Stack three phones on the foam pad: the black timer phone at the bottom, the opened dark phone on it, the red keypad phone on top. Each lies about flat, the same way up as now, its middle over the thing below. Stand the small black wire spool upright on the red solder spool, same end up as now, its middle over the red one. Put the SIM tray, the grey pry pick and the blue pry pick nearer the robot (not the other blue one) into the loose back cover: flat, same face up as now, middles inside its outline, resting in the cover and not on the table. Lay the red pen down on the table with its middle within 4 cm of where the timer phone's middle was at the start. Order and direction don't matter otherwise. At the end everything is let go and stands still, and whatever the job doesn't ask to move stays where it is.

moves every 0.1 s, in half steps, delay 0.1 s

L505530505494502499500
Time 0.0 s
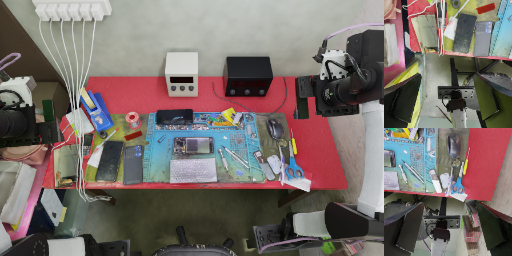C561 R577634335495586550600500509087 L401636318496587549599499510087

L510558510488504501500
L517582513482506500500
L515558511490504502500
L509556514493502504500
L508562517491502504500
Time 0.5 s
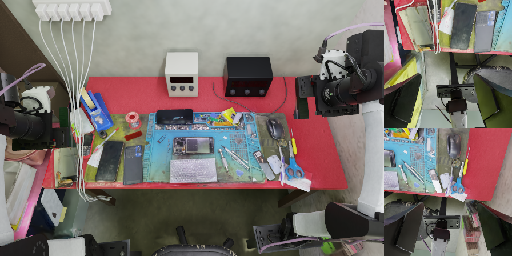C561 R577634335495586550600500509087 L404648319499592540600498506087

L512576518486502503500
L509558514490502502500
L510564516488500503500
L510570516486500503500
L514586517482502502500
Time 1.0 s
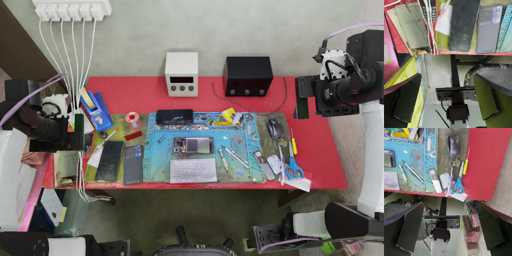C561 R577634335495586550600500509087 L406661321500594533600499503087

L511568514486502501500
L509568512486502503500
L511570514486502503500
L515586513482502502500
L512572508484500501500
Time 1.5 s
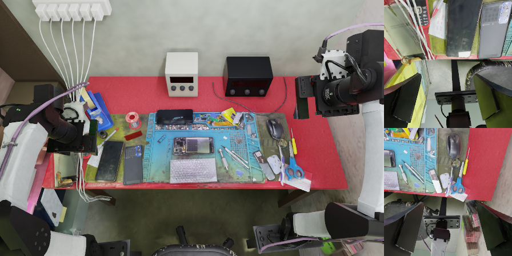C561 R577634335495586550600500509087 L409676324501597523600500499087

L515568511484500501500
L520566516484502503500
L527574519480504502500
L523564509480502502500
L518552506482500502500
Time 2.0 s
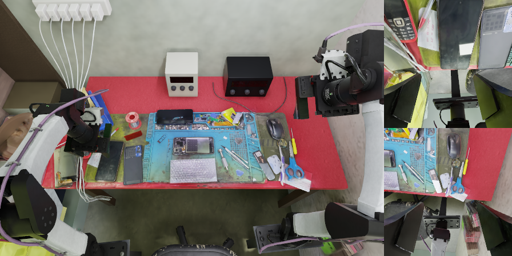C561 R577634335495586550600500509087 L413690328501599513600499495087

L513538505486500503500
L513534505486500503500
L511528506488500503500
L508520508491500504500
L506512509493500504500
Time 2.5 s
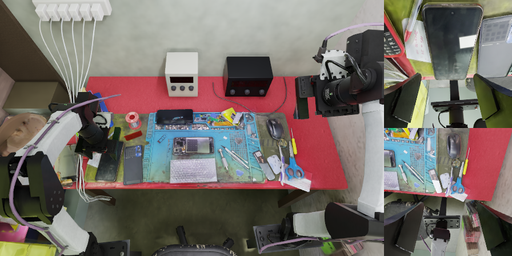C561 R577634335495586550600500509087 L416699329502600504600499494087

L506508509495500503500
L508510507493500504500
L507510505493500504500
L507510505492500502500
L504504501495498503500
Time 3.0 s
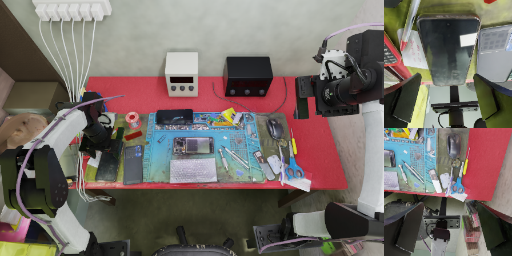C561 R577634335495586550600500509087 L417703331501600502600499492087

hold
L502496498
L502496498
L502496498
L501496496
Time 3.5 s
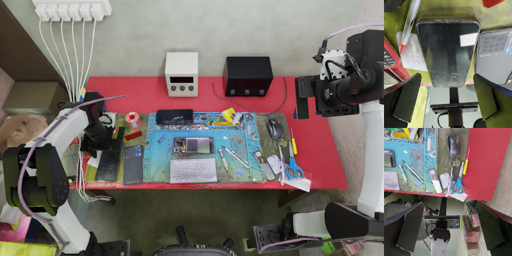C561 R577634335495586550600500509087 L417703331501600502600499493087

L500498492494500501500
L499500488492500500500
L499500488494500499500
L500500490
L499498494
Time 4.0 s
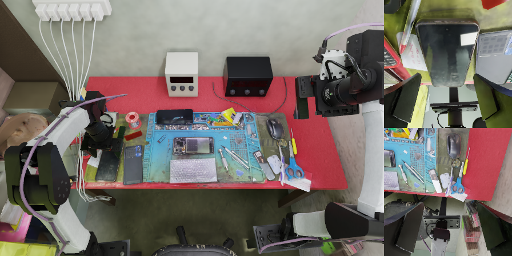C561 R577634335495586550600500509087 L417703331500600500600500493087

L499498496
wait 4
L500510498
L501518496
L501518496
L501526496
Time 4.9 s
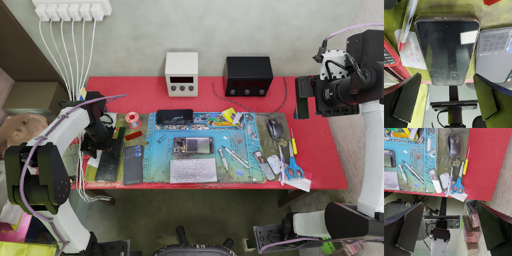C561 R577634335495586550600500509087 L417703330500600499600500493087

L500528500
L500532502
L500534502
L500536502
L500536502
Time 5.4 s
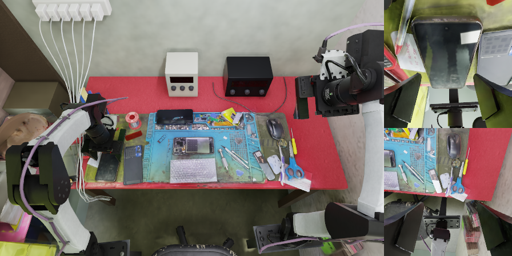C561 R577634335495586550600500509087 L417705330500600499600500493087

L500530502
L500524502
L500520500
L500518498
L500516498
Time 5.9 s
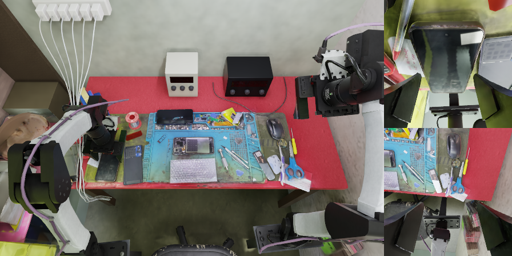C561 R577634335495586550600500509087 L417708330500600500600500493087

L500510502
L500504502
hold
hold
hold
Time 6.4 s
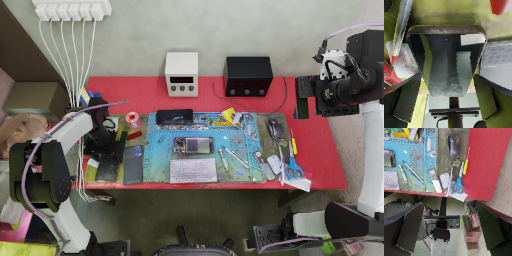C561 R577634335495586550600500509087 L417710330500600500600500493087

L502498498500498500460
L502498500500498500460
L500498500500498500460
L500498500500500500460
L500498500500500500460
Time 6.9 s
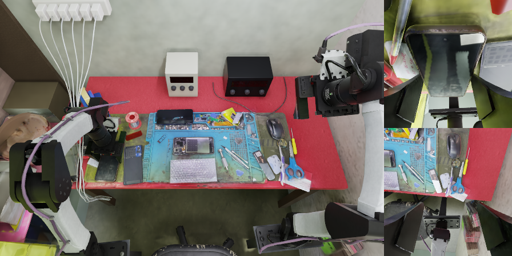C561 R577634335495586550600500509087 L418710330500600500600500493078

L500450500
L500402500
L500404500
L500420502
L500444492
L499456488
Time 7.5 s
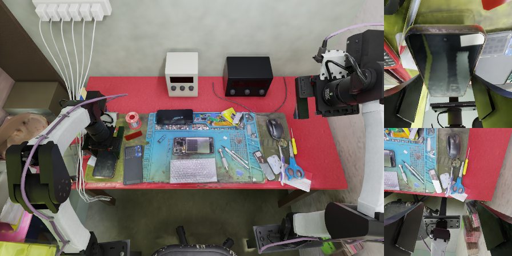C561 R577634335495586550600500509087 L418703331500600499600500493078

L499458494
L500458500
L501462504
L501472506
L498486502
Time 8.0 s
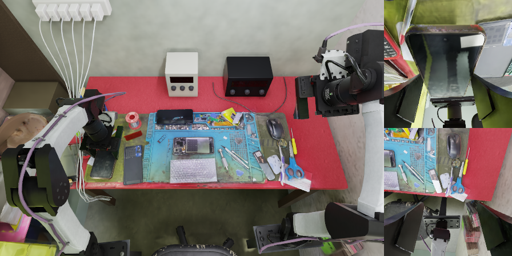C561 R577634335495586550600500509087 L418699330500600499600500493078

hold
L500504500
L500504502
L500504502
L500504502
L500504502
L500504502
L498504502
L498504502
L500504502
L528492498500514500490
L556482494500528500490
L558478493500530500490
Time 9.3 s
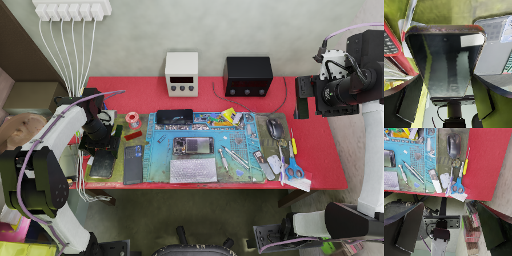C561 R577634335495586550600500509087 L419697330500600500600500492078

L567472489500538500490
L567468487500540500490
L554470486500534500490
L564472484500538500490
L568474481500540500490
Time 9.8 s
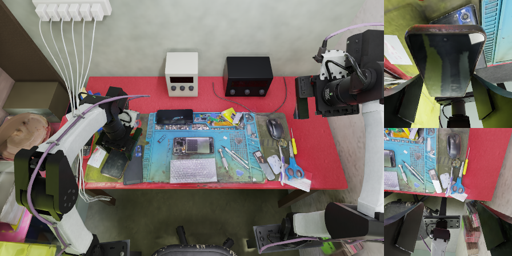C561 R577634335495586550600500509087 L433695329500600500595500469078

L558476483500534500490
L564480484500538500490
L568484483500540500490
L556488486498534500490
L566494483498538500490
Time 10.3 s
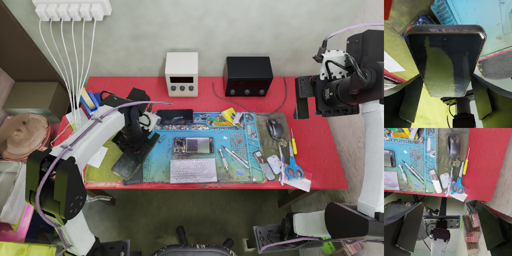C561 R577634335495586550600500509087 L447692327501600501585500447078

L568498483497540503490
L556504486495534503490
L564510484493538504490
L566514483493540506490
L554514486493536506490
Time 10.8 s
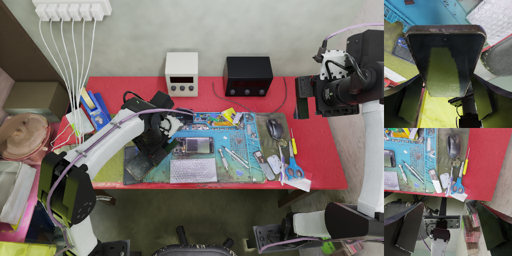C561 R577634335495586550600500509087 L461690325502600503570501429078

L564514484493540506490
L566512483493542506490
L555512488493536506490
L562516484493540506490
L564518482493544508490
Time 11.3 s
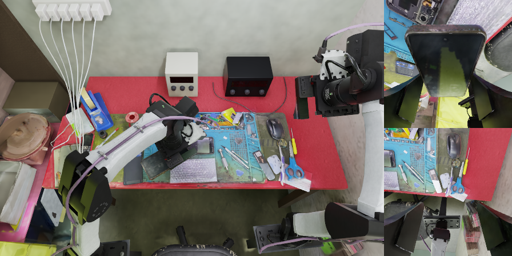C561 R577634335495586550600500509087 L476690323503600503551501414078

L550518485493536508490
L555526482493538508490
L558532483493540508490
L551532489493536508490
L556542486495538507490
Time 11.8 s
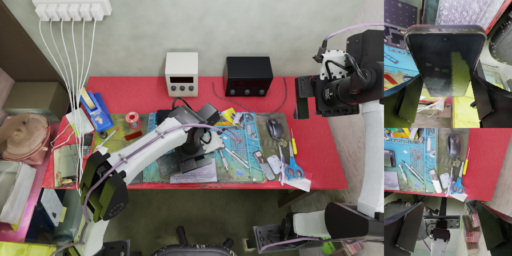C561 R577634335495586550600500509087 L489692321503600502530501404078

L550544483495538507490
L546544486495536507490
L531536491495528507490
L514540497497518505490
L500542498497510505490
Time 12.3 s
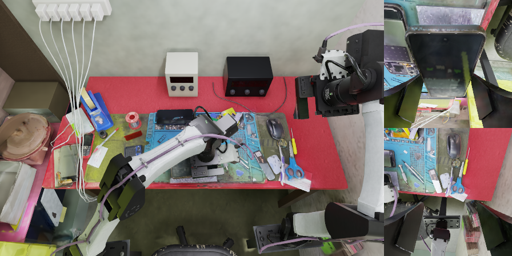C561 R577634335495586550600500509087 L499697319502600501510501400078

L496548499497506505490
L496552499497504505490
L498550500
L500550500
L498550500
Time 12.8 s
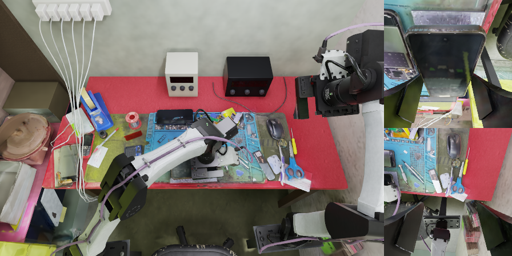C561 R577634335495586550600500509087 L499700319502600501508501400078

L496552499497502505490
L496552499497502505490
L496546499497502505490
L495542497495502505490
L495538497495502505490
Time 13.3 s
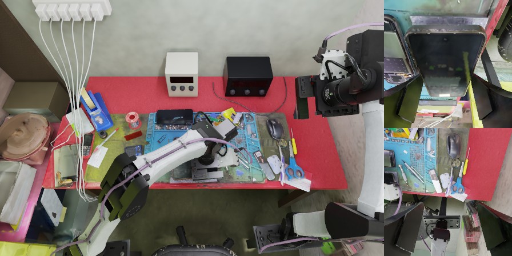C561 R577634335495586550600500509087 L499703319502600501508501400078

L495536497495502505490
L495536497495502505490
L495534497497502505490
L493530497497502505490
L495520497
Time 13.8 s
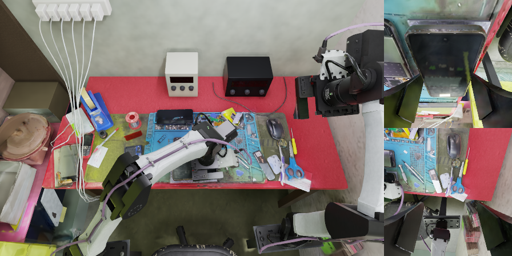C561 R577634335495586550600500509087 L499706319501600500508500400078

L498508500
hold
hold
L500500500500502500514
L500500500500502500509
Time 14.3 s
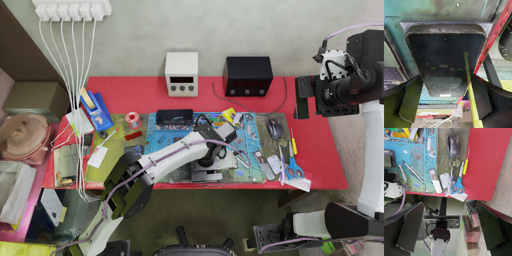C561 R577634335495586550600500509087 L499708319500600499507499400078

L500500500500500500509
hold
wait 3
L500452498
L500404498
L500402529500500492500
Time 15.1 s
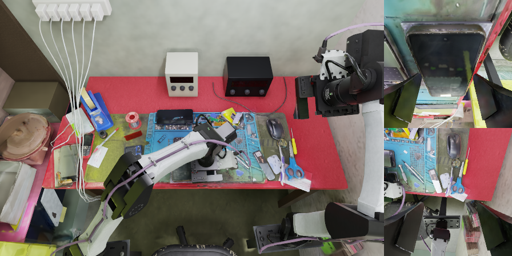C561 R577634335495586550600500509087 L499706319500600499506499400086

L496422556500502484500
L483462563494504483500
L480484576491504479500
L490496576493506477500
L502500563492508475500
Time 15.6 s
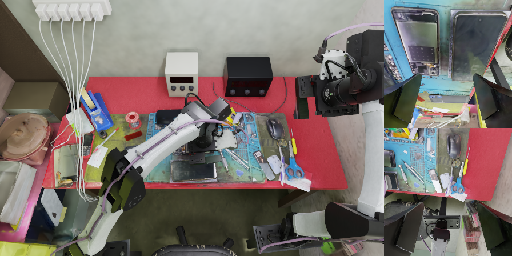C561 R577634335495586550600500509087 L499694332511599504507503400086

L509498543493510479500
L515506530495510477500
L514514517495508479500
L511522514495506479500
L512518516500504480500
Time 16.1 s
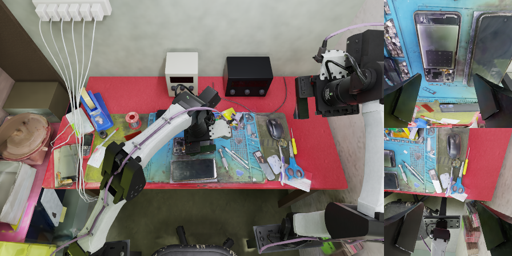C561 R577634335495586550600500509087 L498698340520598500504499400086

L516504519503504477500
L519492522505504476500
L520482524507502476500
L520476524507502476500
L517476521507502478500
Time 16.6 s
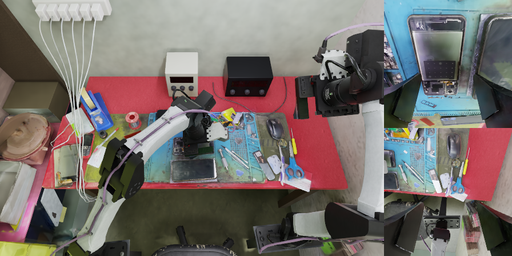C561 R577634335495586550600500509087 L497705341525597497503496400086

L516470517506502480500
L515464513506502482500
L515464511507502484500
L512464510505502485500
L510464510505500487500
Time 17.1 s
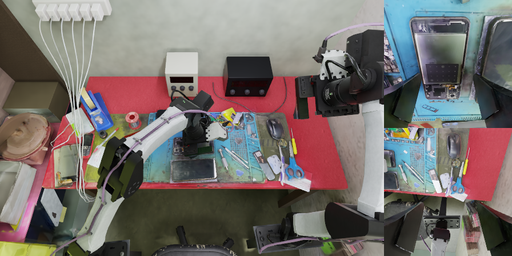C561 R577634335495586550600500509087 L498707342527596497502497400086

L512464510505500487500
L508464508506500489500
L508470507504500491500
L505484503
hold
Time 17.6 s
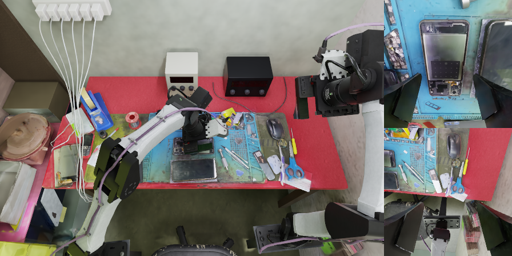C561 R577634335495586550600500509087 L499702343533594500502499400086

L500506500
L500506500
L500506500
L500506500
L500506500
L498506500
L500506500
L500506500
L500504500
L499514504
L498522509
L498524509
L497530507
L497538503
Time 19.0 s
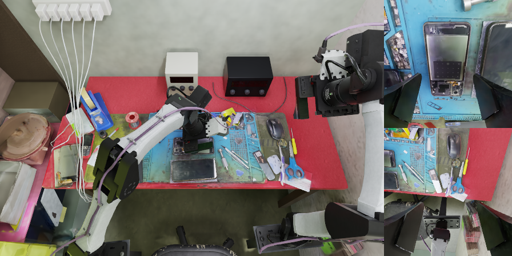C561 R577634335495586550600500509087 L500701344535594501502500400086

L496544499
L493548497495502505500
L493546497495502505500
L496544499
L493542497
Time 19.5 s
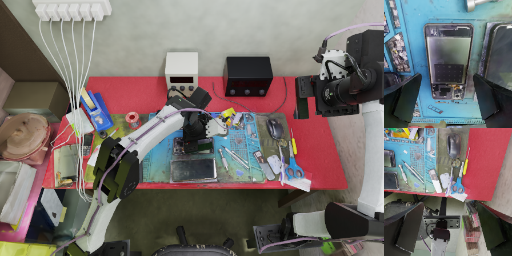C561 R577634335495586550600500509087 L500704345535594501502501400086

L493540497495500503500
L493536497495500503500
L493532497495500503500
L495530495495500503500
L495530495495500505500
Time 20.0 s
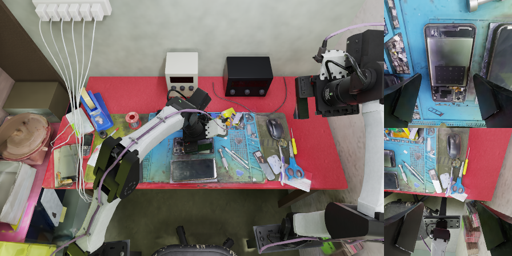C561 R577634335495586550600500509087 L500705345535594501502501400086

L494528493495500505500
L497518495
L497506497
hold
hold
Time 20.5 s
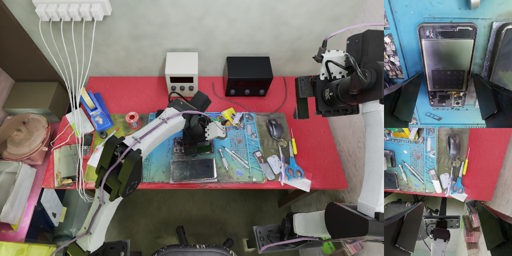C561 R577634335495586550600500509087 L499709344533594499502499400086

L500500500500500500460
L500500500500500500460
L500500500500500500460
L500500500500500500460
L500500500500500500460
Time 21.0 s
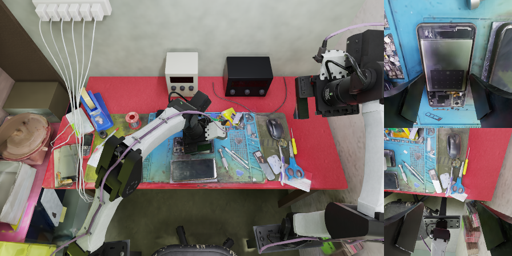C561 R577634335495586550600500509087 L499709344533594499502498400074

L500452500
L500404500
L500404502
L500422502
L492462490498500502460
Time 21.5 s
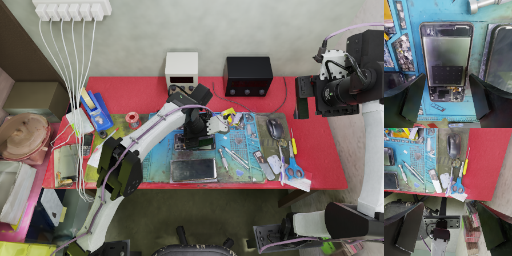C561 R577634335495586550600500509087 L501701346535594501502500400054

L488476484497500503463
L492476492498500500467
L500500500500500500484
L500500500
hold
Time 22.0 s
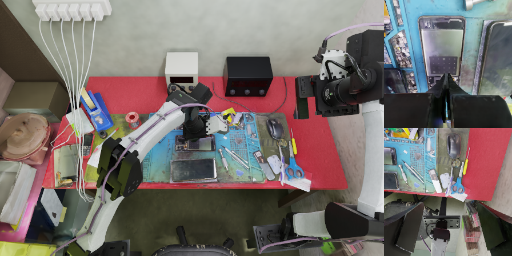C561 R577634335495586550600500509087 L500700345533594499502498400000

hold
L503498503502500500540
L503498503502500500540
L503498503502500500540
L503498503502500500540
L503498503502500500540
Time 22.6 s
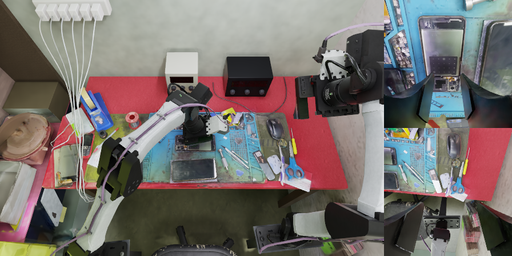C561 R577634335495586550600500509087 L500700345533594499502498400052

L502498502502500500526
L500500502500500500507
hold
hold
hold
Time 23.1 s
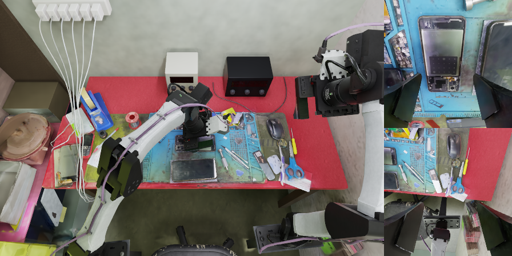C561 R577634335495586550600500509087 L500700345533594499502498400086

hold
L500504502
L500510502503500497500
L500514500
L498512498
L500494502
L503484505505500497500
L500484502
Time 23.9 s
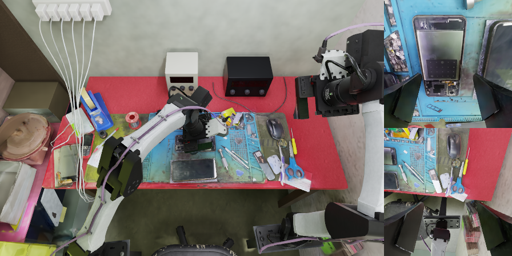C561 R577634335495586550600500509087 L499704344532595498502497400086

L500484502
L500486500
L500486500
L500486500
L500490500
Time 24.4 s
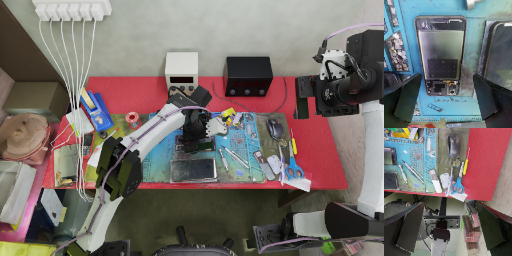C561 R577634335495586550600500509087 L499703345533594499502498400086

hold
hold
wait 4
L504510509500500492500
L508516517499500486500
L511518520500500482500
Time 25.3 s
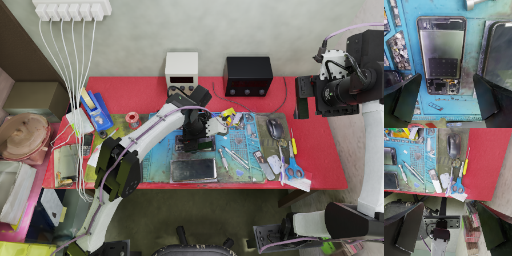C561 R577634335495586550600500509087 L499703345534594500502499400086

L513516520500500482500
L513516512499502484500
L516512507499502488500
L517512504500502490500
L513514503498502490500
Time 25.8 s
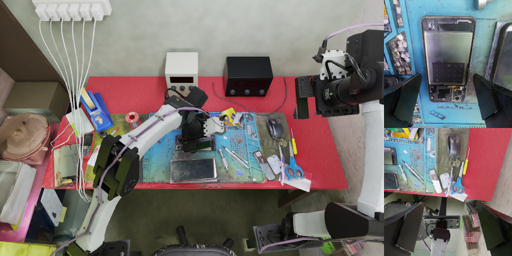C561 R577634335495586550600500509087 L499706347538593501503500400086

L512516499498502492500
L510512500496502493500
L510508500496502493500
L510504500498502492500
L510504500498502492500
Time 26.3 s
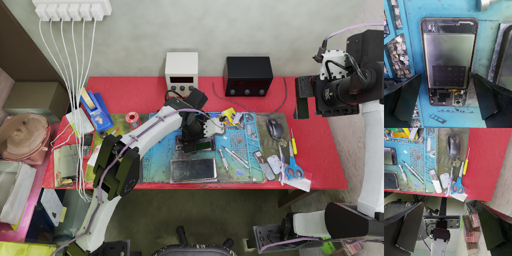C561 R577634335495586550600500509087 L500708347539592501503500400086

L510504500496502493500
L510500500496502493500
L508500500497502495500
L507500503
L503500503
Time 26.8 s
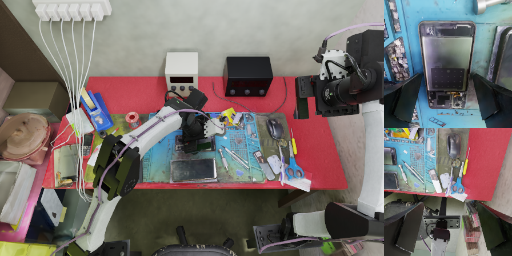C561 R577634335495586550600500509087 L501708347541591500502499400086

L501500506
L501502504
L501502504
L500506500
L500508498
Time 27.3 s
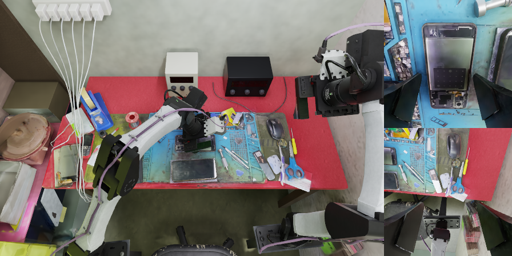C561 R577634335495586550600500509087 L501707348542591500502500400086

L497512495
L497514495
L497514495
L496502493
L498490490
L498492490
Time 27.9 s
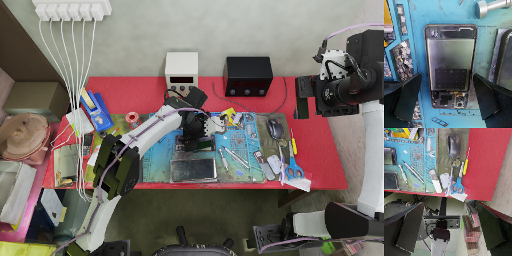C561 R577634335495586550600500509087 L501707348542591500502500400086

L498498492
L498504492
L498508492
L498508492
L498510490
L498508492
L498508490
L498508490
L498508490
L499504494
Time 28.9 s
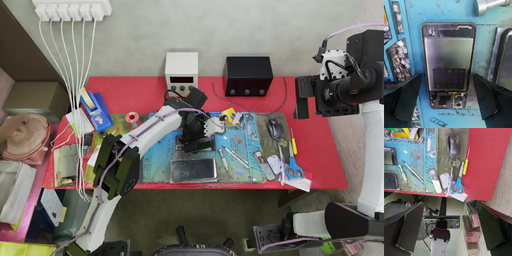C561 R577634335495586550600500509087 L501708347542591499502499400086

hold
hold
L500500498502500500460
L500498498502500500460
L500498498500500500460
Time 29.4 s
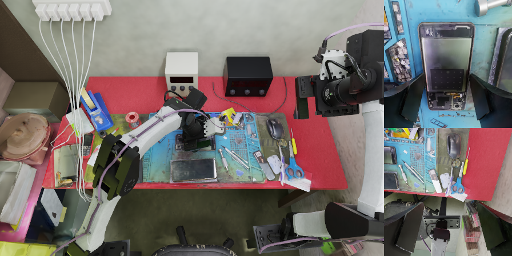C561 R577634335495586550600500509087 L501709347542591500502500400073

L497498497498500500460
L497498497498500502460
L497450497
L500402498
L500404502
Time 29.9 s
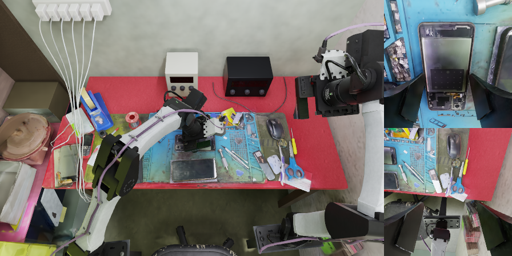C561 R577634335495586550600500509087 L500707346541591499502498400074

L504426507
L498470498
L492486492
L498484500
L503484505
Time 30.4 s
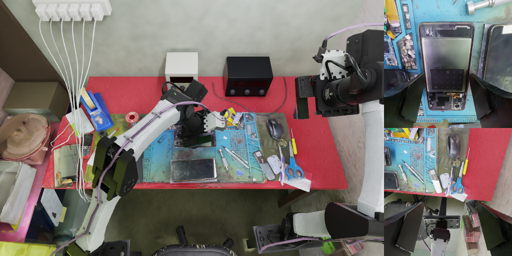C561 R577634335495586550600500509087 L500698346541591498502498400074

L506486509
L504492507
L503496505
L501498504
hold
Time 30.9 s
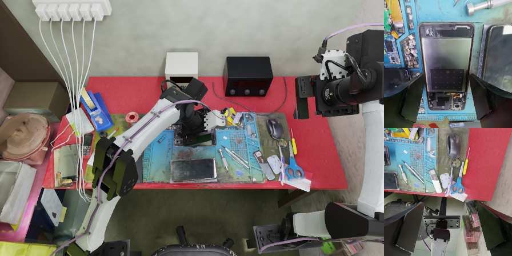C561 R577634335495586550600500509087 L501696347542591500502499400074

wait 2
L498490474500498500490
L497478447500496500490
L495470429
L506454423505494495490
L512448426512494489490
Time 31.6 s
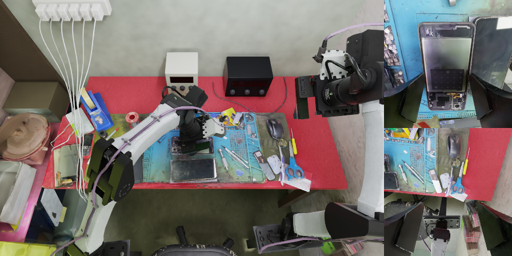C561 R577634335495586550600500509087 L498698338538593495502494400074

L508460433510492490490
L506482433508492492490
L508498441508490492490
L506506443509490494490
L508498461508492492490
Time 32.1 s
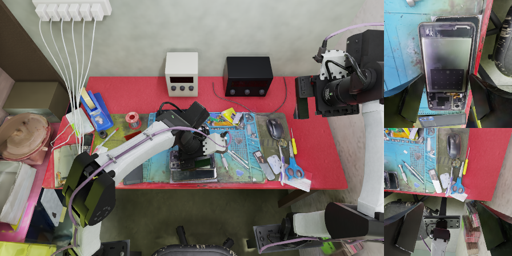C561 R577634335495586550600500509087 L498696322538592497504495400074

L512500487510494492490
L509506504510494490490
L506514507508494492490
L505516503507496492490
L505510505507496494490
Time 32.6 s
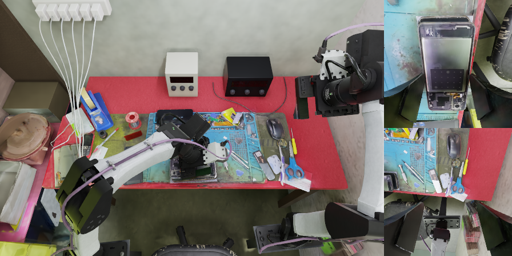C561 R577634335495586550600500509087 L498700318539592499505496400074

L507510505507496494490
L505512503505498495490
L502516502503498495490
L502518500
L502514500
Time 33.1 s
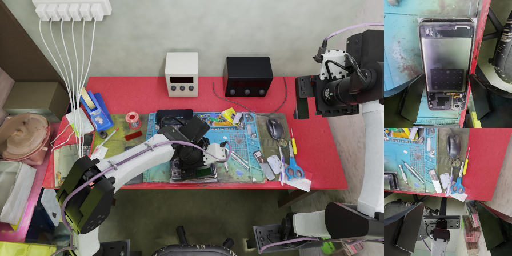C561 R577634335495586550600500509087 L499702319540592501506498400074

L502512498
L502508498
L500508498
L500508498
L499508496
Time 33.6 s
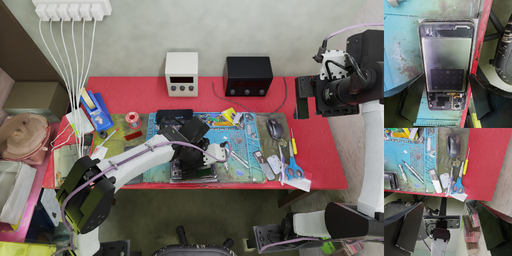C561 R577634335495586550600500509087 L499702319541591501506499400074

L500506498
hold
L504496501
L502496500
L502496500
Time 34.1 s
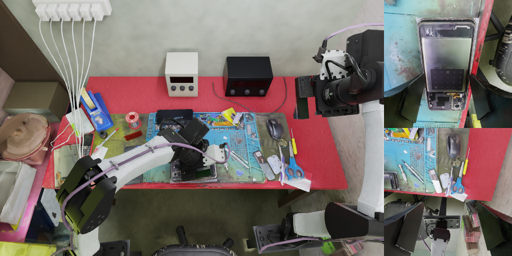C561 R577634335495586550600500509087 L499704319541591501506499400074

L500496500
L502494500
L502494498
L500496500
L500496500
L500496500502500500514
L500496498500500500514
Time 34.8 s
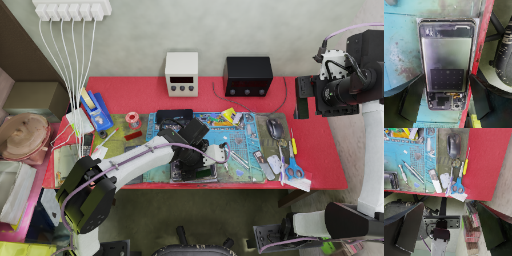C561 R577634335495586550600500509087 L499704319541591502507499400074

L500496500500500500513
hold
L500506498
L500506498
L500506498
L500458498
L500410498
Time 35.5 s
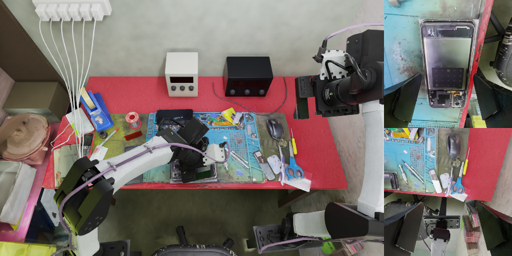C561 R577634335495586550600500509087 L499703319542591503507500400086

L480414521497488505485
L456442540496474509485
L440480536492472512490
L420504548490464519484
L421508558490460519484
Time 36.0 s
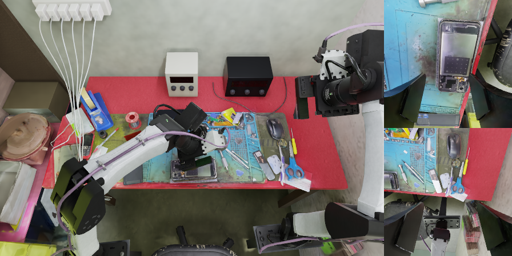C561 R577634335495586550600500509087 L497691325542591506515499401069

L434508555492464518490
L433520560490460519484
L427528559486458521485
L433530549486464521490
L428528555486460521487
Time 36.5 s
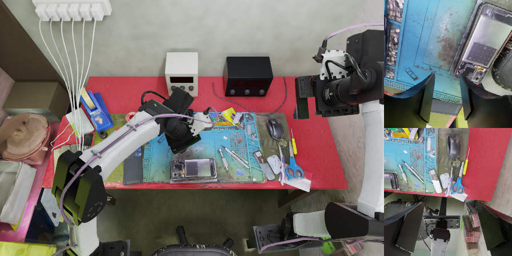C561 R577634335495586550600500509087 L487690336535593512538498407041

L424528556486458521488
L432526546488464519493
L428532546488462519500
L431534540486464519500
L437534540486466519500
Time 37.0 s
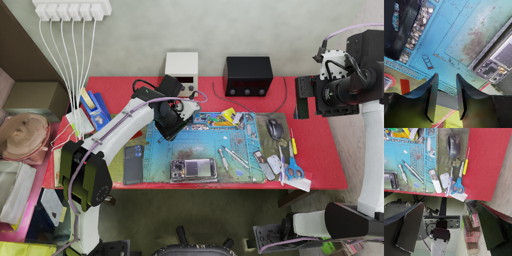C561 R577634335495586550600500509087 L477691347527595516557498418029

L445534530487472517500
L454542514487476517500
L464546504487478517500
L470550503489480515500
L470550504489480515500
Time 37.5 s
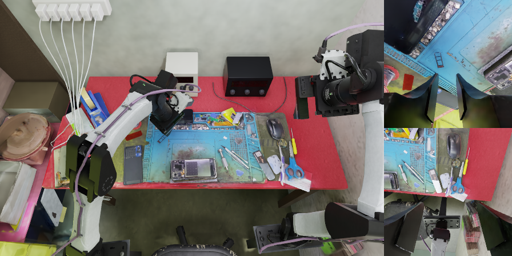C561 R577634335495586550600500509087 L472694352520597516569498427029

L473546506490482512500
L473546508492484512500
L472546510492484512500
L472546510492484512500
L471544508492486512500
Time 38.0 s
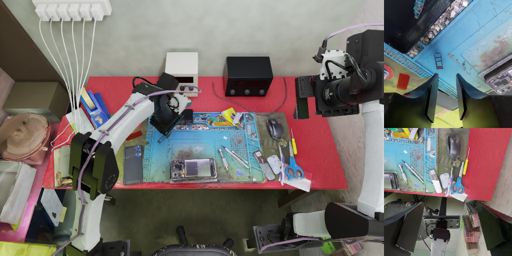C561 R577634335495586550600500509087 L471698352517598515574497433029

L475536509494490511500
L477530509496492509500
L477526509496494509500
L479526509498494509500
L479526509498494509500
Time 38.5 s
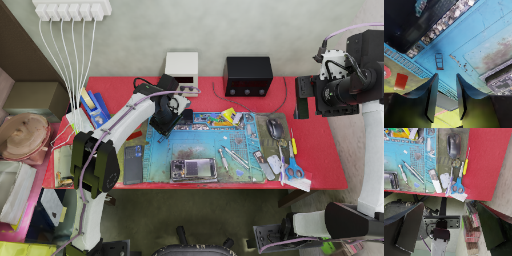C561 R577634335495586550600500509087 L470699352515598514576498435029

L481522508497496507500
L487516507
L495506505
L501496504
L502494502
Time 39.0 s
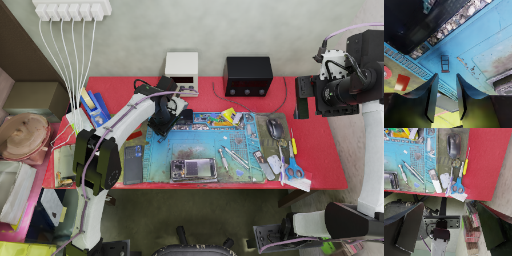C561 R577634335495586550600500509087 L467703353511599512578499437029

L502496502
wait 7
L501508504
L501514506
L500518508
L499524506
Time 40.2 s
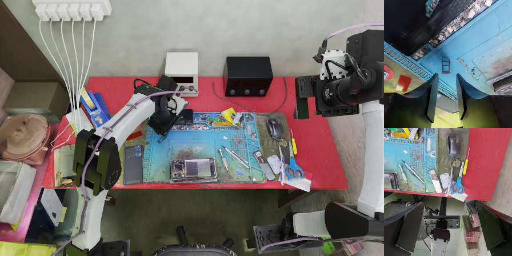C561 R577634335495586550600500509087 L468703354511598514578500437029

L498530502
L498534500
L495532497
L494534493495500503500
L492538490493500504500
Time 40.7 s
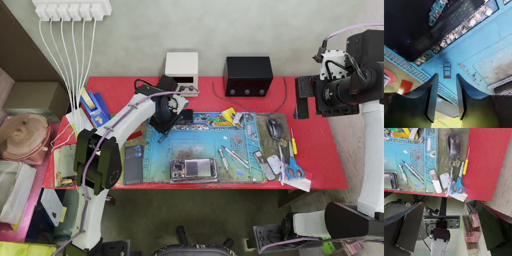C561 R577634335495586550600500509087 L469704356512598516578501437029

L491538488493500504500
L491536486491500504500
L491530486491500504500
L491528488493500504500
L491526488493500504500
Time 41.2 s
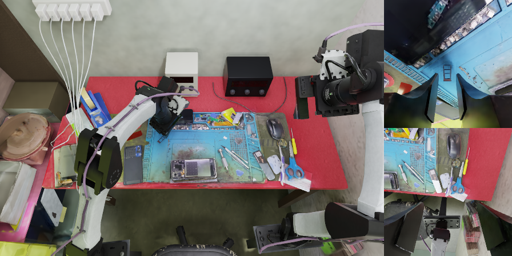C561 R577634335495586550600500509087 L469706356512598516578500437029

L491524488493500504500
L492522490493500504500
L494516491
L494508493
L495502497
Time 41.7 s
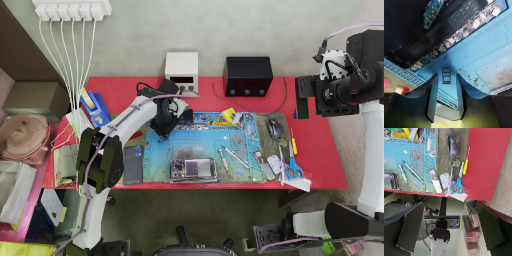C561 R577634335495586550600500509087 L468709355511599513578500437029

hold
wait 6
L502502500
L500508498
L500508498
L500506498
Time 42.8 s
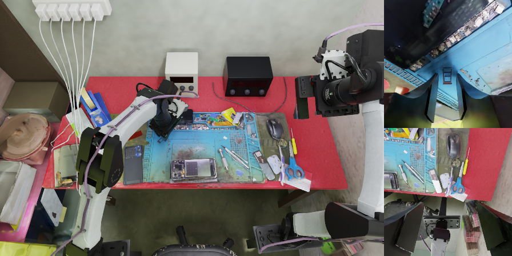C561 R577634335495586550600500509087 L467709354510599512578500437029

L500504498
L500504498
L500504498
L500504498
L500504498
L502504498
L500504498
L500504498
L500504498
L500504498
L500504498
L500504498500500500470
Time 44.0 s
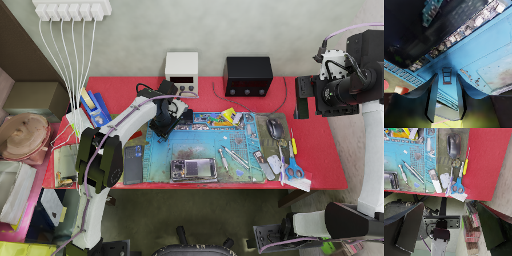C561 R577634335495586550600500509087 L467709354511599512578500437029

L502504498500500500470
L500506498500500500485
L500504498500500500487
L500504498500500500487
L500504498500500500487
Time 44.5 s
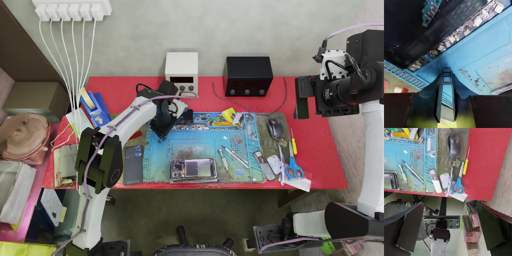C561 R577634335495586550600500509087 L467709354511599513578499437014

L500456498
L498408498
L500410502
L500426502
L494462489
L492474483
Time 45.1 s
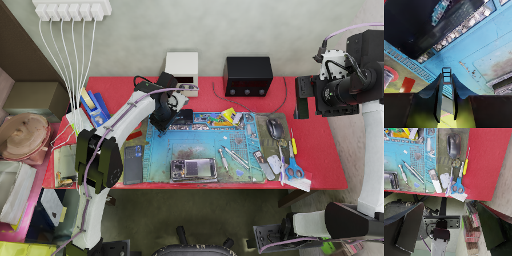C561 R577634335495586550600500509087 L468701356512598515578500437014

L496474491
L497474495
L500474498
L501476504
L501480504
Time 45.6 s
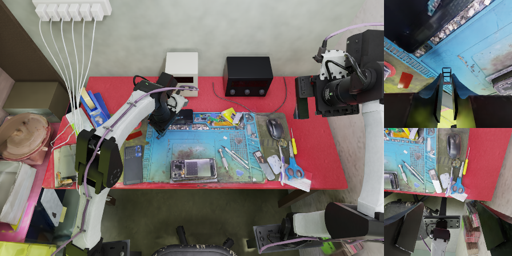C561 R577634335495586550600500509087 L467700354511599511578499437014

L501486504
L500490502
L500492502
L501492504
L501492504
L501492504
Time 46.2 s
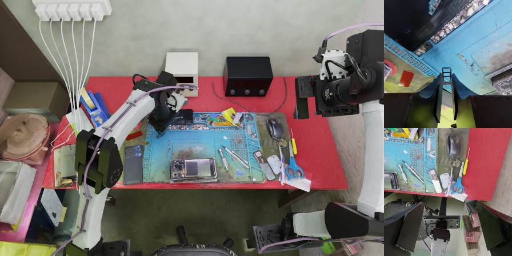C561 R577634335495586550600500509087 L467699354511599512578499437014

L500494502
L500496502
hold
hold
hold
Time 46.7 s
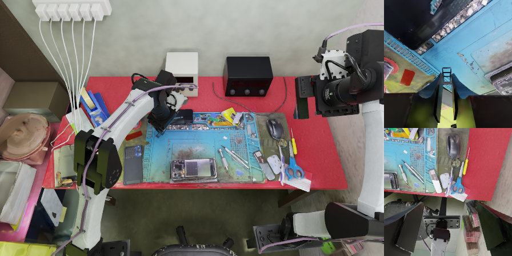C561 R577634335495586550600500509087 L467698354511599513578499437014

L502504502
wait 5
L475494489500486500490
L450484476500472500490
L447482473500470500490
L438478471502464502490
L436486469502462500490
L441498464498466500490
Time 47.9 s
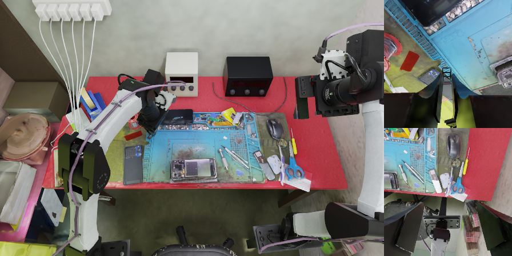C561 R577634335495586550600500509087 L459694350509598515585500448014

L435510465498462500490
L432520468500458500490
L444524467500462500490
L443530472502462500490
L450534476504464501490
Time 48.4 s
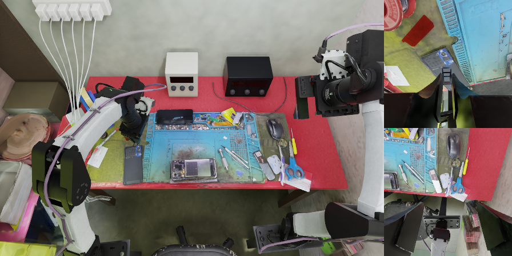C561 R577634335495586550600500509087 L445694343505599514595499468014

L450536476502464502490
L466528485502472502490
L485532495504482499490
L498538498502490500490
L499542496500494500490
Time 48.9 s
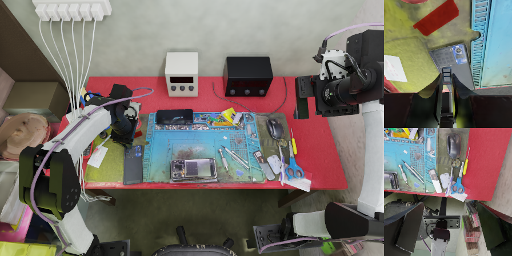C561 R577634335495586550600500509087 L437699340503599516599500483014

L499540496
L499542494
L498542492
L498544490496496501490
L498546490496496501490
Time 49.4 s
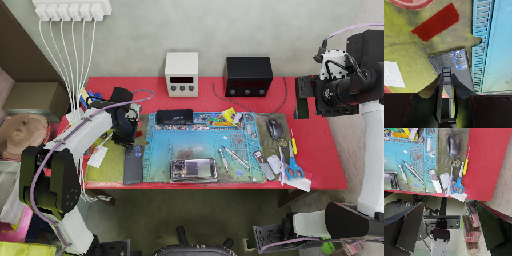C561 R577634335495586550600500509087 L438702341503598519599500483014

L497548488494496501490
L497540488494496501490
L497536488494496501490
L497536486492496502490
L497534484492496502490
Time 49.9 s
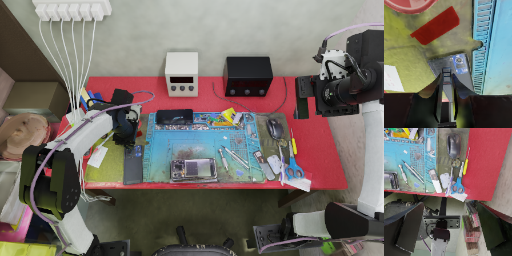C561 R577634335495586550600500509087 L438704341503598520599500483014

L497534484490496502490
L497534484490496502490
L497530486492496502490
L497524488494496501490
L499514494
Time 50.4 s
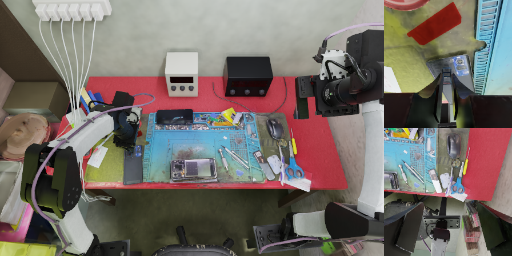C561 R577634335495586550600500509087 L437707339503598517599500485014

L500504500
hold
hold
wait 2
L500500500498500500514
L500500500498500500509
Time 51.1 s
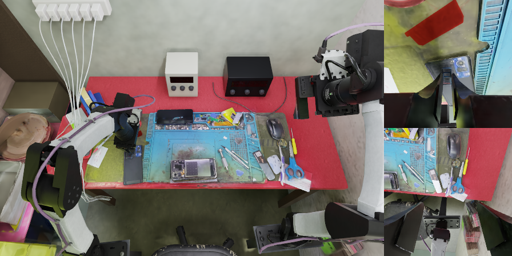C561 R577634335495586550600500509087 L437708339502599517599500486014

L500500500498500500507
hold
L501494504
L501494504
L501494504
L501446504
L501400504
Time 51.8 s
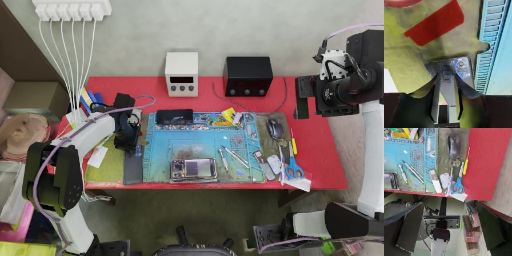C561 R577634335495586550600500509087 L437708339502599516599500486022

L475400518506498499521
L449424519510496500521
L430450515510494500513
L423460523512496499505
L428458536518498498505
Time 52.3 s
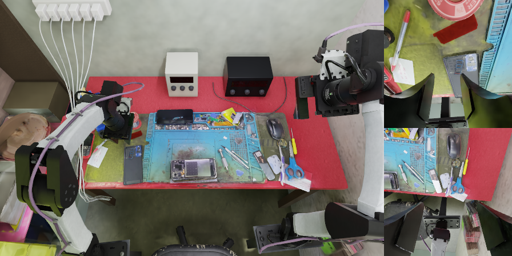C561 R577634335495586550600500509087 L430698345501598520600501492043

L436458545522500497500
L435462551524502497500
L440468554524502497500
L447474557524504497500
L464482549521506495500
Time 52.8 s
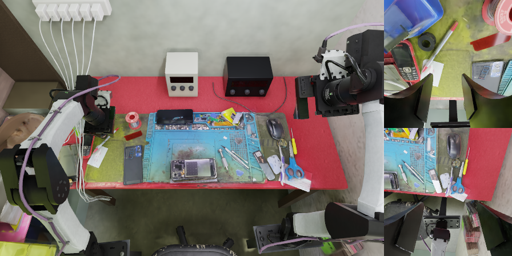C561 R577634335495586550600500509087 L414694351498596527600503499047

L480502541519506494500
L491516535517506494500
L496522529515506495500
L498530521513506493500
L500530516511506494500
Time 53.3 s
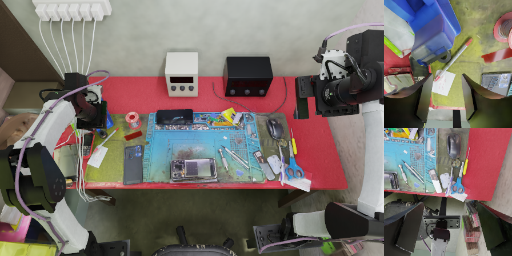C561 R577634335495586550600500509087 L408694356497593536600503501047

L501528514511504494500
L501524516511504494500
L501524516509504494500
L501520516509504494500
L505518513507506494500
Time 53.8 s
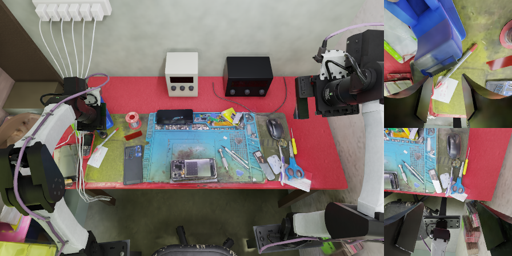C561 R577634335495586550600500509087 L406697358496592539600503502047

L508516507507506494500
L510512506505506493500
L511510504505506493500
L510506506505506493500
L510506506505506495500
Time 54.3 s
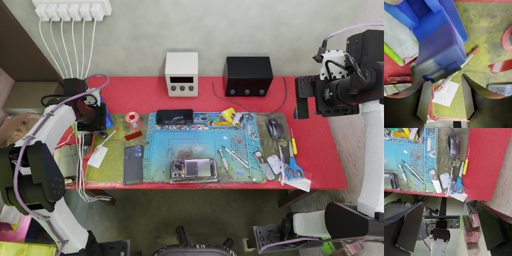C561 R577634335495586550600500509087 L406699358497592540600503503047

L509506504503506495500
L506504501502504498500
hold
hold
hold
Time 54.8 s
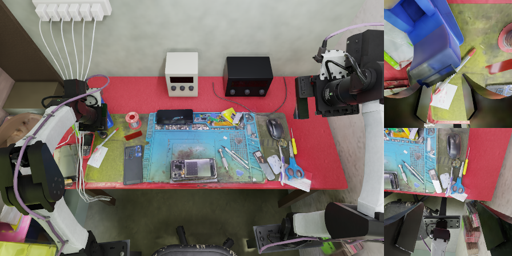C561 R577634335495586550600500509087 L407700359500591541600500500047

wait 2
L500510492
L501518485
L501516485
L499508496
L498500509508500500500
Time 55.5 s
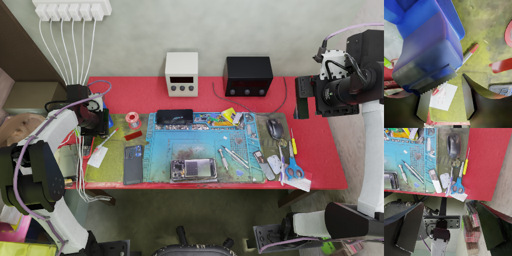C561 R577634335495586550600500509087 L407704356500592538600500500047

L498500509508500500500
L499504506506500501500
L499504506
L498506509
L499506506
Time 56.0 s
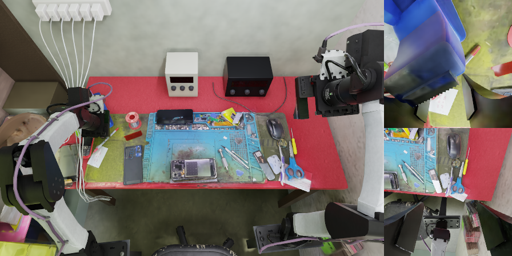C561 R577634335495586550600500509087 L407706356500592540600500500047

L499506506
L499506504
L499504504
L499504504
L499504504
L499504504
L498506502
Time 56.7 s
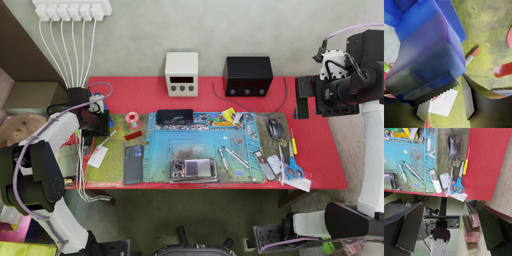C561 R577634335495586550600500509087 L407706357500591541600500500047

hold
hold
hold
L501502496
L501502496
L501502496
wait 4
L502502498498500500460
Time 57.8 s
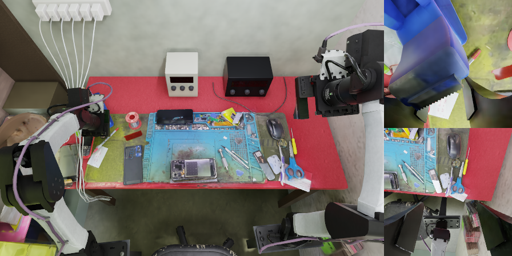C561 R577634335495586550600500509087 L407707357500590543600500500047

L502502498498500500460
L505502497498502498467
L505502497498502498472
L505502497498502498472
L505502497498502498472
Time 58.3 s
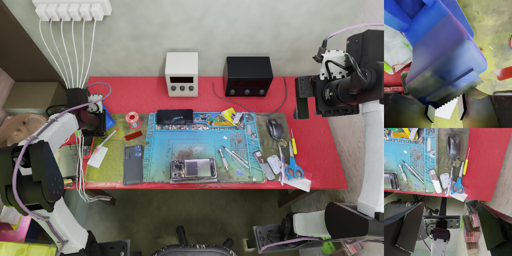C561 R577634335495586550600500509087 L406707357499590543600500501029

L503454497
L504404499
L502408502
L500422510506500501490
L503450503506500501490
L502456502509500502490
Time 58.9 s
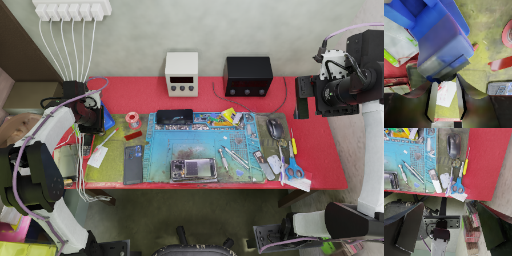C561 R577634335495586550600500509087 L406701356500593538600499500029

L501454512513500501490
L500452518515500503490
L500454516515500503490
L500462516513500501490
L499476513509500502490
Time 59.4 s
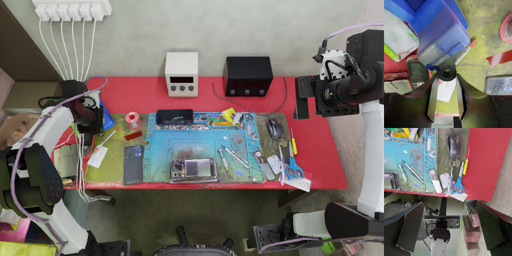C561 R577634335495586550600500509087 L406697355500592539600500500029

L498492509
L499504504
L498504502
L498504502
L498504502
L498504502
L498504502
L498504502
L498504502
L498504502
L498504502
L524478515
L547454529
L567448536
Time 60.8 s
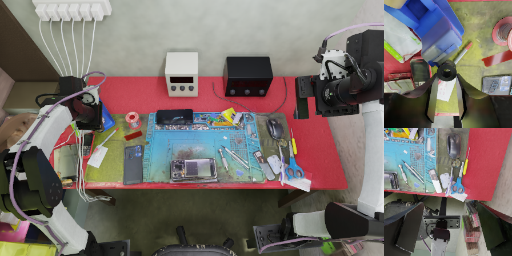C561 R577634335495586550600500509087 L408692359500590543600500499029

L571466523491496498490
L553498501484492500490
L551518497480490500490
L554522504480490500490
L549520510484490501490
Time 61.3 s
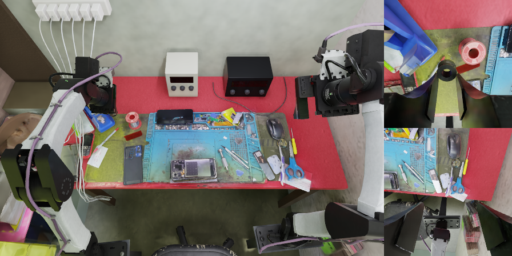C561 R577634335495586550600500509087 L423681368502588548600499496029

L554520511486490501490
L549524508484490501490
L545524511486490503490
L529528502486492503490
L508544488484492503490
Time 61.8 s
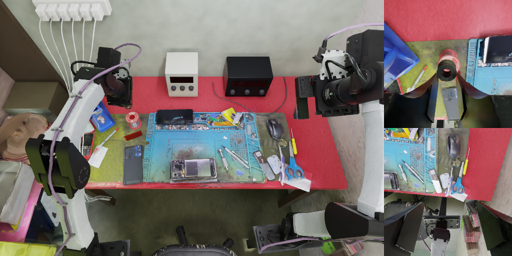C561 R577634335495586550600500509087 L436680375503588547600498496029

L492552483486492503490
L486558485487492505490
L484564485487492505490
L485560489491492504490
L488556492493494504490
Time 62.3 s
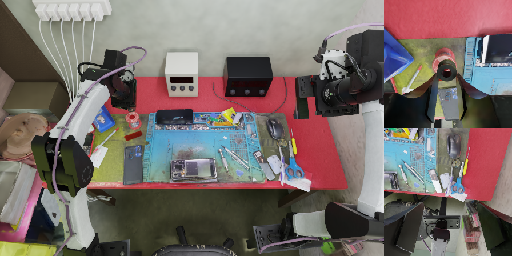C561 R577634335495586550600500509087 L438684374502590544600499497029

L488554492493494504490
L489546496495494503490
L489546496495494503490
L489542494494494501490
L488540492492494502490
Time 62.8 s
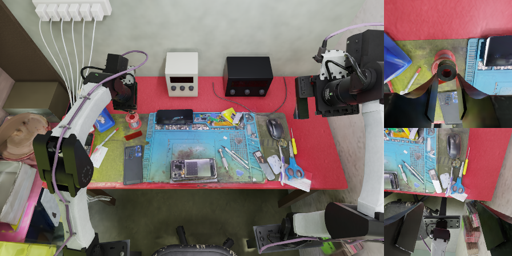C561 R577634335495586550600500509087 L438688374502590544600499498029

L490536490492494502490
L490534490492494502490
L488534490492494502490
L487534488493494504490
L490530490493496504490
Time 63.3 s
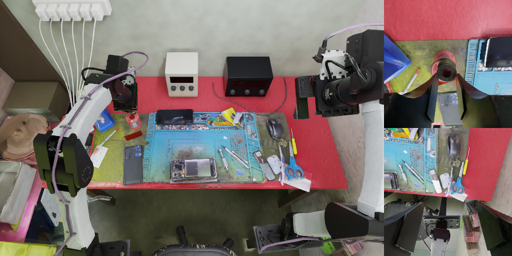C561 R577634335495586550600500509087 L438689374502590544600499498029

L493520495495498503490
L496512499
L498506498
hold
hold
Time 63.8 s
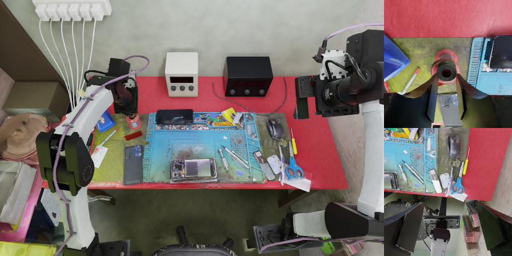C561 R577634335495586550600500509087 L437693373500591541600500499029

hold
L500500500500500500514
L500500500500500500514
L500500500500500500512
hold
hold
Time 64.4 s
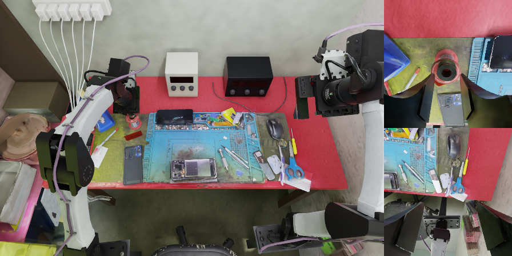C561 R577634335495586550600500509087 L437693373500591541600500499042

hold
L500452500
L500404500
L500378500
L498378492
L477436450492510500494
L457492417486520501494
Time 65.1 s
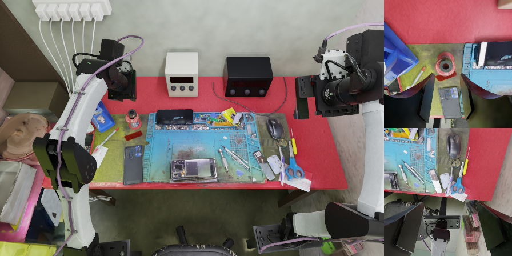C561 R577634335495586550600500509087 L438674378501587549600499499041

L444516402486528501500
L440484423503534497494
L448454450521538491494
L458452460526540490500
L460476468525546491500
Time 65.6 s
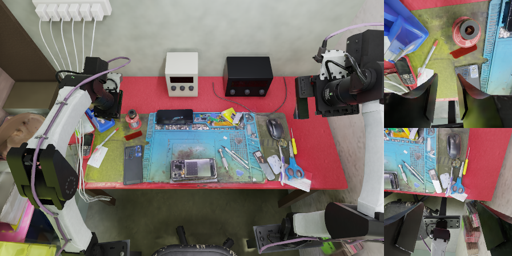C561 R577634335495586550600500509087 L425681359503593536599502488031

L460500474521548491500
L466508485519546492500
L471518498519546492500
L475520509523546491500
L478520513523544491500
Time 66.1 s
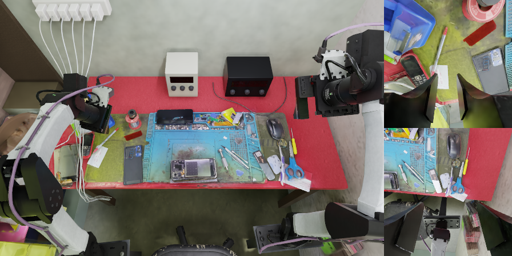C561 R577634335495586550600500509087 L415689352513592536595499468031

L487506515521534491500
L496504517519532492500
L505510515517528492500
L506518509512526491500
L506520507508522492500
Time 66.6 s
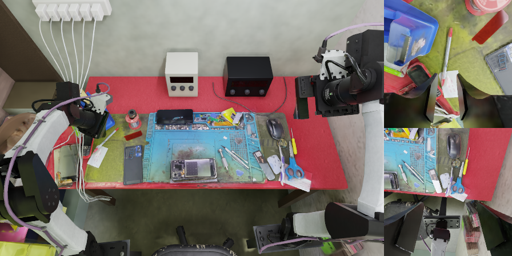C561 R577634335495586550600500509087 L411695352520590539588500453031

L504516509508520492500
L506516509508518492500
L507516505506516490500
L507514503506514490500
L507514503504514491500
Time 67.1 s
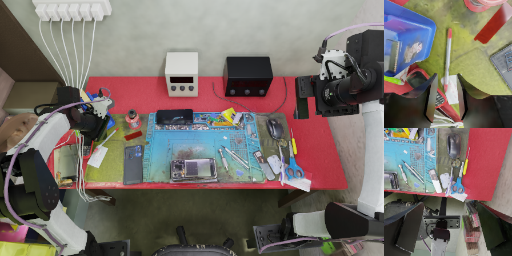C561 R577634335495586550600500509087 L410699353523589540585501447031

L507510503504512491500
L507506505504510491500
L509500502504510491500
L508498500504508491500
L508498500502508491500
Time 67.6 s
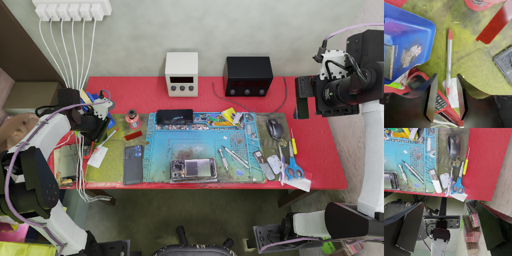C561 R577634335495586550600500509087 L410701353525588540583502444031

L510498500502506491500
L508496500502506491500
L506498499501504494500
L504498499
hold
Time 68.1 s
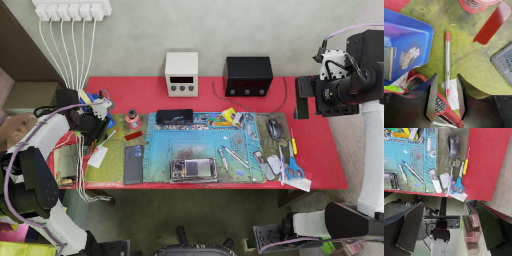C561 R577634335495586550600500509087 L411701353529587540582500442031

hold
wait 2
L498510498
L496520499498498500500
L496520499
L494522501
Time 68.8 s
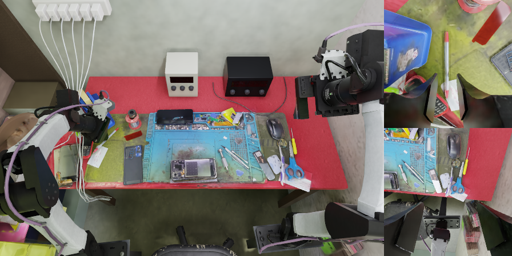C561 R577634335495586550600500509087 L411702353530587539581498442031

L495520503
L495520505
L495522503
L495520505
L495520505
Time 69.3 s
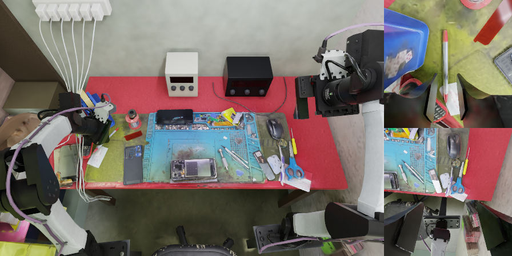C561 R577634335495586550600500509087 L411706353530587538581497442031

L495514507
L495510505
L495506505
L495504505
L495502503
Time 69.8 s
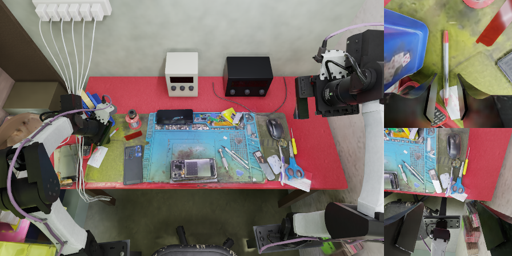C561 R577634335495586550600500509087 L411708353530587539581498442031

L497502503
L496502501
hold
hold
hold
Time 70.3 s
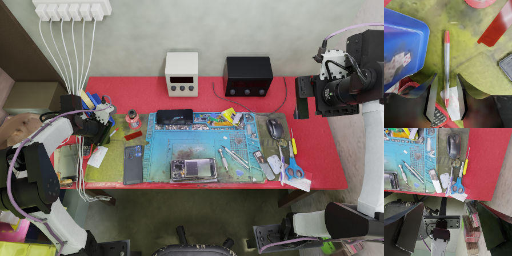C561 R577634335495586550600500509087 L410709353530587539582498442031

hold
hold
hold
L500500500500498502469
L500500500500498502469
L500500500500500502485
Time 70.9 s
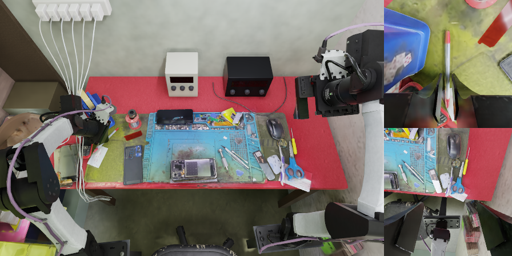C561 R577634335495586550600500509087 L410709353530587540582498442011

L498498500500500502493
L498498500500500502493
L500498500500500502493
L500450500
L498402500
L498404502
L499414506
L502446498
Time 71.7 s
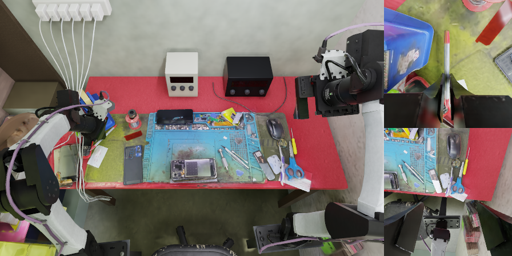C561 R577634335495586550600500509087 L410702354529587540582499442007

L502470491
L503472495
L500470502
L499474506
L501482506
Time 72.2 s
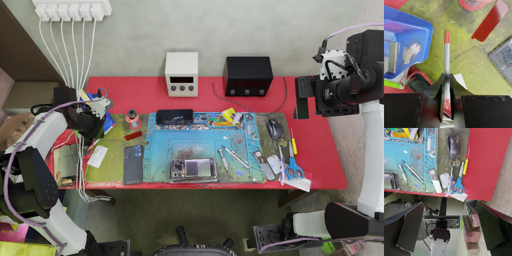C561 R577634335495586550600500509087 L410698353529587539582498442007

L501492504
hold
hold
hold
hold
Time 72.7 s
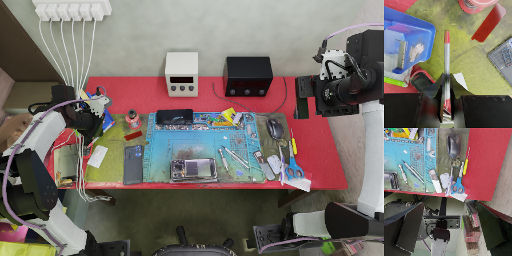C561 R577634335495586550600500509087 L410696353529587540582499442007

hold
L510502473500488500493
L523502446500478500493
L521502446500478500493
L528504449502474500493
L525512454504470499493
L529530436500466498493
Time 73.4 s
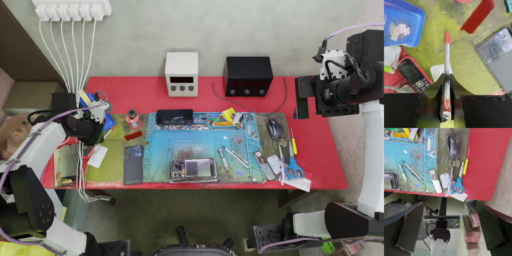C561 R577634335495586550600500509087 L413695344524587543587500451007

L528532439502468500493
L523530454504470499493
L512538479504478501493
L503542497504486501493
L500544508504492501493
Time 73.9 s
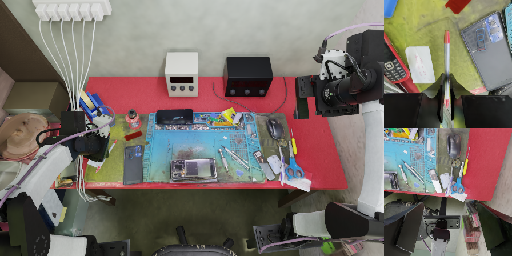C561 R577634335495586550600500509087 L418699332518588545594499465007

L499544506504494499493
L501544504
L502546502
L502548500
L502550498
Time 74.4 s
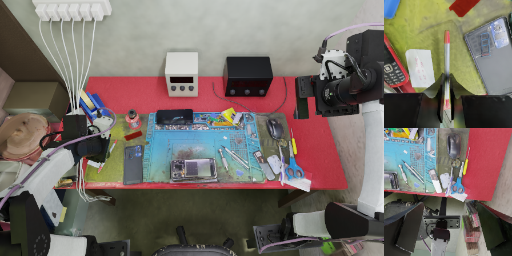C561 R577634335495586550600500509087 L418701333516586548594500467007

L501550496
L501544496
L502536498
L501532496
L501532496
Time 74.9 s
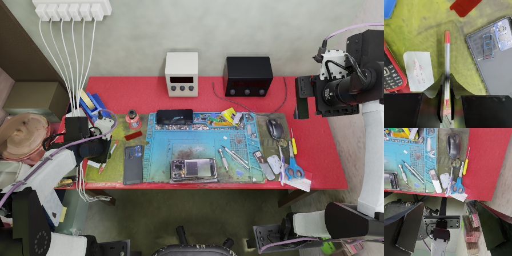C561 R577634335495586550600500509087 L418704334516586548595500467007

L503532493
L503532493
L502528491
L501516496
L500504502
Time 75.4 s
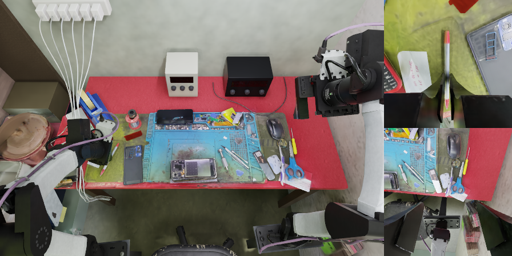C561 R577634335495586550600500509087 L418708333516587547595499468007

hold
hold
hold
hold
L502502498498502500515
L502500498498502500515
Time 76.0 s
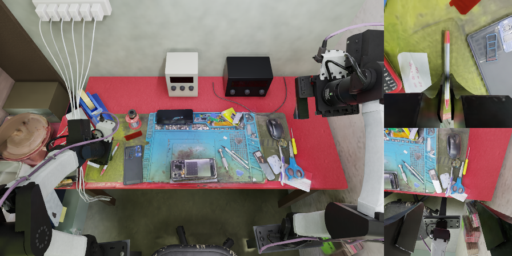C561 R577634335495586550600500509087 L418708333516587547595499468008

L500500498498502500513
hold
hold
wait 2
L500450498
L500402500
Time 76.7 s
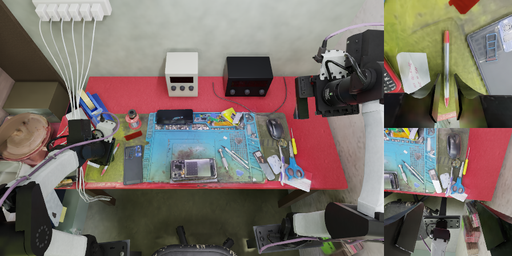C561 R577634335495586550600500509087 L418708333517587546595499468021

L478396523502492502538
L456408544506484501538
L440444546502476500524
L446476526496478499500
L445492530494476499500
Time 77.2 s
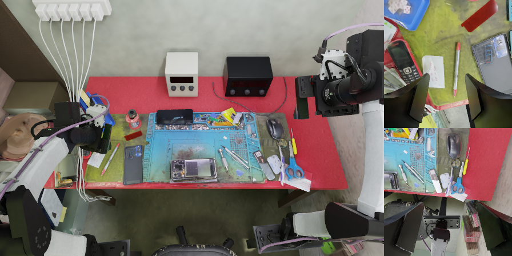C561 R577634335495586550600500509087 L413693341514586550596501473059

L445492537496474499500
L437484551500472498500
L441482548502474498500
L454498533500476498500
L466512522500478498500
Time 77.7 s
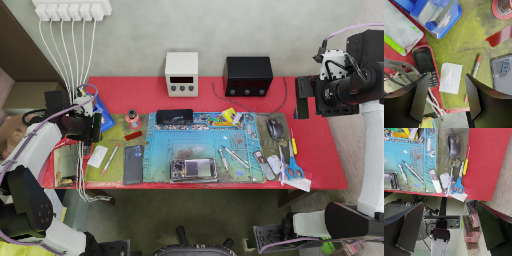C561 R577634335495586550600500509087 L404693349508587549599500485059

L472520514500478498500
L473516518502480500500
L472508522506480501500
L473506524508482500500
L473504524508482500500
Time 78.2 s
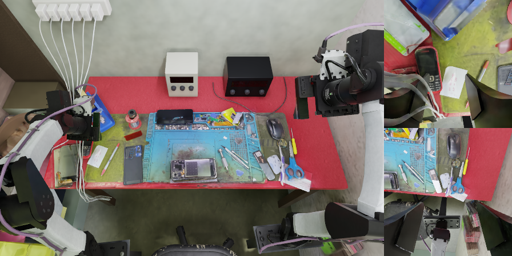C561 R577634335495586550600500509087 L401698350504589546600499493059

L473506524508484500500
L473508524509484502500
L476502522509486502500
L480498519509488502500
L483496516506492501500
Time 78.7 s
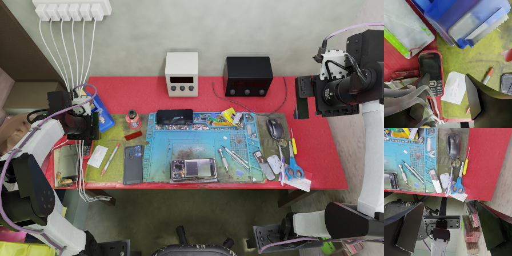C561 R577634335495586550600500509087 L400700352501588547600499498059

L483496514506492501500
L484496512506492501500
L484494512506492501500
L486494511506494501500
L490496508
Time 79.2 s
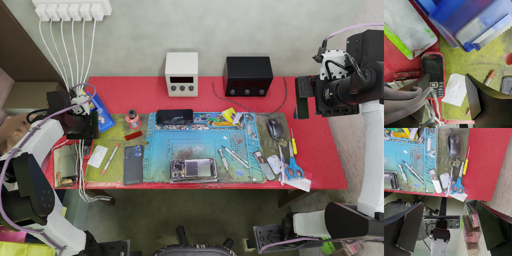C561 R577634335495586550600500509087 L398700352500588548600499501059

L495498507
L499498504
hold
hold
hold
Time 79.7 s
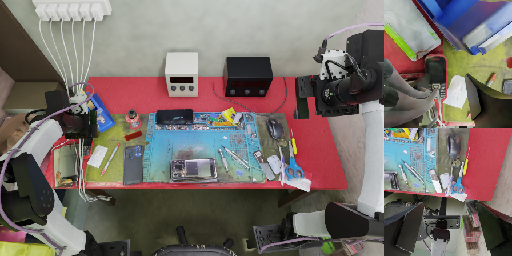C561 R577634335495586550600500509087 L397699353499587550600500502059

L482504500
L465508499
L461508500
L476512503
L495514507502506500500
L506518509502508500500
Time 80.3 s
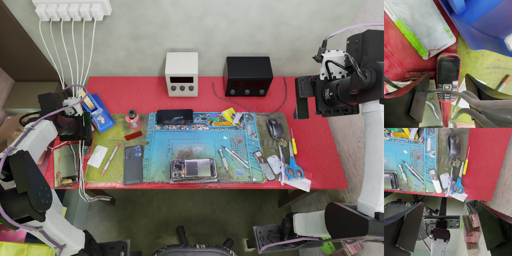C561 R577634335495586550600500509087 L391702352497588548600500506059

L507520505502508500500
L509522502502508500500
L510524498500508498500
L511530494498508498500
L512534489497508497500
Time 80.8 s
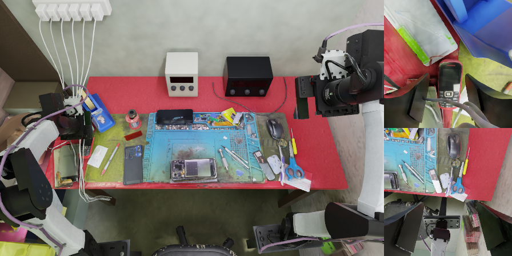C561 R577634335495586550600500509087 L390703355496586550600501506059

L513528487497506497500
L513522487495506497500
L514518489495506497500
L513518487495506497500
L512516487495506497500
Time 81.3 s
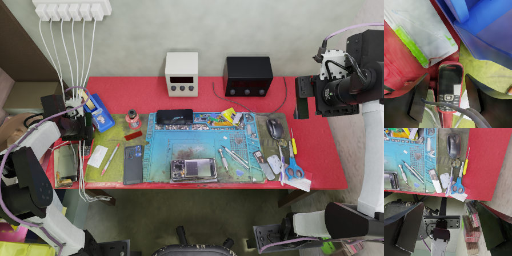C561 R577634335495586550600500509087 L390705355496586551600501506059

L514514489495506497500
L512514489495506497500
L512512489497506497500
L511508494497506497500
L507504496
L504498501
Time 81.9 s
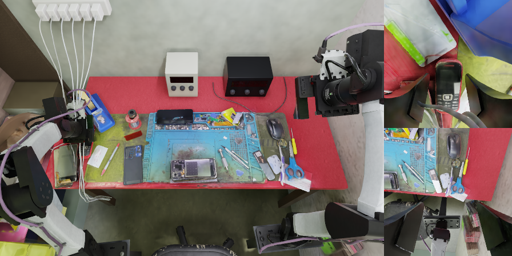C561 R577634335495586550600500509087 L391707353498587549600500504059

L502498502
hold
hold
hold
L500498500500500500460
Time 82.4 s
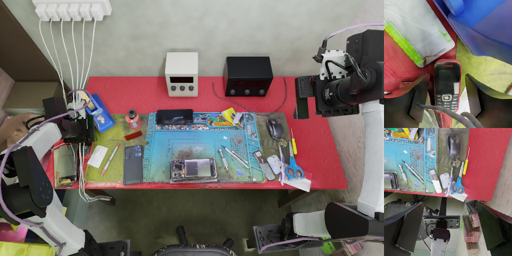C561 R577634335495586550600500509087 L392708353499587549600500503059

L500498500500498500460
L500498500500498500460
L500498500500498500460
L498498500500498500460
L498498500500498500460
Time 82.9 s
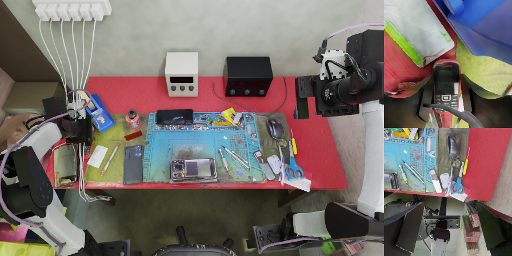C561 R577634335495586550600500509087 L392708353499587549600500503043

L498470500
L500442500
L500442502
L497448507
L497458505507498503490
L497464505507498503490
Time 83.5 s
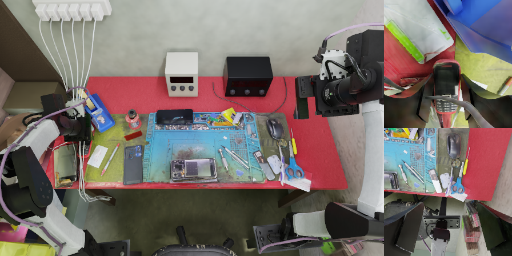C561 R577634335495586550600500509087 L392705353500589546600499503043

L495462507509500504490
L496462509509498504490
L496462509509498504490
L496470509507500503490
L495482507
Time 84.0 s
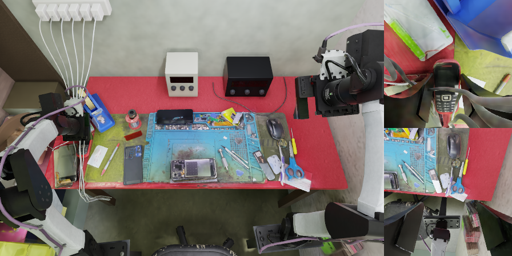C561 R577634335495586550600500509087 L392702353499588548600499503043

L497496503
L500504498
L500504498
L500504498
L500504498
L500504500
hold
hold
L498504498
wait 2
L529490500
L555478500
L578466501
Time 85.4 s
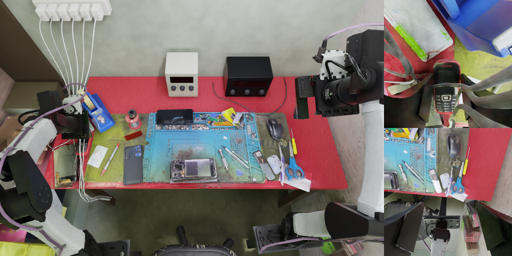C561 R577634335495586550600500509087 L393700353499587549600499503043

L568464501
L559456491504506499490
L557454481502516502490
L556454477502522502490
L572460472500532502490
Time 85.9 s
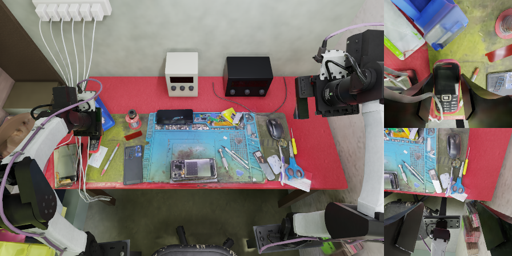C561 R577634335495586550600500509087 L407694353503587549600499496043

L579470468498538500490
L573480468498536500490
L580488464498538498490
L586494461497540497490
L585502459495540497490
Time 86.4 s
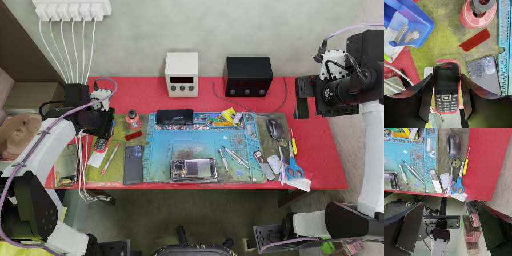C561 R577634335495586550600500509087 L420687350510586550597502477043

L589508456493542497490
L588510454495542497490
L584512455495540497490
L586510454495540495490
L589508458495542495490
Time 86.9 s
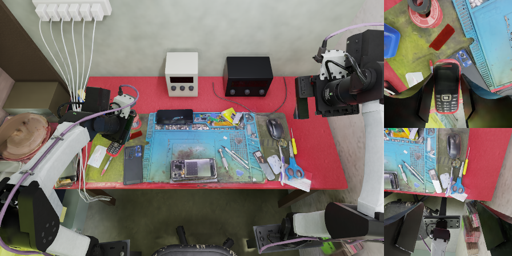C561 R577634335495586550600500509087 L436686345521587545589502455043

L583508457495540495490
L584508455495540497490
L586508454497542497490
L581508458497540497490
L585508457495540495490
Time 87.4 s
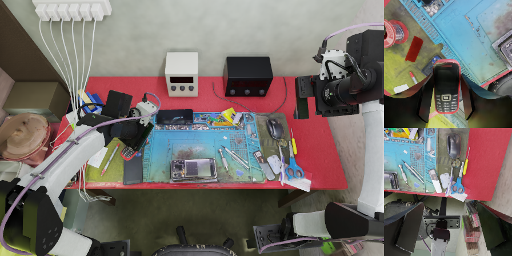C561 R577634335495586550600500509087 L453686339531587539576502435043

L585508457495540497490
L581508460495538497490
L586506465495540497490
L589506468495542497490
L584508473495540497490
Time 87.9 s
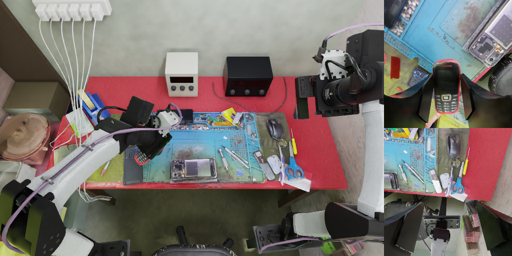C561 R577634335495586550600500509087 L468686333538587531559503420043

L587514467493542497490
L586516465491542498490
L583516467491540498490
L584518465491542498490
L586520463492542500490
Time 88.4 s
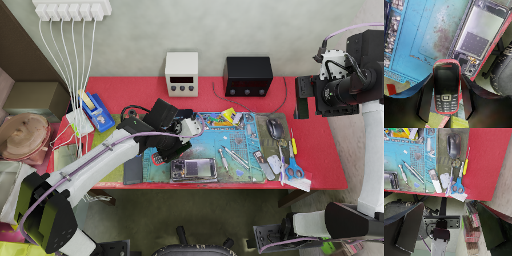C561 R577634335495586550600500509087 L484685328545587522539503408043

L578522464494540499490
L582528462494540499490
L576532463492538500490
L572532466492536500490
L557530471492530500490
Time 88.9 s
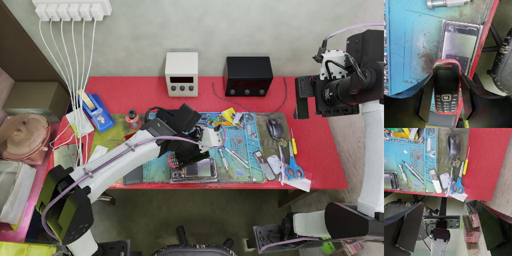C561 R577634335495586550600500509087 L499687323548587511518503402043

L534538476492520500490
L517544484492514500490
L512550487491510498490
L510554488491508498490
L509556486491508498490
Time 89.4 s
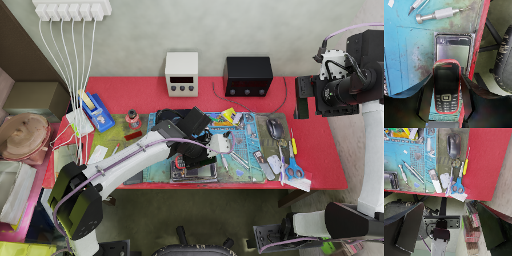C561 R577634335495586550600500509087 L504690322549587507510503401043

L508556488492508500490
L510554488492506500490
L508554488491506498490
L507554486491506498490
L507548486492506500490
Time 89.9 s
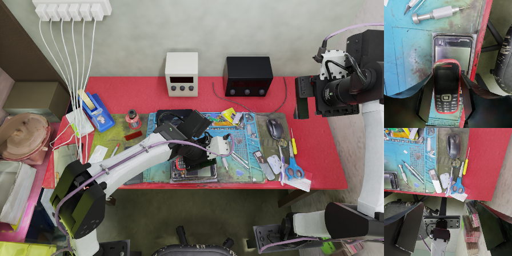C561 R577634335495586550600500509087 L504694321549587507510503401043

L508540488494506499490
L508536488493506497490
L508534488492506500490
L505534487492506500490
L505534487492506500490
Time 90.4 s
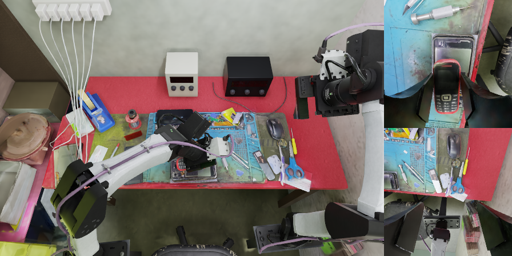C561 R577634335495586550600500509087 L504696322549587507510503400043

L505528487494506499490
L504518489496504499490
L503508493
L503502497
hold
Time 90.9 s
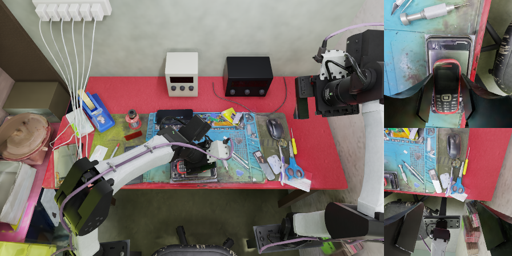C561 R577634335495586550600500509087 L505699320549587503507499400043

hold
hold
hold
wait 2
L498500500500500500515
L498500500500500500515
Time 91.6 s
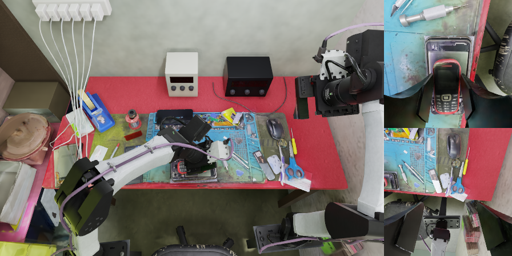C561 R577634335495586550600500509087 L505700320550587503507499400043

L500498500500500500514
hold
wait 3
L500468500
L500438500
L500410500
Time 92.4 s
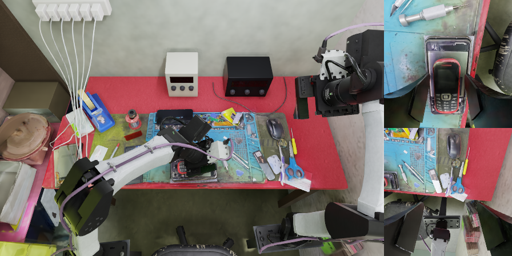C561 R577634335495586550600500509087 L505699320549587503507499400057

L500412502
L495408497
L490404490
L463404492498488500500
L437412491500478500500
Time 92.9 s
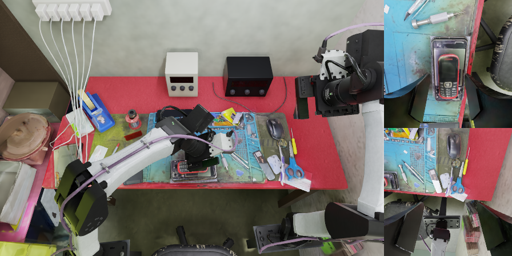C561 R577634335495586550600500509087 L506687321549587503507499400057

L410428489498468500500
L392438493498460502506
L387448500499456504506
L389454500499454506500
L391456499499454506500
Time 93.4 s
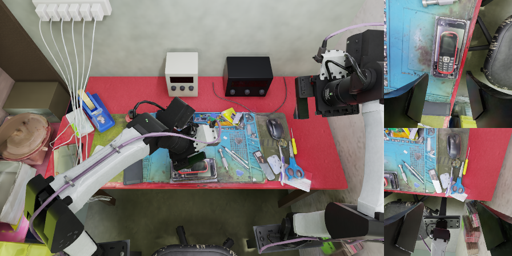C561 R577634335495586550600500509087 L493676319550586510522498402063

L389456500499452506500
L389456500499452506500
R487526495500492500491 L391458497499454506506
R473552490500482500491 L392460495497454507506
R460572484500474500494 L392462493498456509500
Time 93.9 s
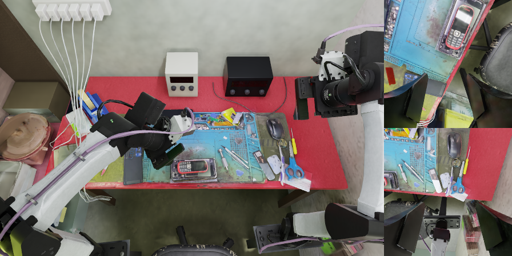C561 R576637334495588548599501510081 L476669320547586521544498410067

R468544495508478500500 L414472492498464509500
R466538503515476501491 L413472488498464509500
R464544506515474501491 L409472487497462507500
R455562500511470502494 L395466488497458507500
R464544504511476502500 L413470488499464506500
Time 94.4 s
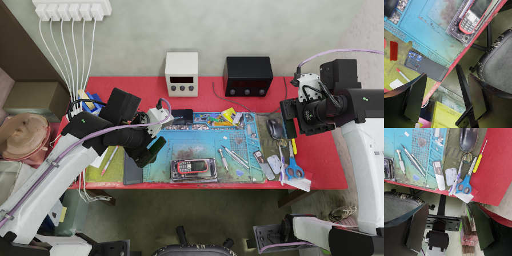C561 R570651329488589544597501524070 L462664320541587528561497421068

R465542508513476503490 L415470486499466506507
R462546506513474503490 L413470486499464506507
R454562498511468504494 L399464487499458506500
R462544502511474504500 L417466487499466506500
R462544504511474504491 L419462487499466506500
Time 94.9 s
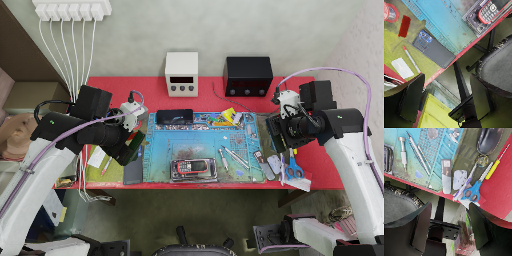C561 R563665326482589541592502538061 L448660320534587534575497434075

R460548505513474503491 L417454487501466506500
R454564498511470504494 L404446490503460505500
R463546500509476504500 L422452489506466507500
R460544505511476504490 L423452484504468507506
R456546506513472505490 L418452483503466505506
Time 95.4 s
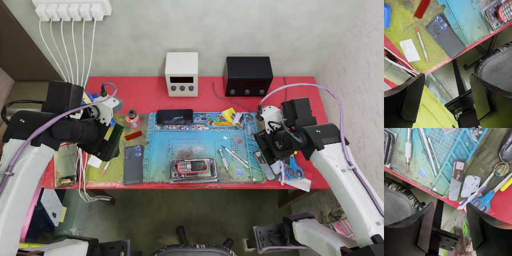C561 R557677323476589538586502551050 L435656320527588538585496448076

R450564495510468506494 L403448487503460505500
R461546498510474506500 L423456484503468505500
R449532499511474506500 L426458481501468506500
R436526496511472506500 L420458481499466506500
R428532487510470506500 L410454483499462506500
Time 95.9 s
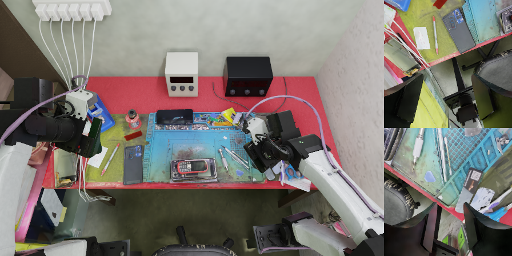C561 R550688320469589534576502565043 L422650320520588544593497464080

R449526491505480505500 L429464485499470506500
R463526498505486505500 L441476484495476507506
R472528502503488503500 L447480483495478505506
R475534497501488504500 L444478486495476507500
R477534497500488502500 L448478485497478507500
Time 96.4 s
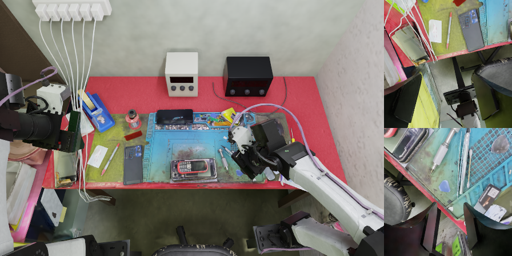C561 R541693317464588531566501575043 L411645320513588547598497479086

R479526498501488504500 L456480485497482507500
R480522500501488504500 L462482484497484507500
R482520500501488504500 L464482485497484507500
R483520496501488504500 L466482485497486507500
R482520494500488502500 L464482485497484507500
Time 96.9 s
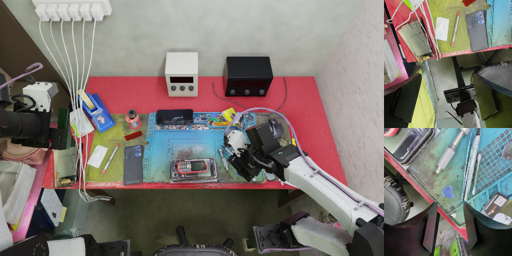C561 R539697317462588530563501578043 L405643320509588547599497486086

R485520495500488502500 L464484485497484507500
R487514497500490502500 L470486486497486507500
R491512498500494502500 L477488487497490507500
R491508498498494502500 L481488486497492507500
R493508495498494502500 L481490486497492507500
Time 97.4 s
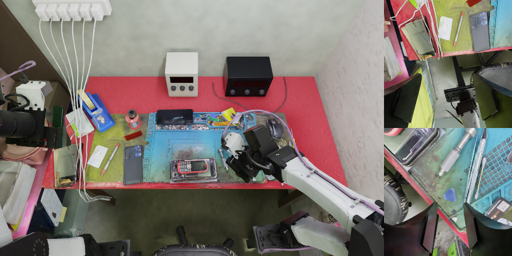C561 R538699317461587529560500580043 L403642320508588547599497489086

R493508495 L481490488497490507500
R493508495 L481490488497490507500
R495508495 L483490489499492506500
R497506497 L490494492498494502500
L495498495
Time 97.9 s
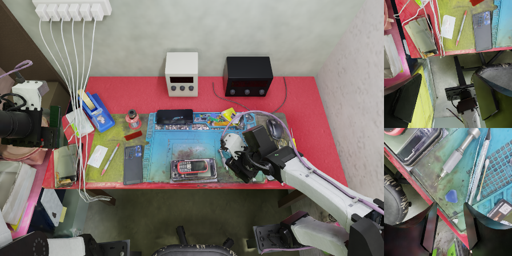C561 R537700316460587528559501581043 L401641319505588547600499492086

hold
hold
hold
hold
R502510502500502500495
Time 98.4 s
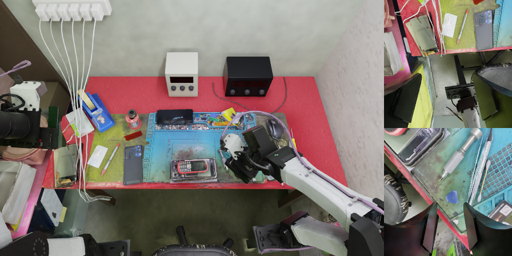C561 R537700316459587528558501582043 L401641318504589546600499493086

R503518503500502500494
R503520503
R501518506
R499514506
R499516506
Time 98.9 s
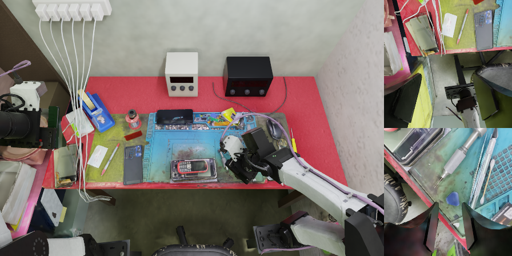C561 R537703316460587527558502582037 L401641318504589546600499493086

R501514506
R499512506
R499510506
R501506504
R501504504
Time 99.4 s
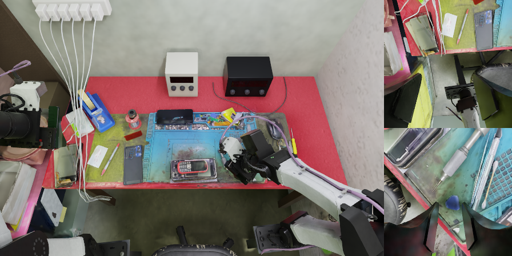C561 R537706316459587527558502582037 L401641318504589546600499493086

hold
hold
hold
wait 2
R504506501
R504510501
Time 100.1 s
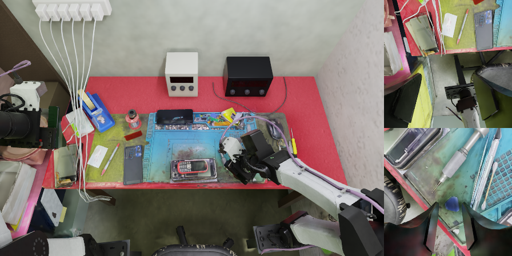C561 R537706317459587528558501582037 L401641318504589546600499493086

R504510501
R502506502
R504506499
R504508499
R503506497
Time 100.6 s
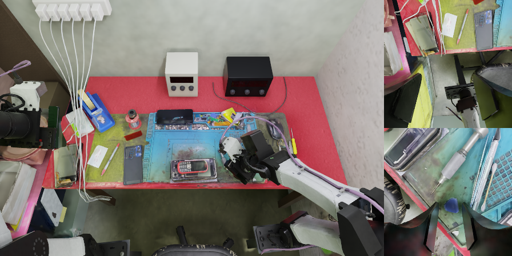C561 R537707317459587528558501582037 L401641318504589546600499493086

R505508497
R505506497
R505506497
R505506497
R505506497
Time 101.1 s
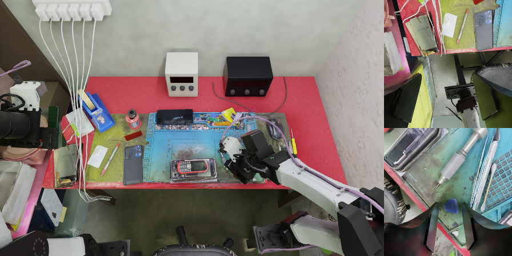C561 R536707317458586528558501581037 L401641318504589546600499493086

R505506497
R505506497
R505506497
R505506497498500498463
R505506497498500498463
R502506491495498497478
R504506491497500497478
R504506491497500497478
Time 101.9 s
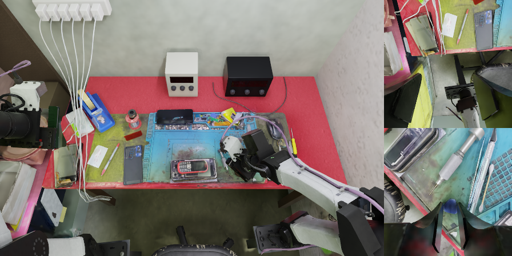C561 R537707318458586529558501581023 L401641318504589546600499493086

R504458491
R504410491
R503412493
R497422503
R501458496
R504474491
R500472500
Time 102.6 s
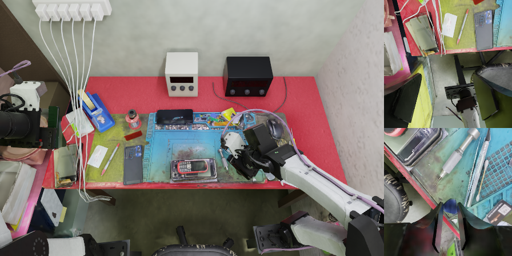C561 R537699317460588526558503581023 L401641318504589546600499493086

R497470505
R496470509507500503490
R496476511507500503490
R497488507
hold
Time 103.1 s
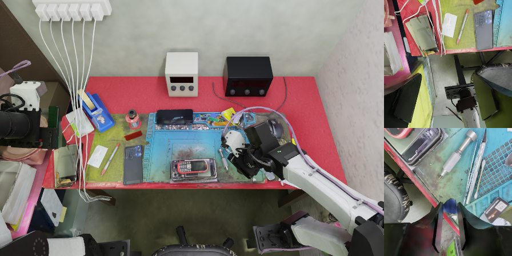C561 R537696317459587527558502581023 L401641318504589546600499493086

hold
hold
hold
R462472504502500502490
R422446509503500503490
R400444510503502505490
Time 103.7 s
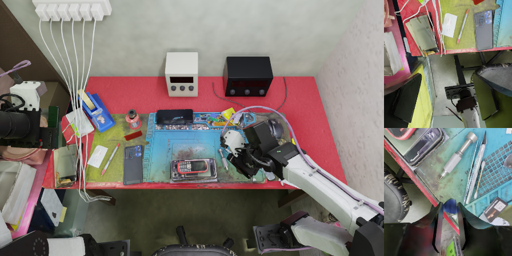C561 R534693317458587528556500583023 L401641318504589546600499493086

R408466510499508504490
R425490502494512499490
R452502504494514499490
R444502508496512501490
R437508510497512503490
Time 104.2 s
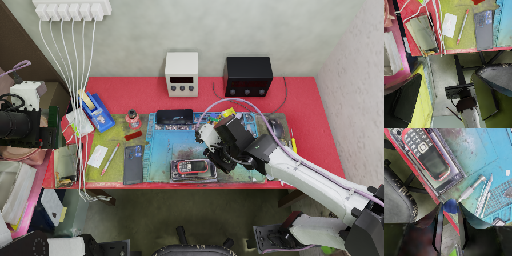C561 R517685318455584529554500584023 L401641318504589546600499493086

R415508513498510502490
R431508513501508504490
R428504518503510505490
R421504521504510507490
R403504523504510509490
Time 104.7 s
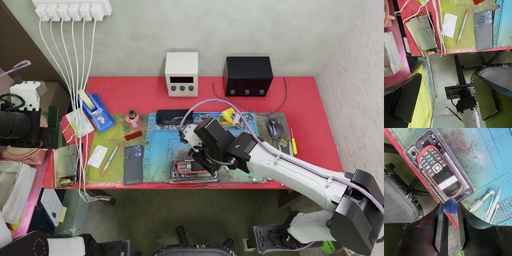C561 R505685318456585528555500584023 L401641318504589546600499493086

R422506519504508507490
R426506518504508507490
R421506521504508507490
R402508521504508507490
R422512517504508507490
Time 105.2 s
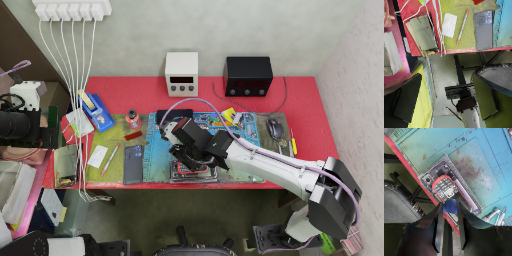C561 R490685320454584530555500583023 L401641318504589546600499493086

R426512516504508507490
R422510517504508507490
R402510519504508507490
R423514513501506506490
R427518512501508504490
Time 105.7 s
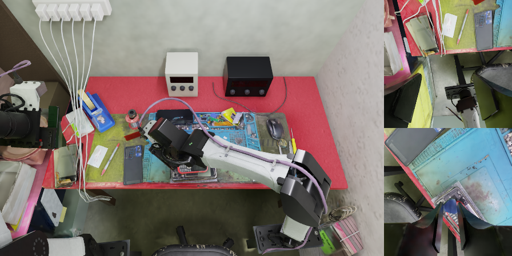C561 R474684321452582532555500584023 L401641318504589546600499493086

R425518514501508504490
R409518516501508504490
R434526506
R442538505498506498490
R438544505498506498490
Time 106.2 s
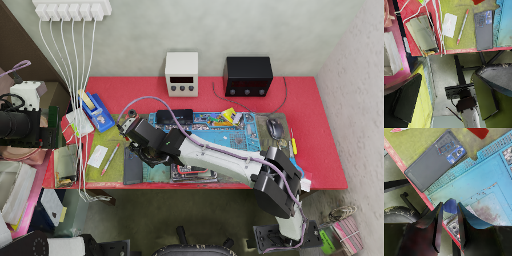C561 R458683323448578534555501583023 L401641318504589546600499493086

R420548509500506498490
R440546505500506498490
R446558504499506496490
R450566505497508497490
R441570511500508498490
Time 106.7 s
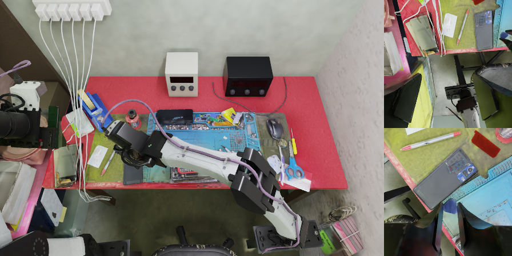C561 R446687324447577535555500583023 L401641318504589546600499493086

R450572505498506498490
R472572502497506497490
R484566501498506498490
R491560504
R491560506
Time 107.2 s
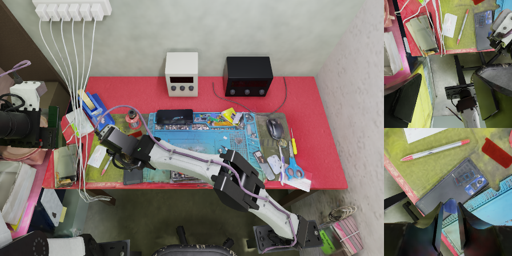C561 R439694325448578535556500583023 L401641318504589546600499493086

R493566504
R495568503
R495568503
R495568503
R497570503
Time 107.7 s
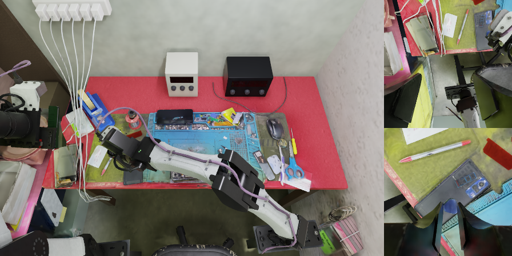C561 R439696325447577535556500583023 L401641318504589546600499493086

R497562503
R497558503
R497552503
R497552503
R498552500
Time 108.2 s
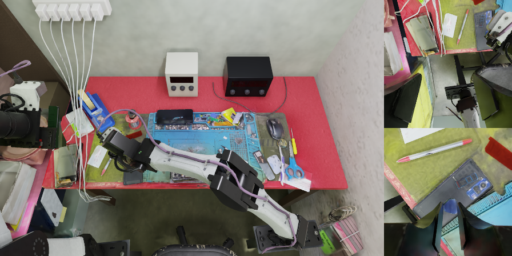C561 R438698325447577535556500583023 L401641318504589546600499493086

R498552500
R500546500
R500528500
R498506500
hold
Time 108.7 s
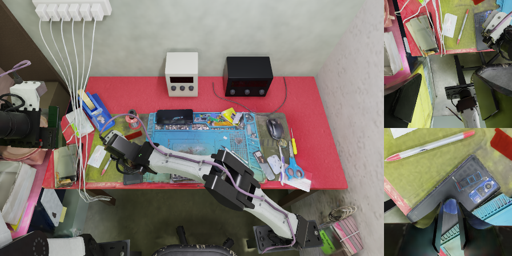C561 R438705325449578536558501582023 L401641318504589546600499493086

hold
hold
hold
R502498498500498498514
R502498498500498498509
R502498498500500498508
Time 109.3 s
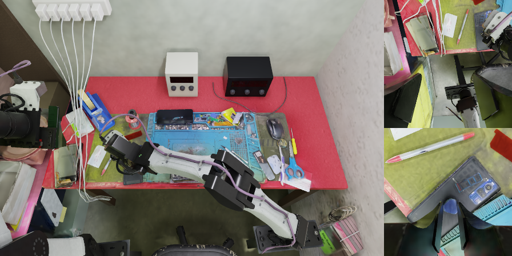C561 R438705326448577536558501581028 L401641318504589546600499493086

hold
hold
hold
R502450502
R500402502
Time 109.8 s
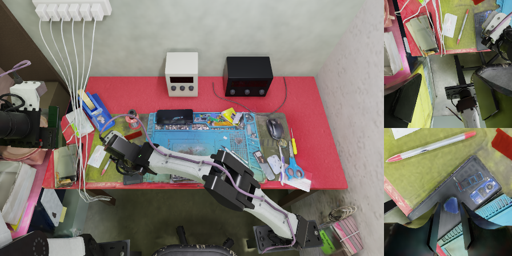C561 R438705325449578536558500582032 L401641318504589546600499493086

R497376503
R500378502
R544428505497502497513
R578468510496506491513
R603484514494508489508
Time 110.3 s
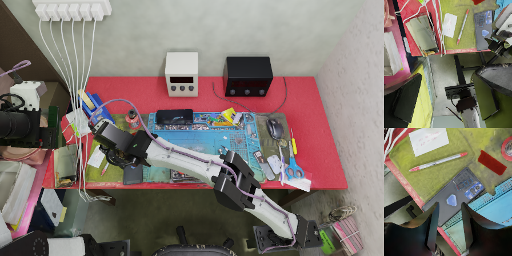C561 R437689325448577536558501582040 L401641318504589546600499493086

R574462521498506498500
R566440531502506508500
R566436529502506510500
R581446525500506508500
R553446525503504512500
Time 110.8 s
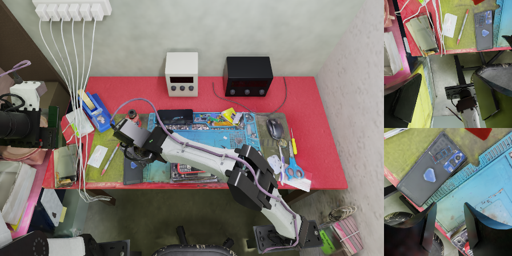C561 R455691328458584536563498578044 L401641318504589546600499493086

R552450530503502512500
R553452527503500512500
R573458527500502510500
R553454525503500512500
R551452526503500514500
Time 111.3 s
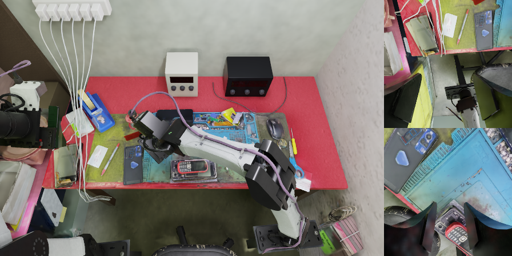C561 R470690332463586536568499573044 L401641318504589546600499493086

R552454523503500512500
R573462523500502508500
R554460523502500510500
R558460520502500510500
R563464517502500508500
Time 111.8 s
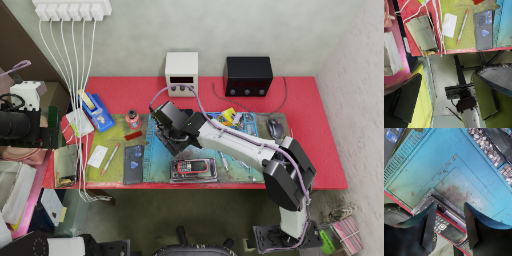C561 R482688336465586536572500570044 L401641318504589546600499493086

R578466520502500508500
R558464520504500507500
R557464518504500507500
R561468515502498508500
R580474517499500504500
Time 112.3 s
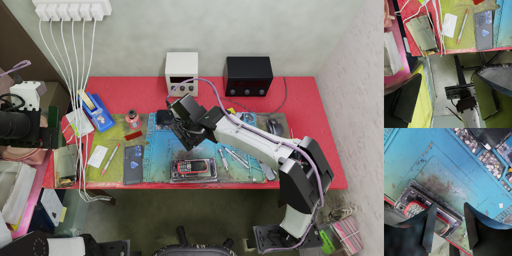C561 R495687340468587537575500567044 L401641318504589546600499493086

R563472517
R562472513501498504500
R569476505499498504500
R585478506497500503500
R569476505
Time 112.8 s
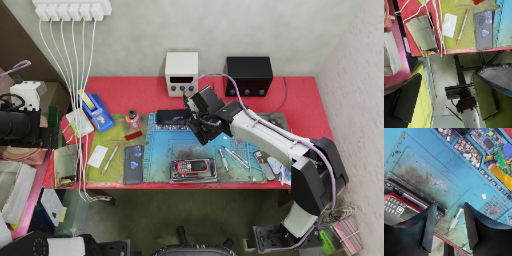C561 R509687345470588537578500563044 L401641318504589546600499493086

R564478504498498502500
R568486501497496503500
R585490504494500501500
R568486501
R561494499498498502500
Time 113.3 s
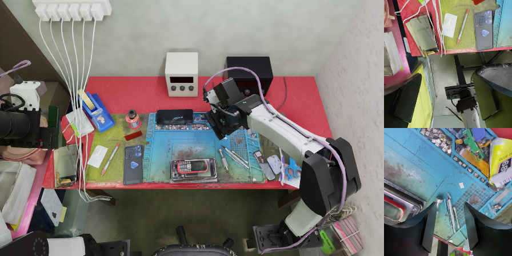C561 R524687350474589536582500558044 L401641318504589546600499493086

R559506497498496502500
R566514500498498502500
R555506508
R531508510503496505500
R512512510506496507500
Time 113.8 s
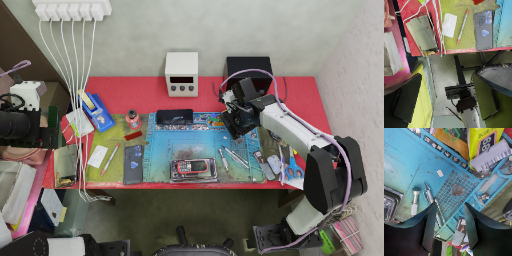C561 R537692350479592533584500554044 L401641318504589546600499493086

R508518508506496507500
R508522507503498505500
R506518509503498505500
R504516509503498505500
R506520509503498505500
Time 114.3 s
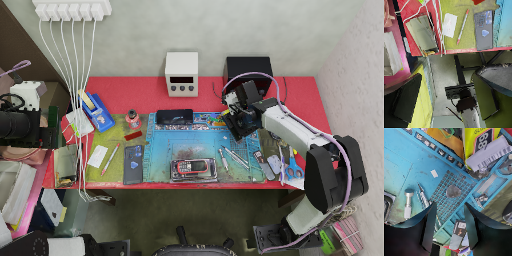C561 R538696350479592534584500554044 L401641318504589546600499493086

R508522507
R508522507
R506518507501498504500
R503514505
R501508506
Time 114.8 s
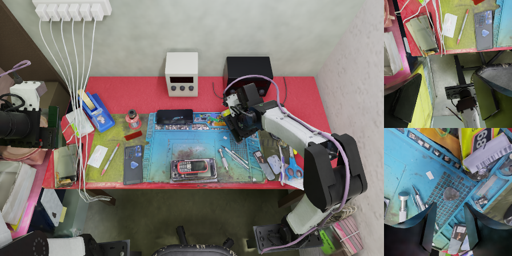C561 R540699351479592534585500553044 L401641318504589546600499493086

R501506504
R501504504
R503504503
R502504502
R500504500
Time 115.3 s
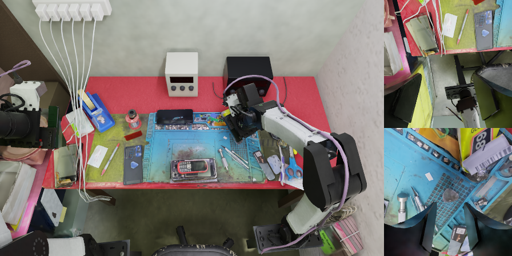C561 R540699351479592534585500553044 L401641318504589546600499493086

hold
hold
hold
hold
hold
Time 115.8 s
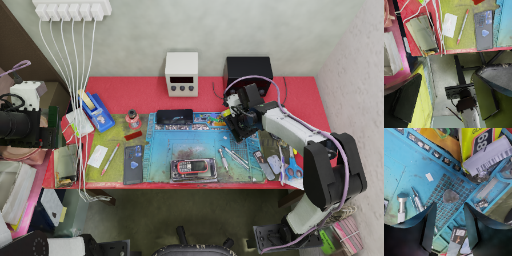C561 R540700351477591534584501554044 L401641318504589546600499493086

hold
R502510500
R504518501
R504520501
R503520503
R499518504
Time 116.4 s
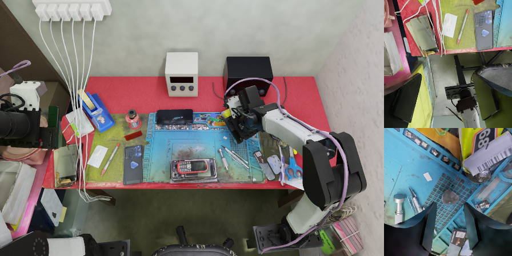C561 R540702351477591534584501554044 L401641318504589546600499493086

R497518505
R498516502
R498516502
R498514502
R499510504
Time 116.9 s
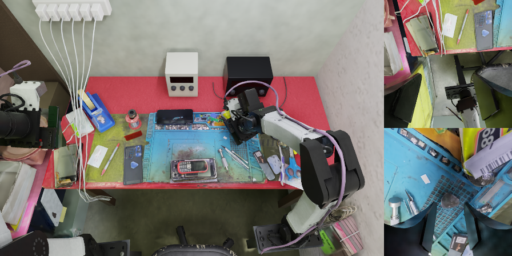C561 R541705351477591534584501554044 L401641318504589546600499493086

R498506502
R498502502
hold
hold
R498508500
R498514500
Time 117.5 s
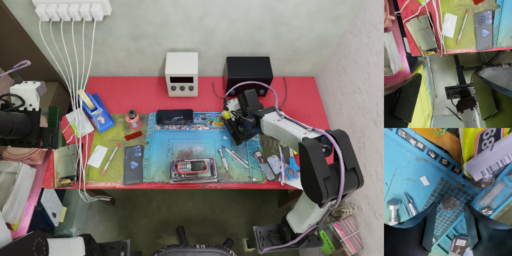C561 R540706351477591534584501554044 L401641318504589546600499493086

R498512500
R498508500
R500506500
R500506498
R500506498
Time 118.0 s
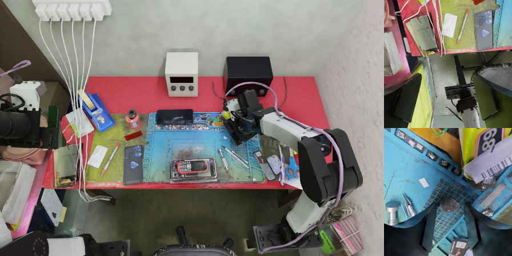C561 R540707352477591535584501554044 L401641318504589546600499493086

R500506498
R500506498
R500506498
R500506498
R500506498
R500506498
R500506498
R500506498
R500506498500500500460
R500506498500500500460
R498506492496500501473
R498506492496500501472
R498506492496500501472
R498458492
R498410492
R498410492
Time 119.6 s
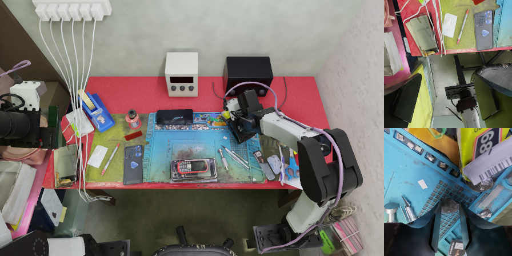C561 R541707352477591535584500554029 L401641318504589546600499493086

R498418500
R501438494
R500448492
R498446498507500503490
R497444505509500502490
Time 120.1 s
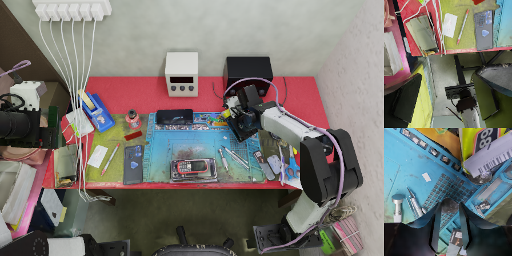C561 R541703351478593531584502554029 L401641318504589546600499493086

R495448507509500504490
R495462507507500503490
R498484500
hold
R502506498
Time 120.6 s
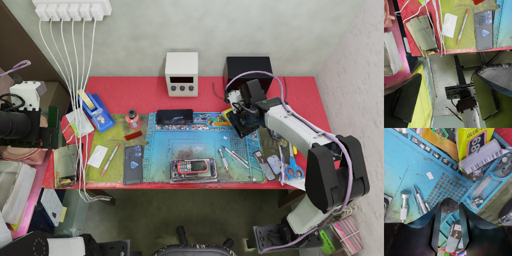C561 R540695352477591534584501554029 L401641318504589546600499493086

hold
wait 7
R463478490502498502490
R429454477505496503490
R409444469505496503490
R413444468507500503490
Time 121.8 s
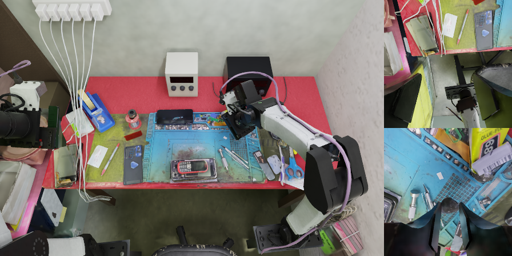C561 R533694349474591533582502558029 L401641318504589546600499493086

R430450470506506501490
R436464471506508499490
R434474471506508499490
R432480472506508499490
R431486474506508499490
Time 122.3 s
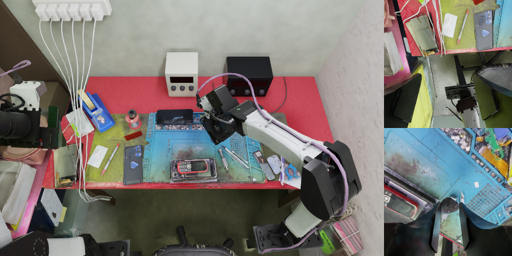C561 R515687342470589534579503562029 L401641318504589546600499493086

R430492479506508499490
R428502479503508497490
R428510479503508495490
R428512481503508495490
R428508481505508497490
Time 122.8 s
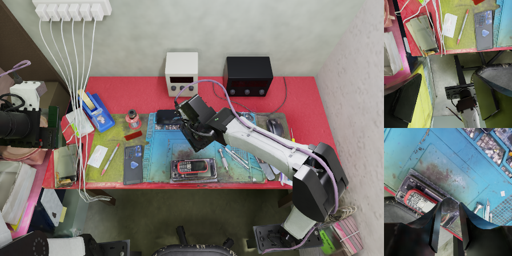C561 R497685335467587535577504564029 L401641318504589546600499493086

R428506481505508497490
R428508481505508497490
R426508481505508497490
R428512481505508495490
R430512481505506495490
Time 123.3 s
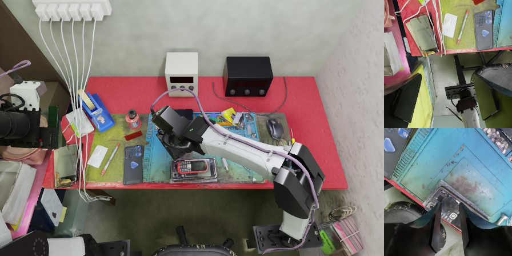C561 R480685329464586537576504565029 L401641318504589546600499493086

R430512481505506495490
R432512480507506494490
R430514481507506494490
R430516481507506494490
R432524480507506492490
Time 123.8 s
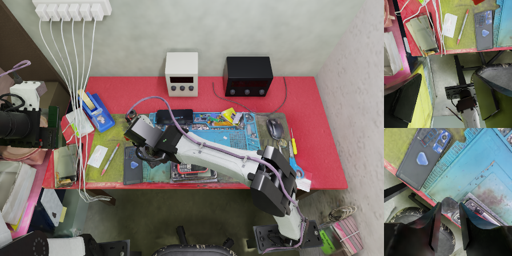C561 R462684323461584538574504567029 L401641318504589546600499493086

R434534480507506492490
R436540481507506492490
R441552482507506492490
R448558485507506492490
R457558489507506492490
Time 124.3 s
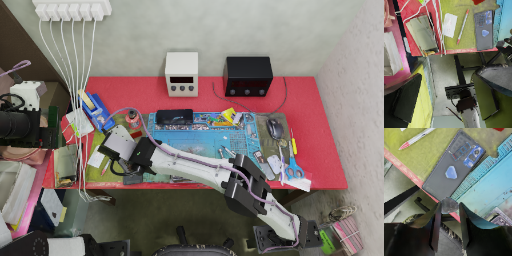C561 R445689317459583538572504569029 L401641318504589546600499493086

R468552495507506494490
R484550503507508494490
R498548509505508495490
R499546513505508497490
R499548515505508497490
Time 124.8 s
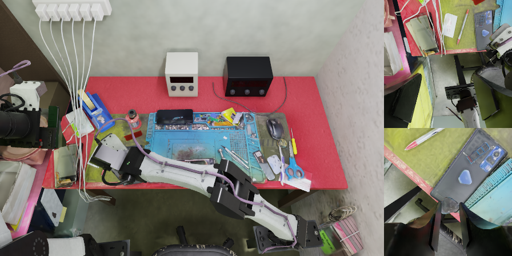C561 R440695314460583538572503569029 L401641318504589546600499493086

R503554514505508497490
R503556512507506494490
R505554511507506494490
R501548514507506496490
R503548512505506497490
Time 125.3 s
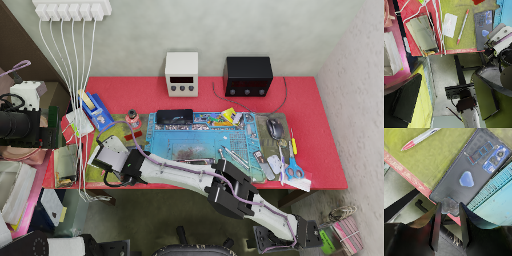C561 R440699314460583539573503569029 L401641318504589546600499493086

R503544512505506497490
R505540511505506495490
R505536511505506495490
R505534511505506495490
R505534511505506495490
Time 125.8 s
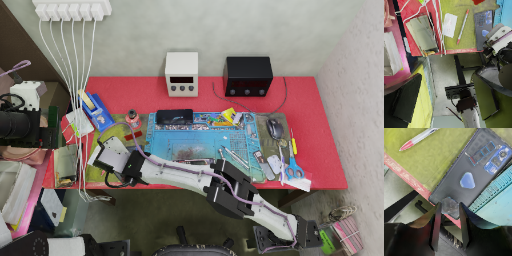C561 R439701314460583539573503569029 L401641318504589546600499493086

R505532511505506495490
R506530509505504495490
R505520505503504497490
R503508503
hold
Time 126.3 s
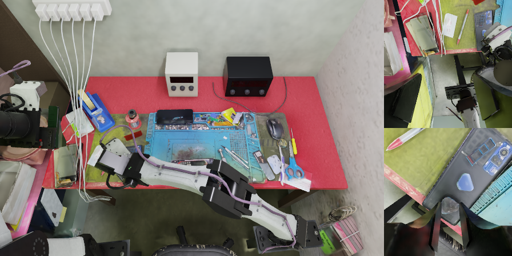C561 R440705315463583541574500567029 L401641318504589546600499493086

R498496500
hold
hold
hold
R502498498500498498514
R500498498500498500512
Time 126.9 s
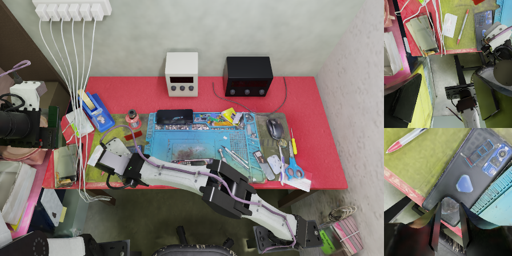C561 R440705316463583542575500567029 L401641318504589546600499493086

R500498498500498500511
hold
hold
hold
R500450498
R500402498
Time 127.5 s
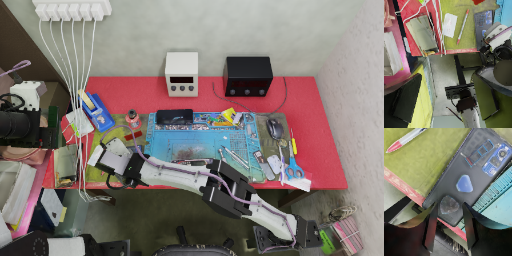C561 R440705316463583542575500567040 L401641318504589546600499493086

R500376498
R502374498
R545420492496500491537
R583462488495500485537
R610480486492500481522
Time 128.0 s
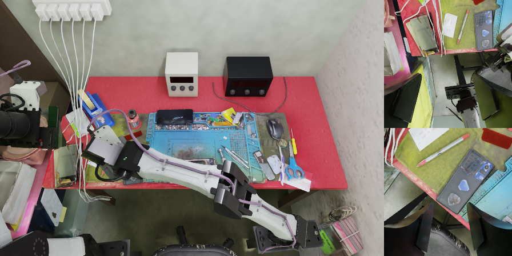C561 R438686316459580543574502567065 L401641318504589546600499493086

R584458490496500493500
R566424502499500506510
R569422507500500508511
R585432506497498507507
R559442508500498508500
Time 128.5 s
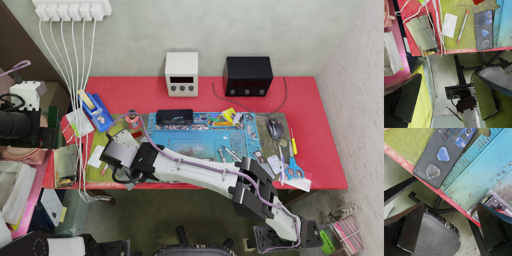C561 R456686313469586540575496566086 L401641318504589546600499493086

R557444506500498510500
R560448503500498510500
R580450501497498507500
R557448506498498511500
R555446506501496512500
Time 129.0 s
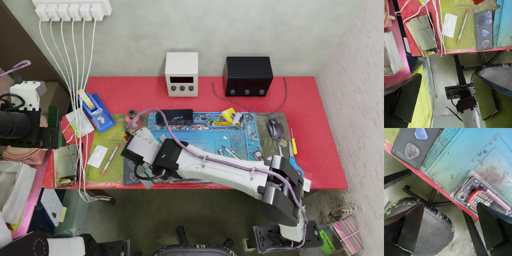C561 R471682313470587539576496565086 L401641318504589546600499493086

R564452500500496508500
R583456496497496507500
R560456501497498507500
R564456500497496507500
R571460495497496505500
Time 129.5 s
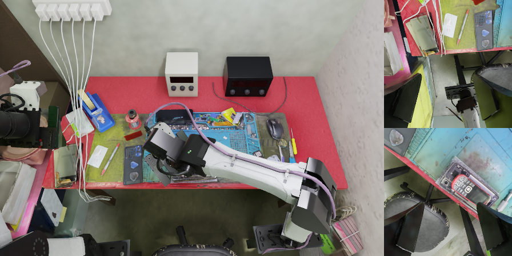C561 R483677313469587539576498565086 L401641318504589546600499493086

R592466490
R570464493
R572464492
R577470489496496499500
R597472487493496497500
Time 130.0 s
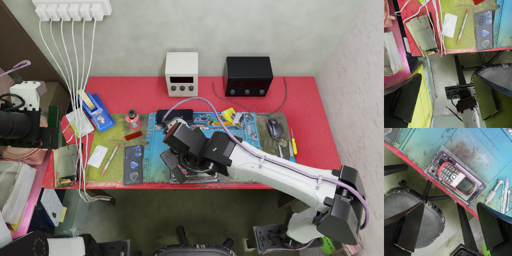C561 R495673313468586539576499565086 L401641318504589546600499493086

R575472488494496499500
R577472485494494499500
R582476482493494497500
R594478481493494495500
R578476481493494497500
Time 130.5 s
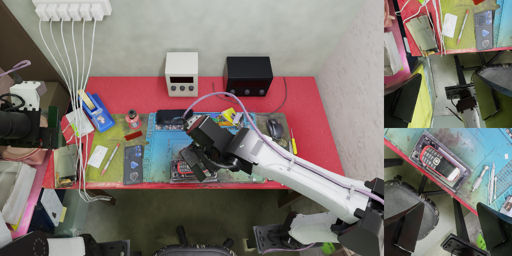C561 R510670314469587538577499564086 L401641318504589546600499493086

R566478482494494499500
R559486479494492499500
R559488479493494497500
R551486479494494499500
R541484481494494499500
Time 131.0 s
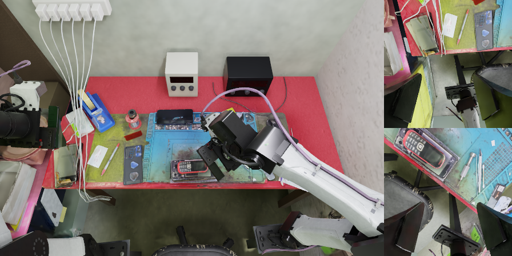C561 R520667313470588538577499564086 L401641318504589546600499493086

R537488482494494499500
R535490480494494499500
R533490481496496501500
R533488481496496501500
R531488481496496501500
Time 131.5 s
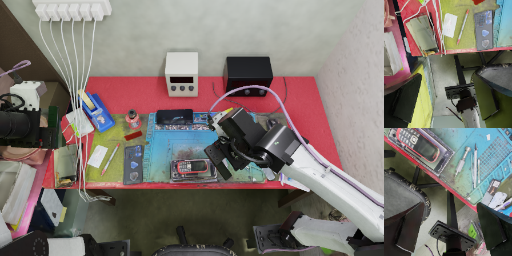C561 R525666313471588537577498564086 L401641318504589546600499493086

R525490484495496503500
R519492484495496503500
R515492482497496503500
R512492481497496503500
R513492483
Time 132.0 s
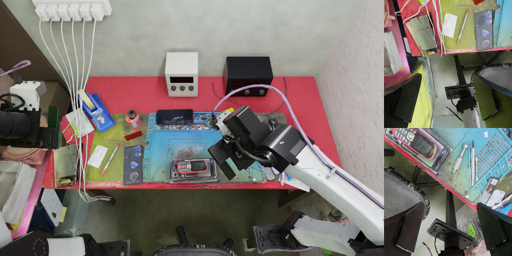C561 R527666313471589536577499564086 L401641318504589546600499493086

R511492483
R509492486
R506496490
R503500495
hold
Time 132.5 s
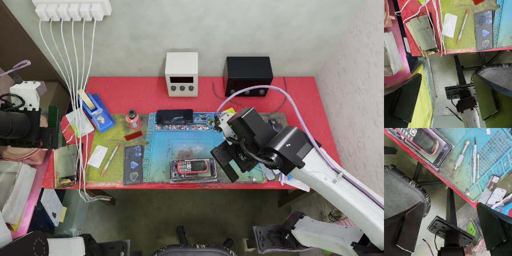C561 R529665311469589535576501565086 L401641318504589546600499493086

hold
hold
hold
hold
hold
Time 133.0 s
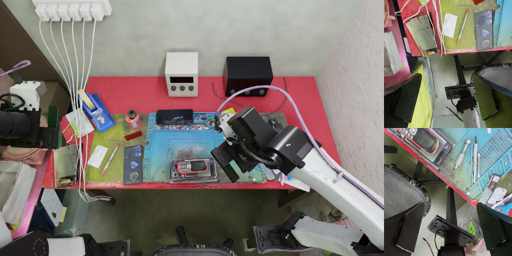C561 R529665311469589534576501565086 L401641318504589546600499493086

hold
hold
hold
hold
hold
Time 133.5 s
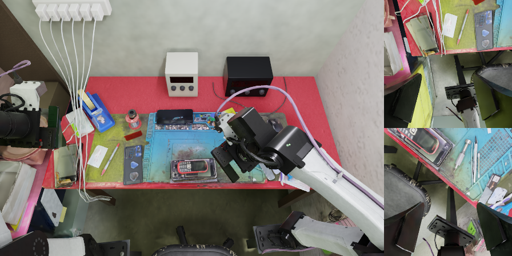C561 R529665311469589534576501565086 L401641318504589546600499493086

hold
hold
hold
hold
hold
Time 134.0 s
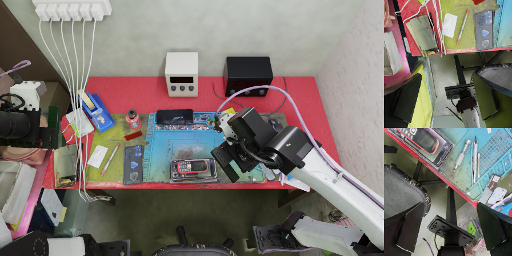C561 R529665311469589534576501565086 L401641318504589546600499493086

done
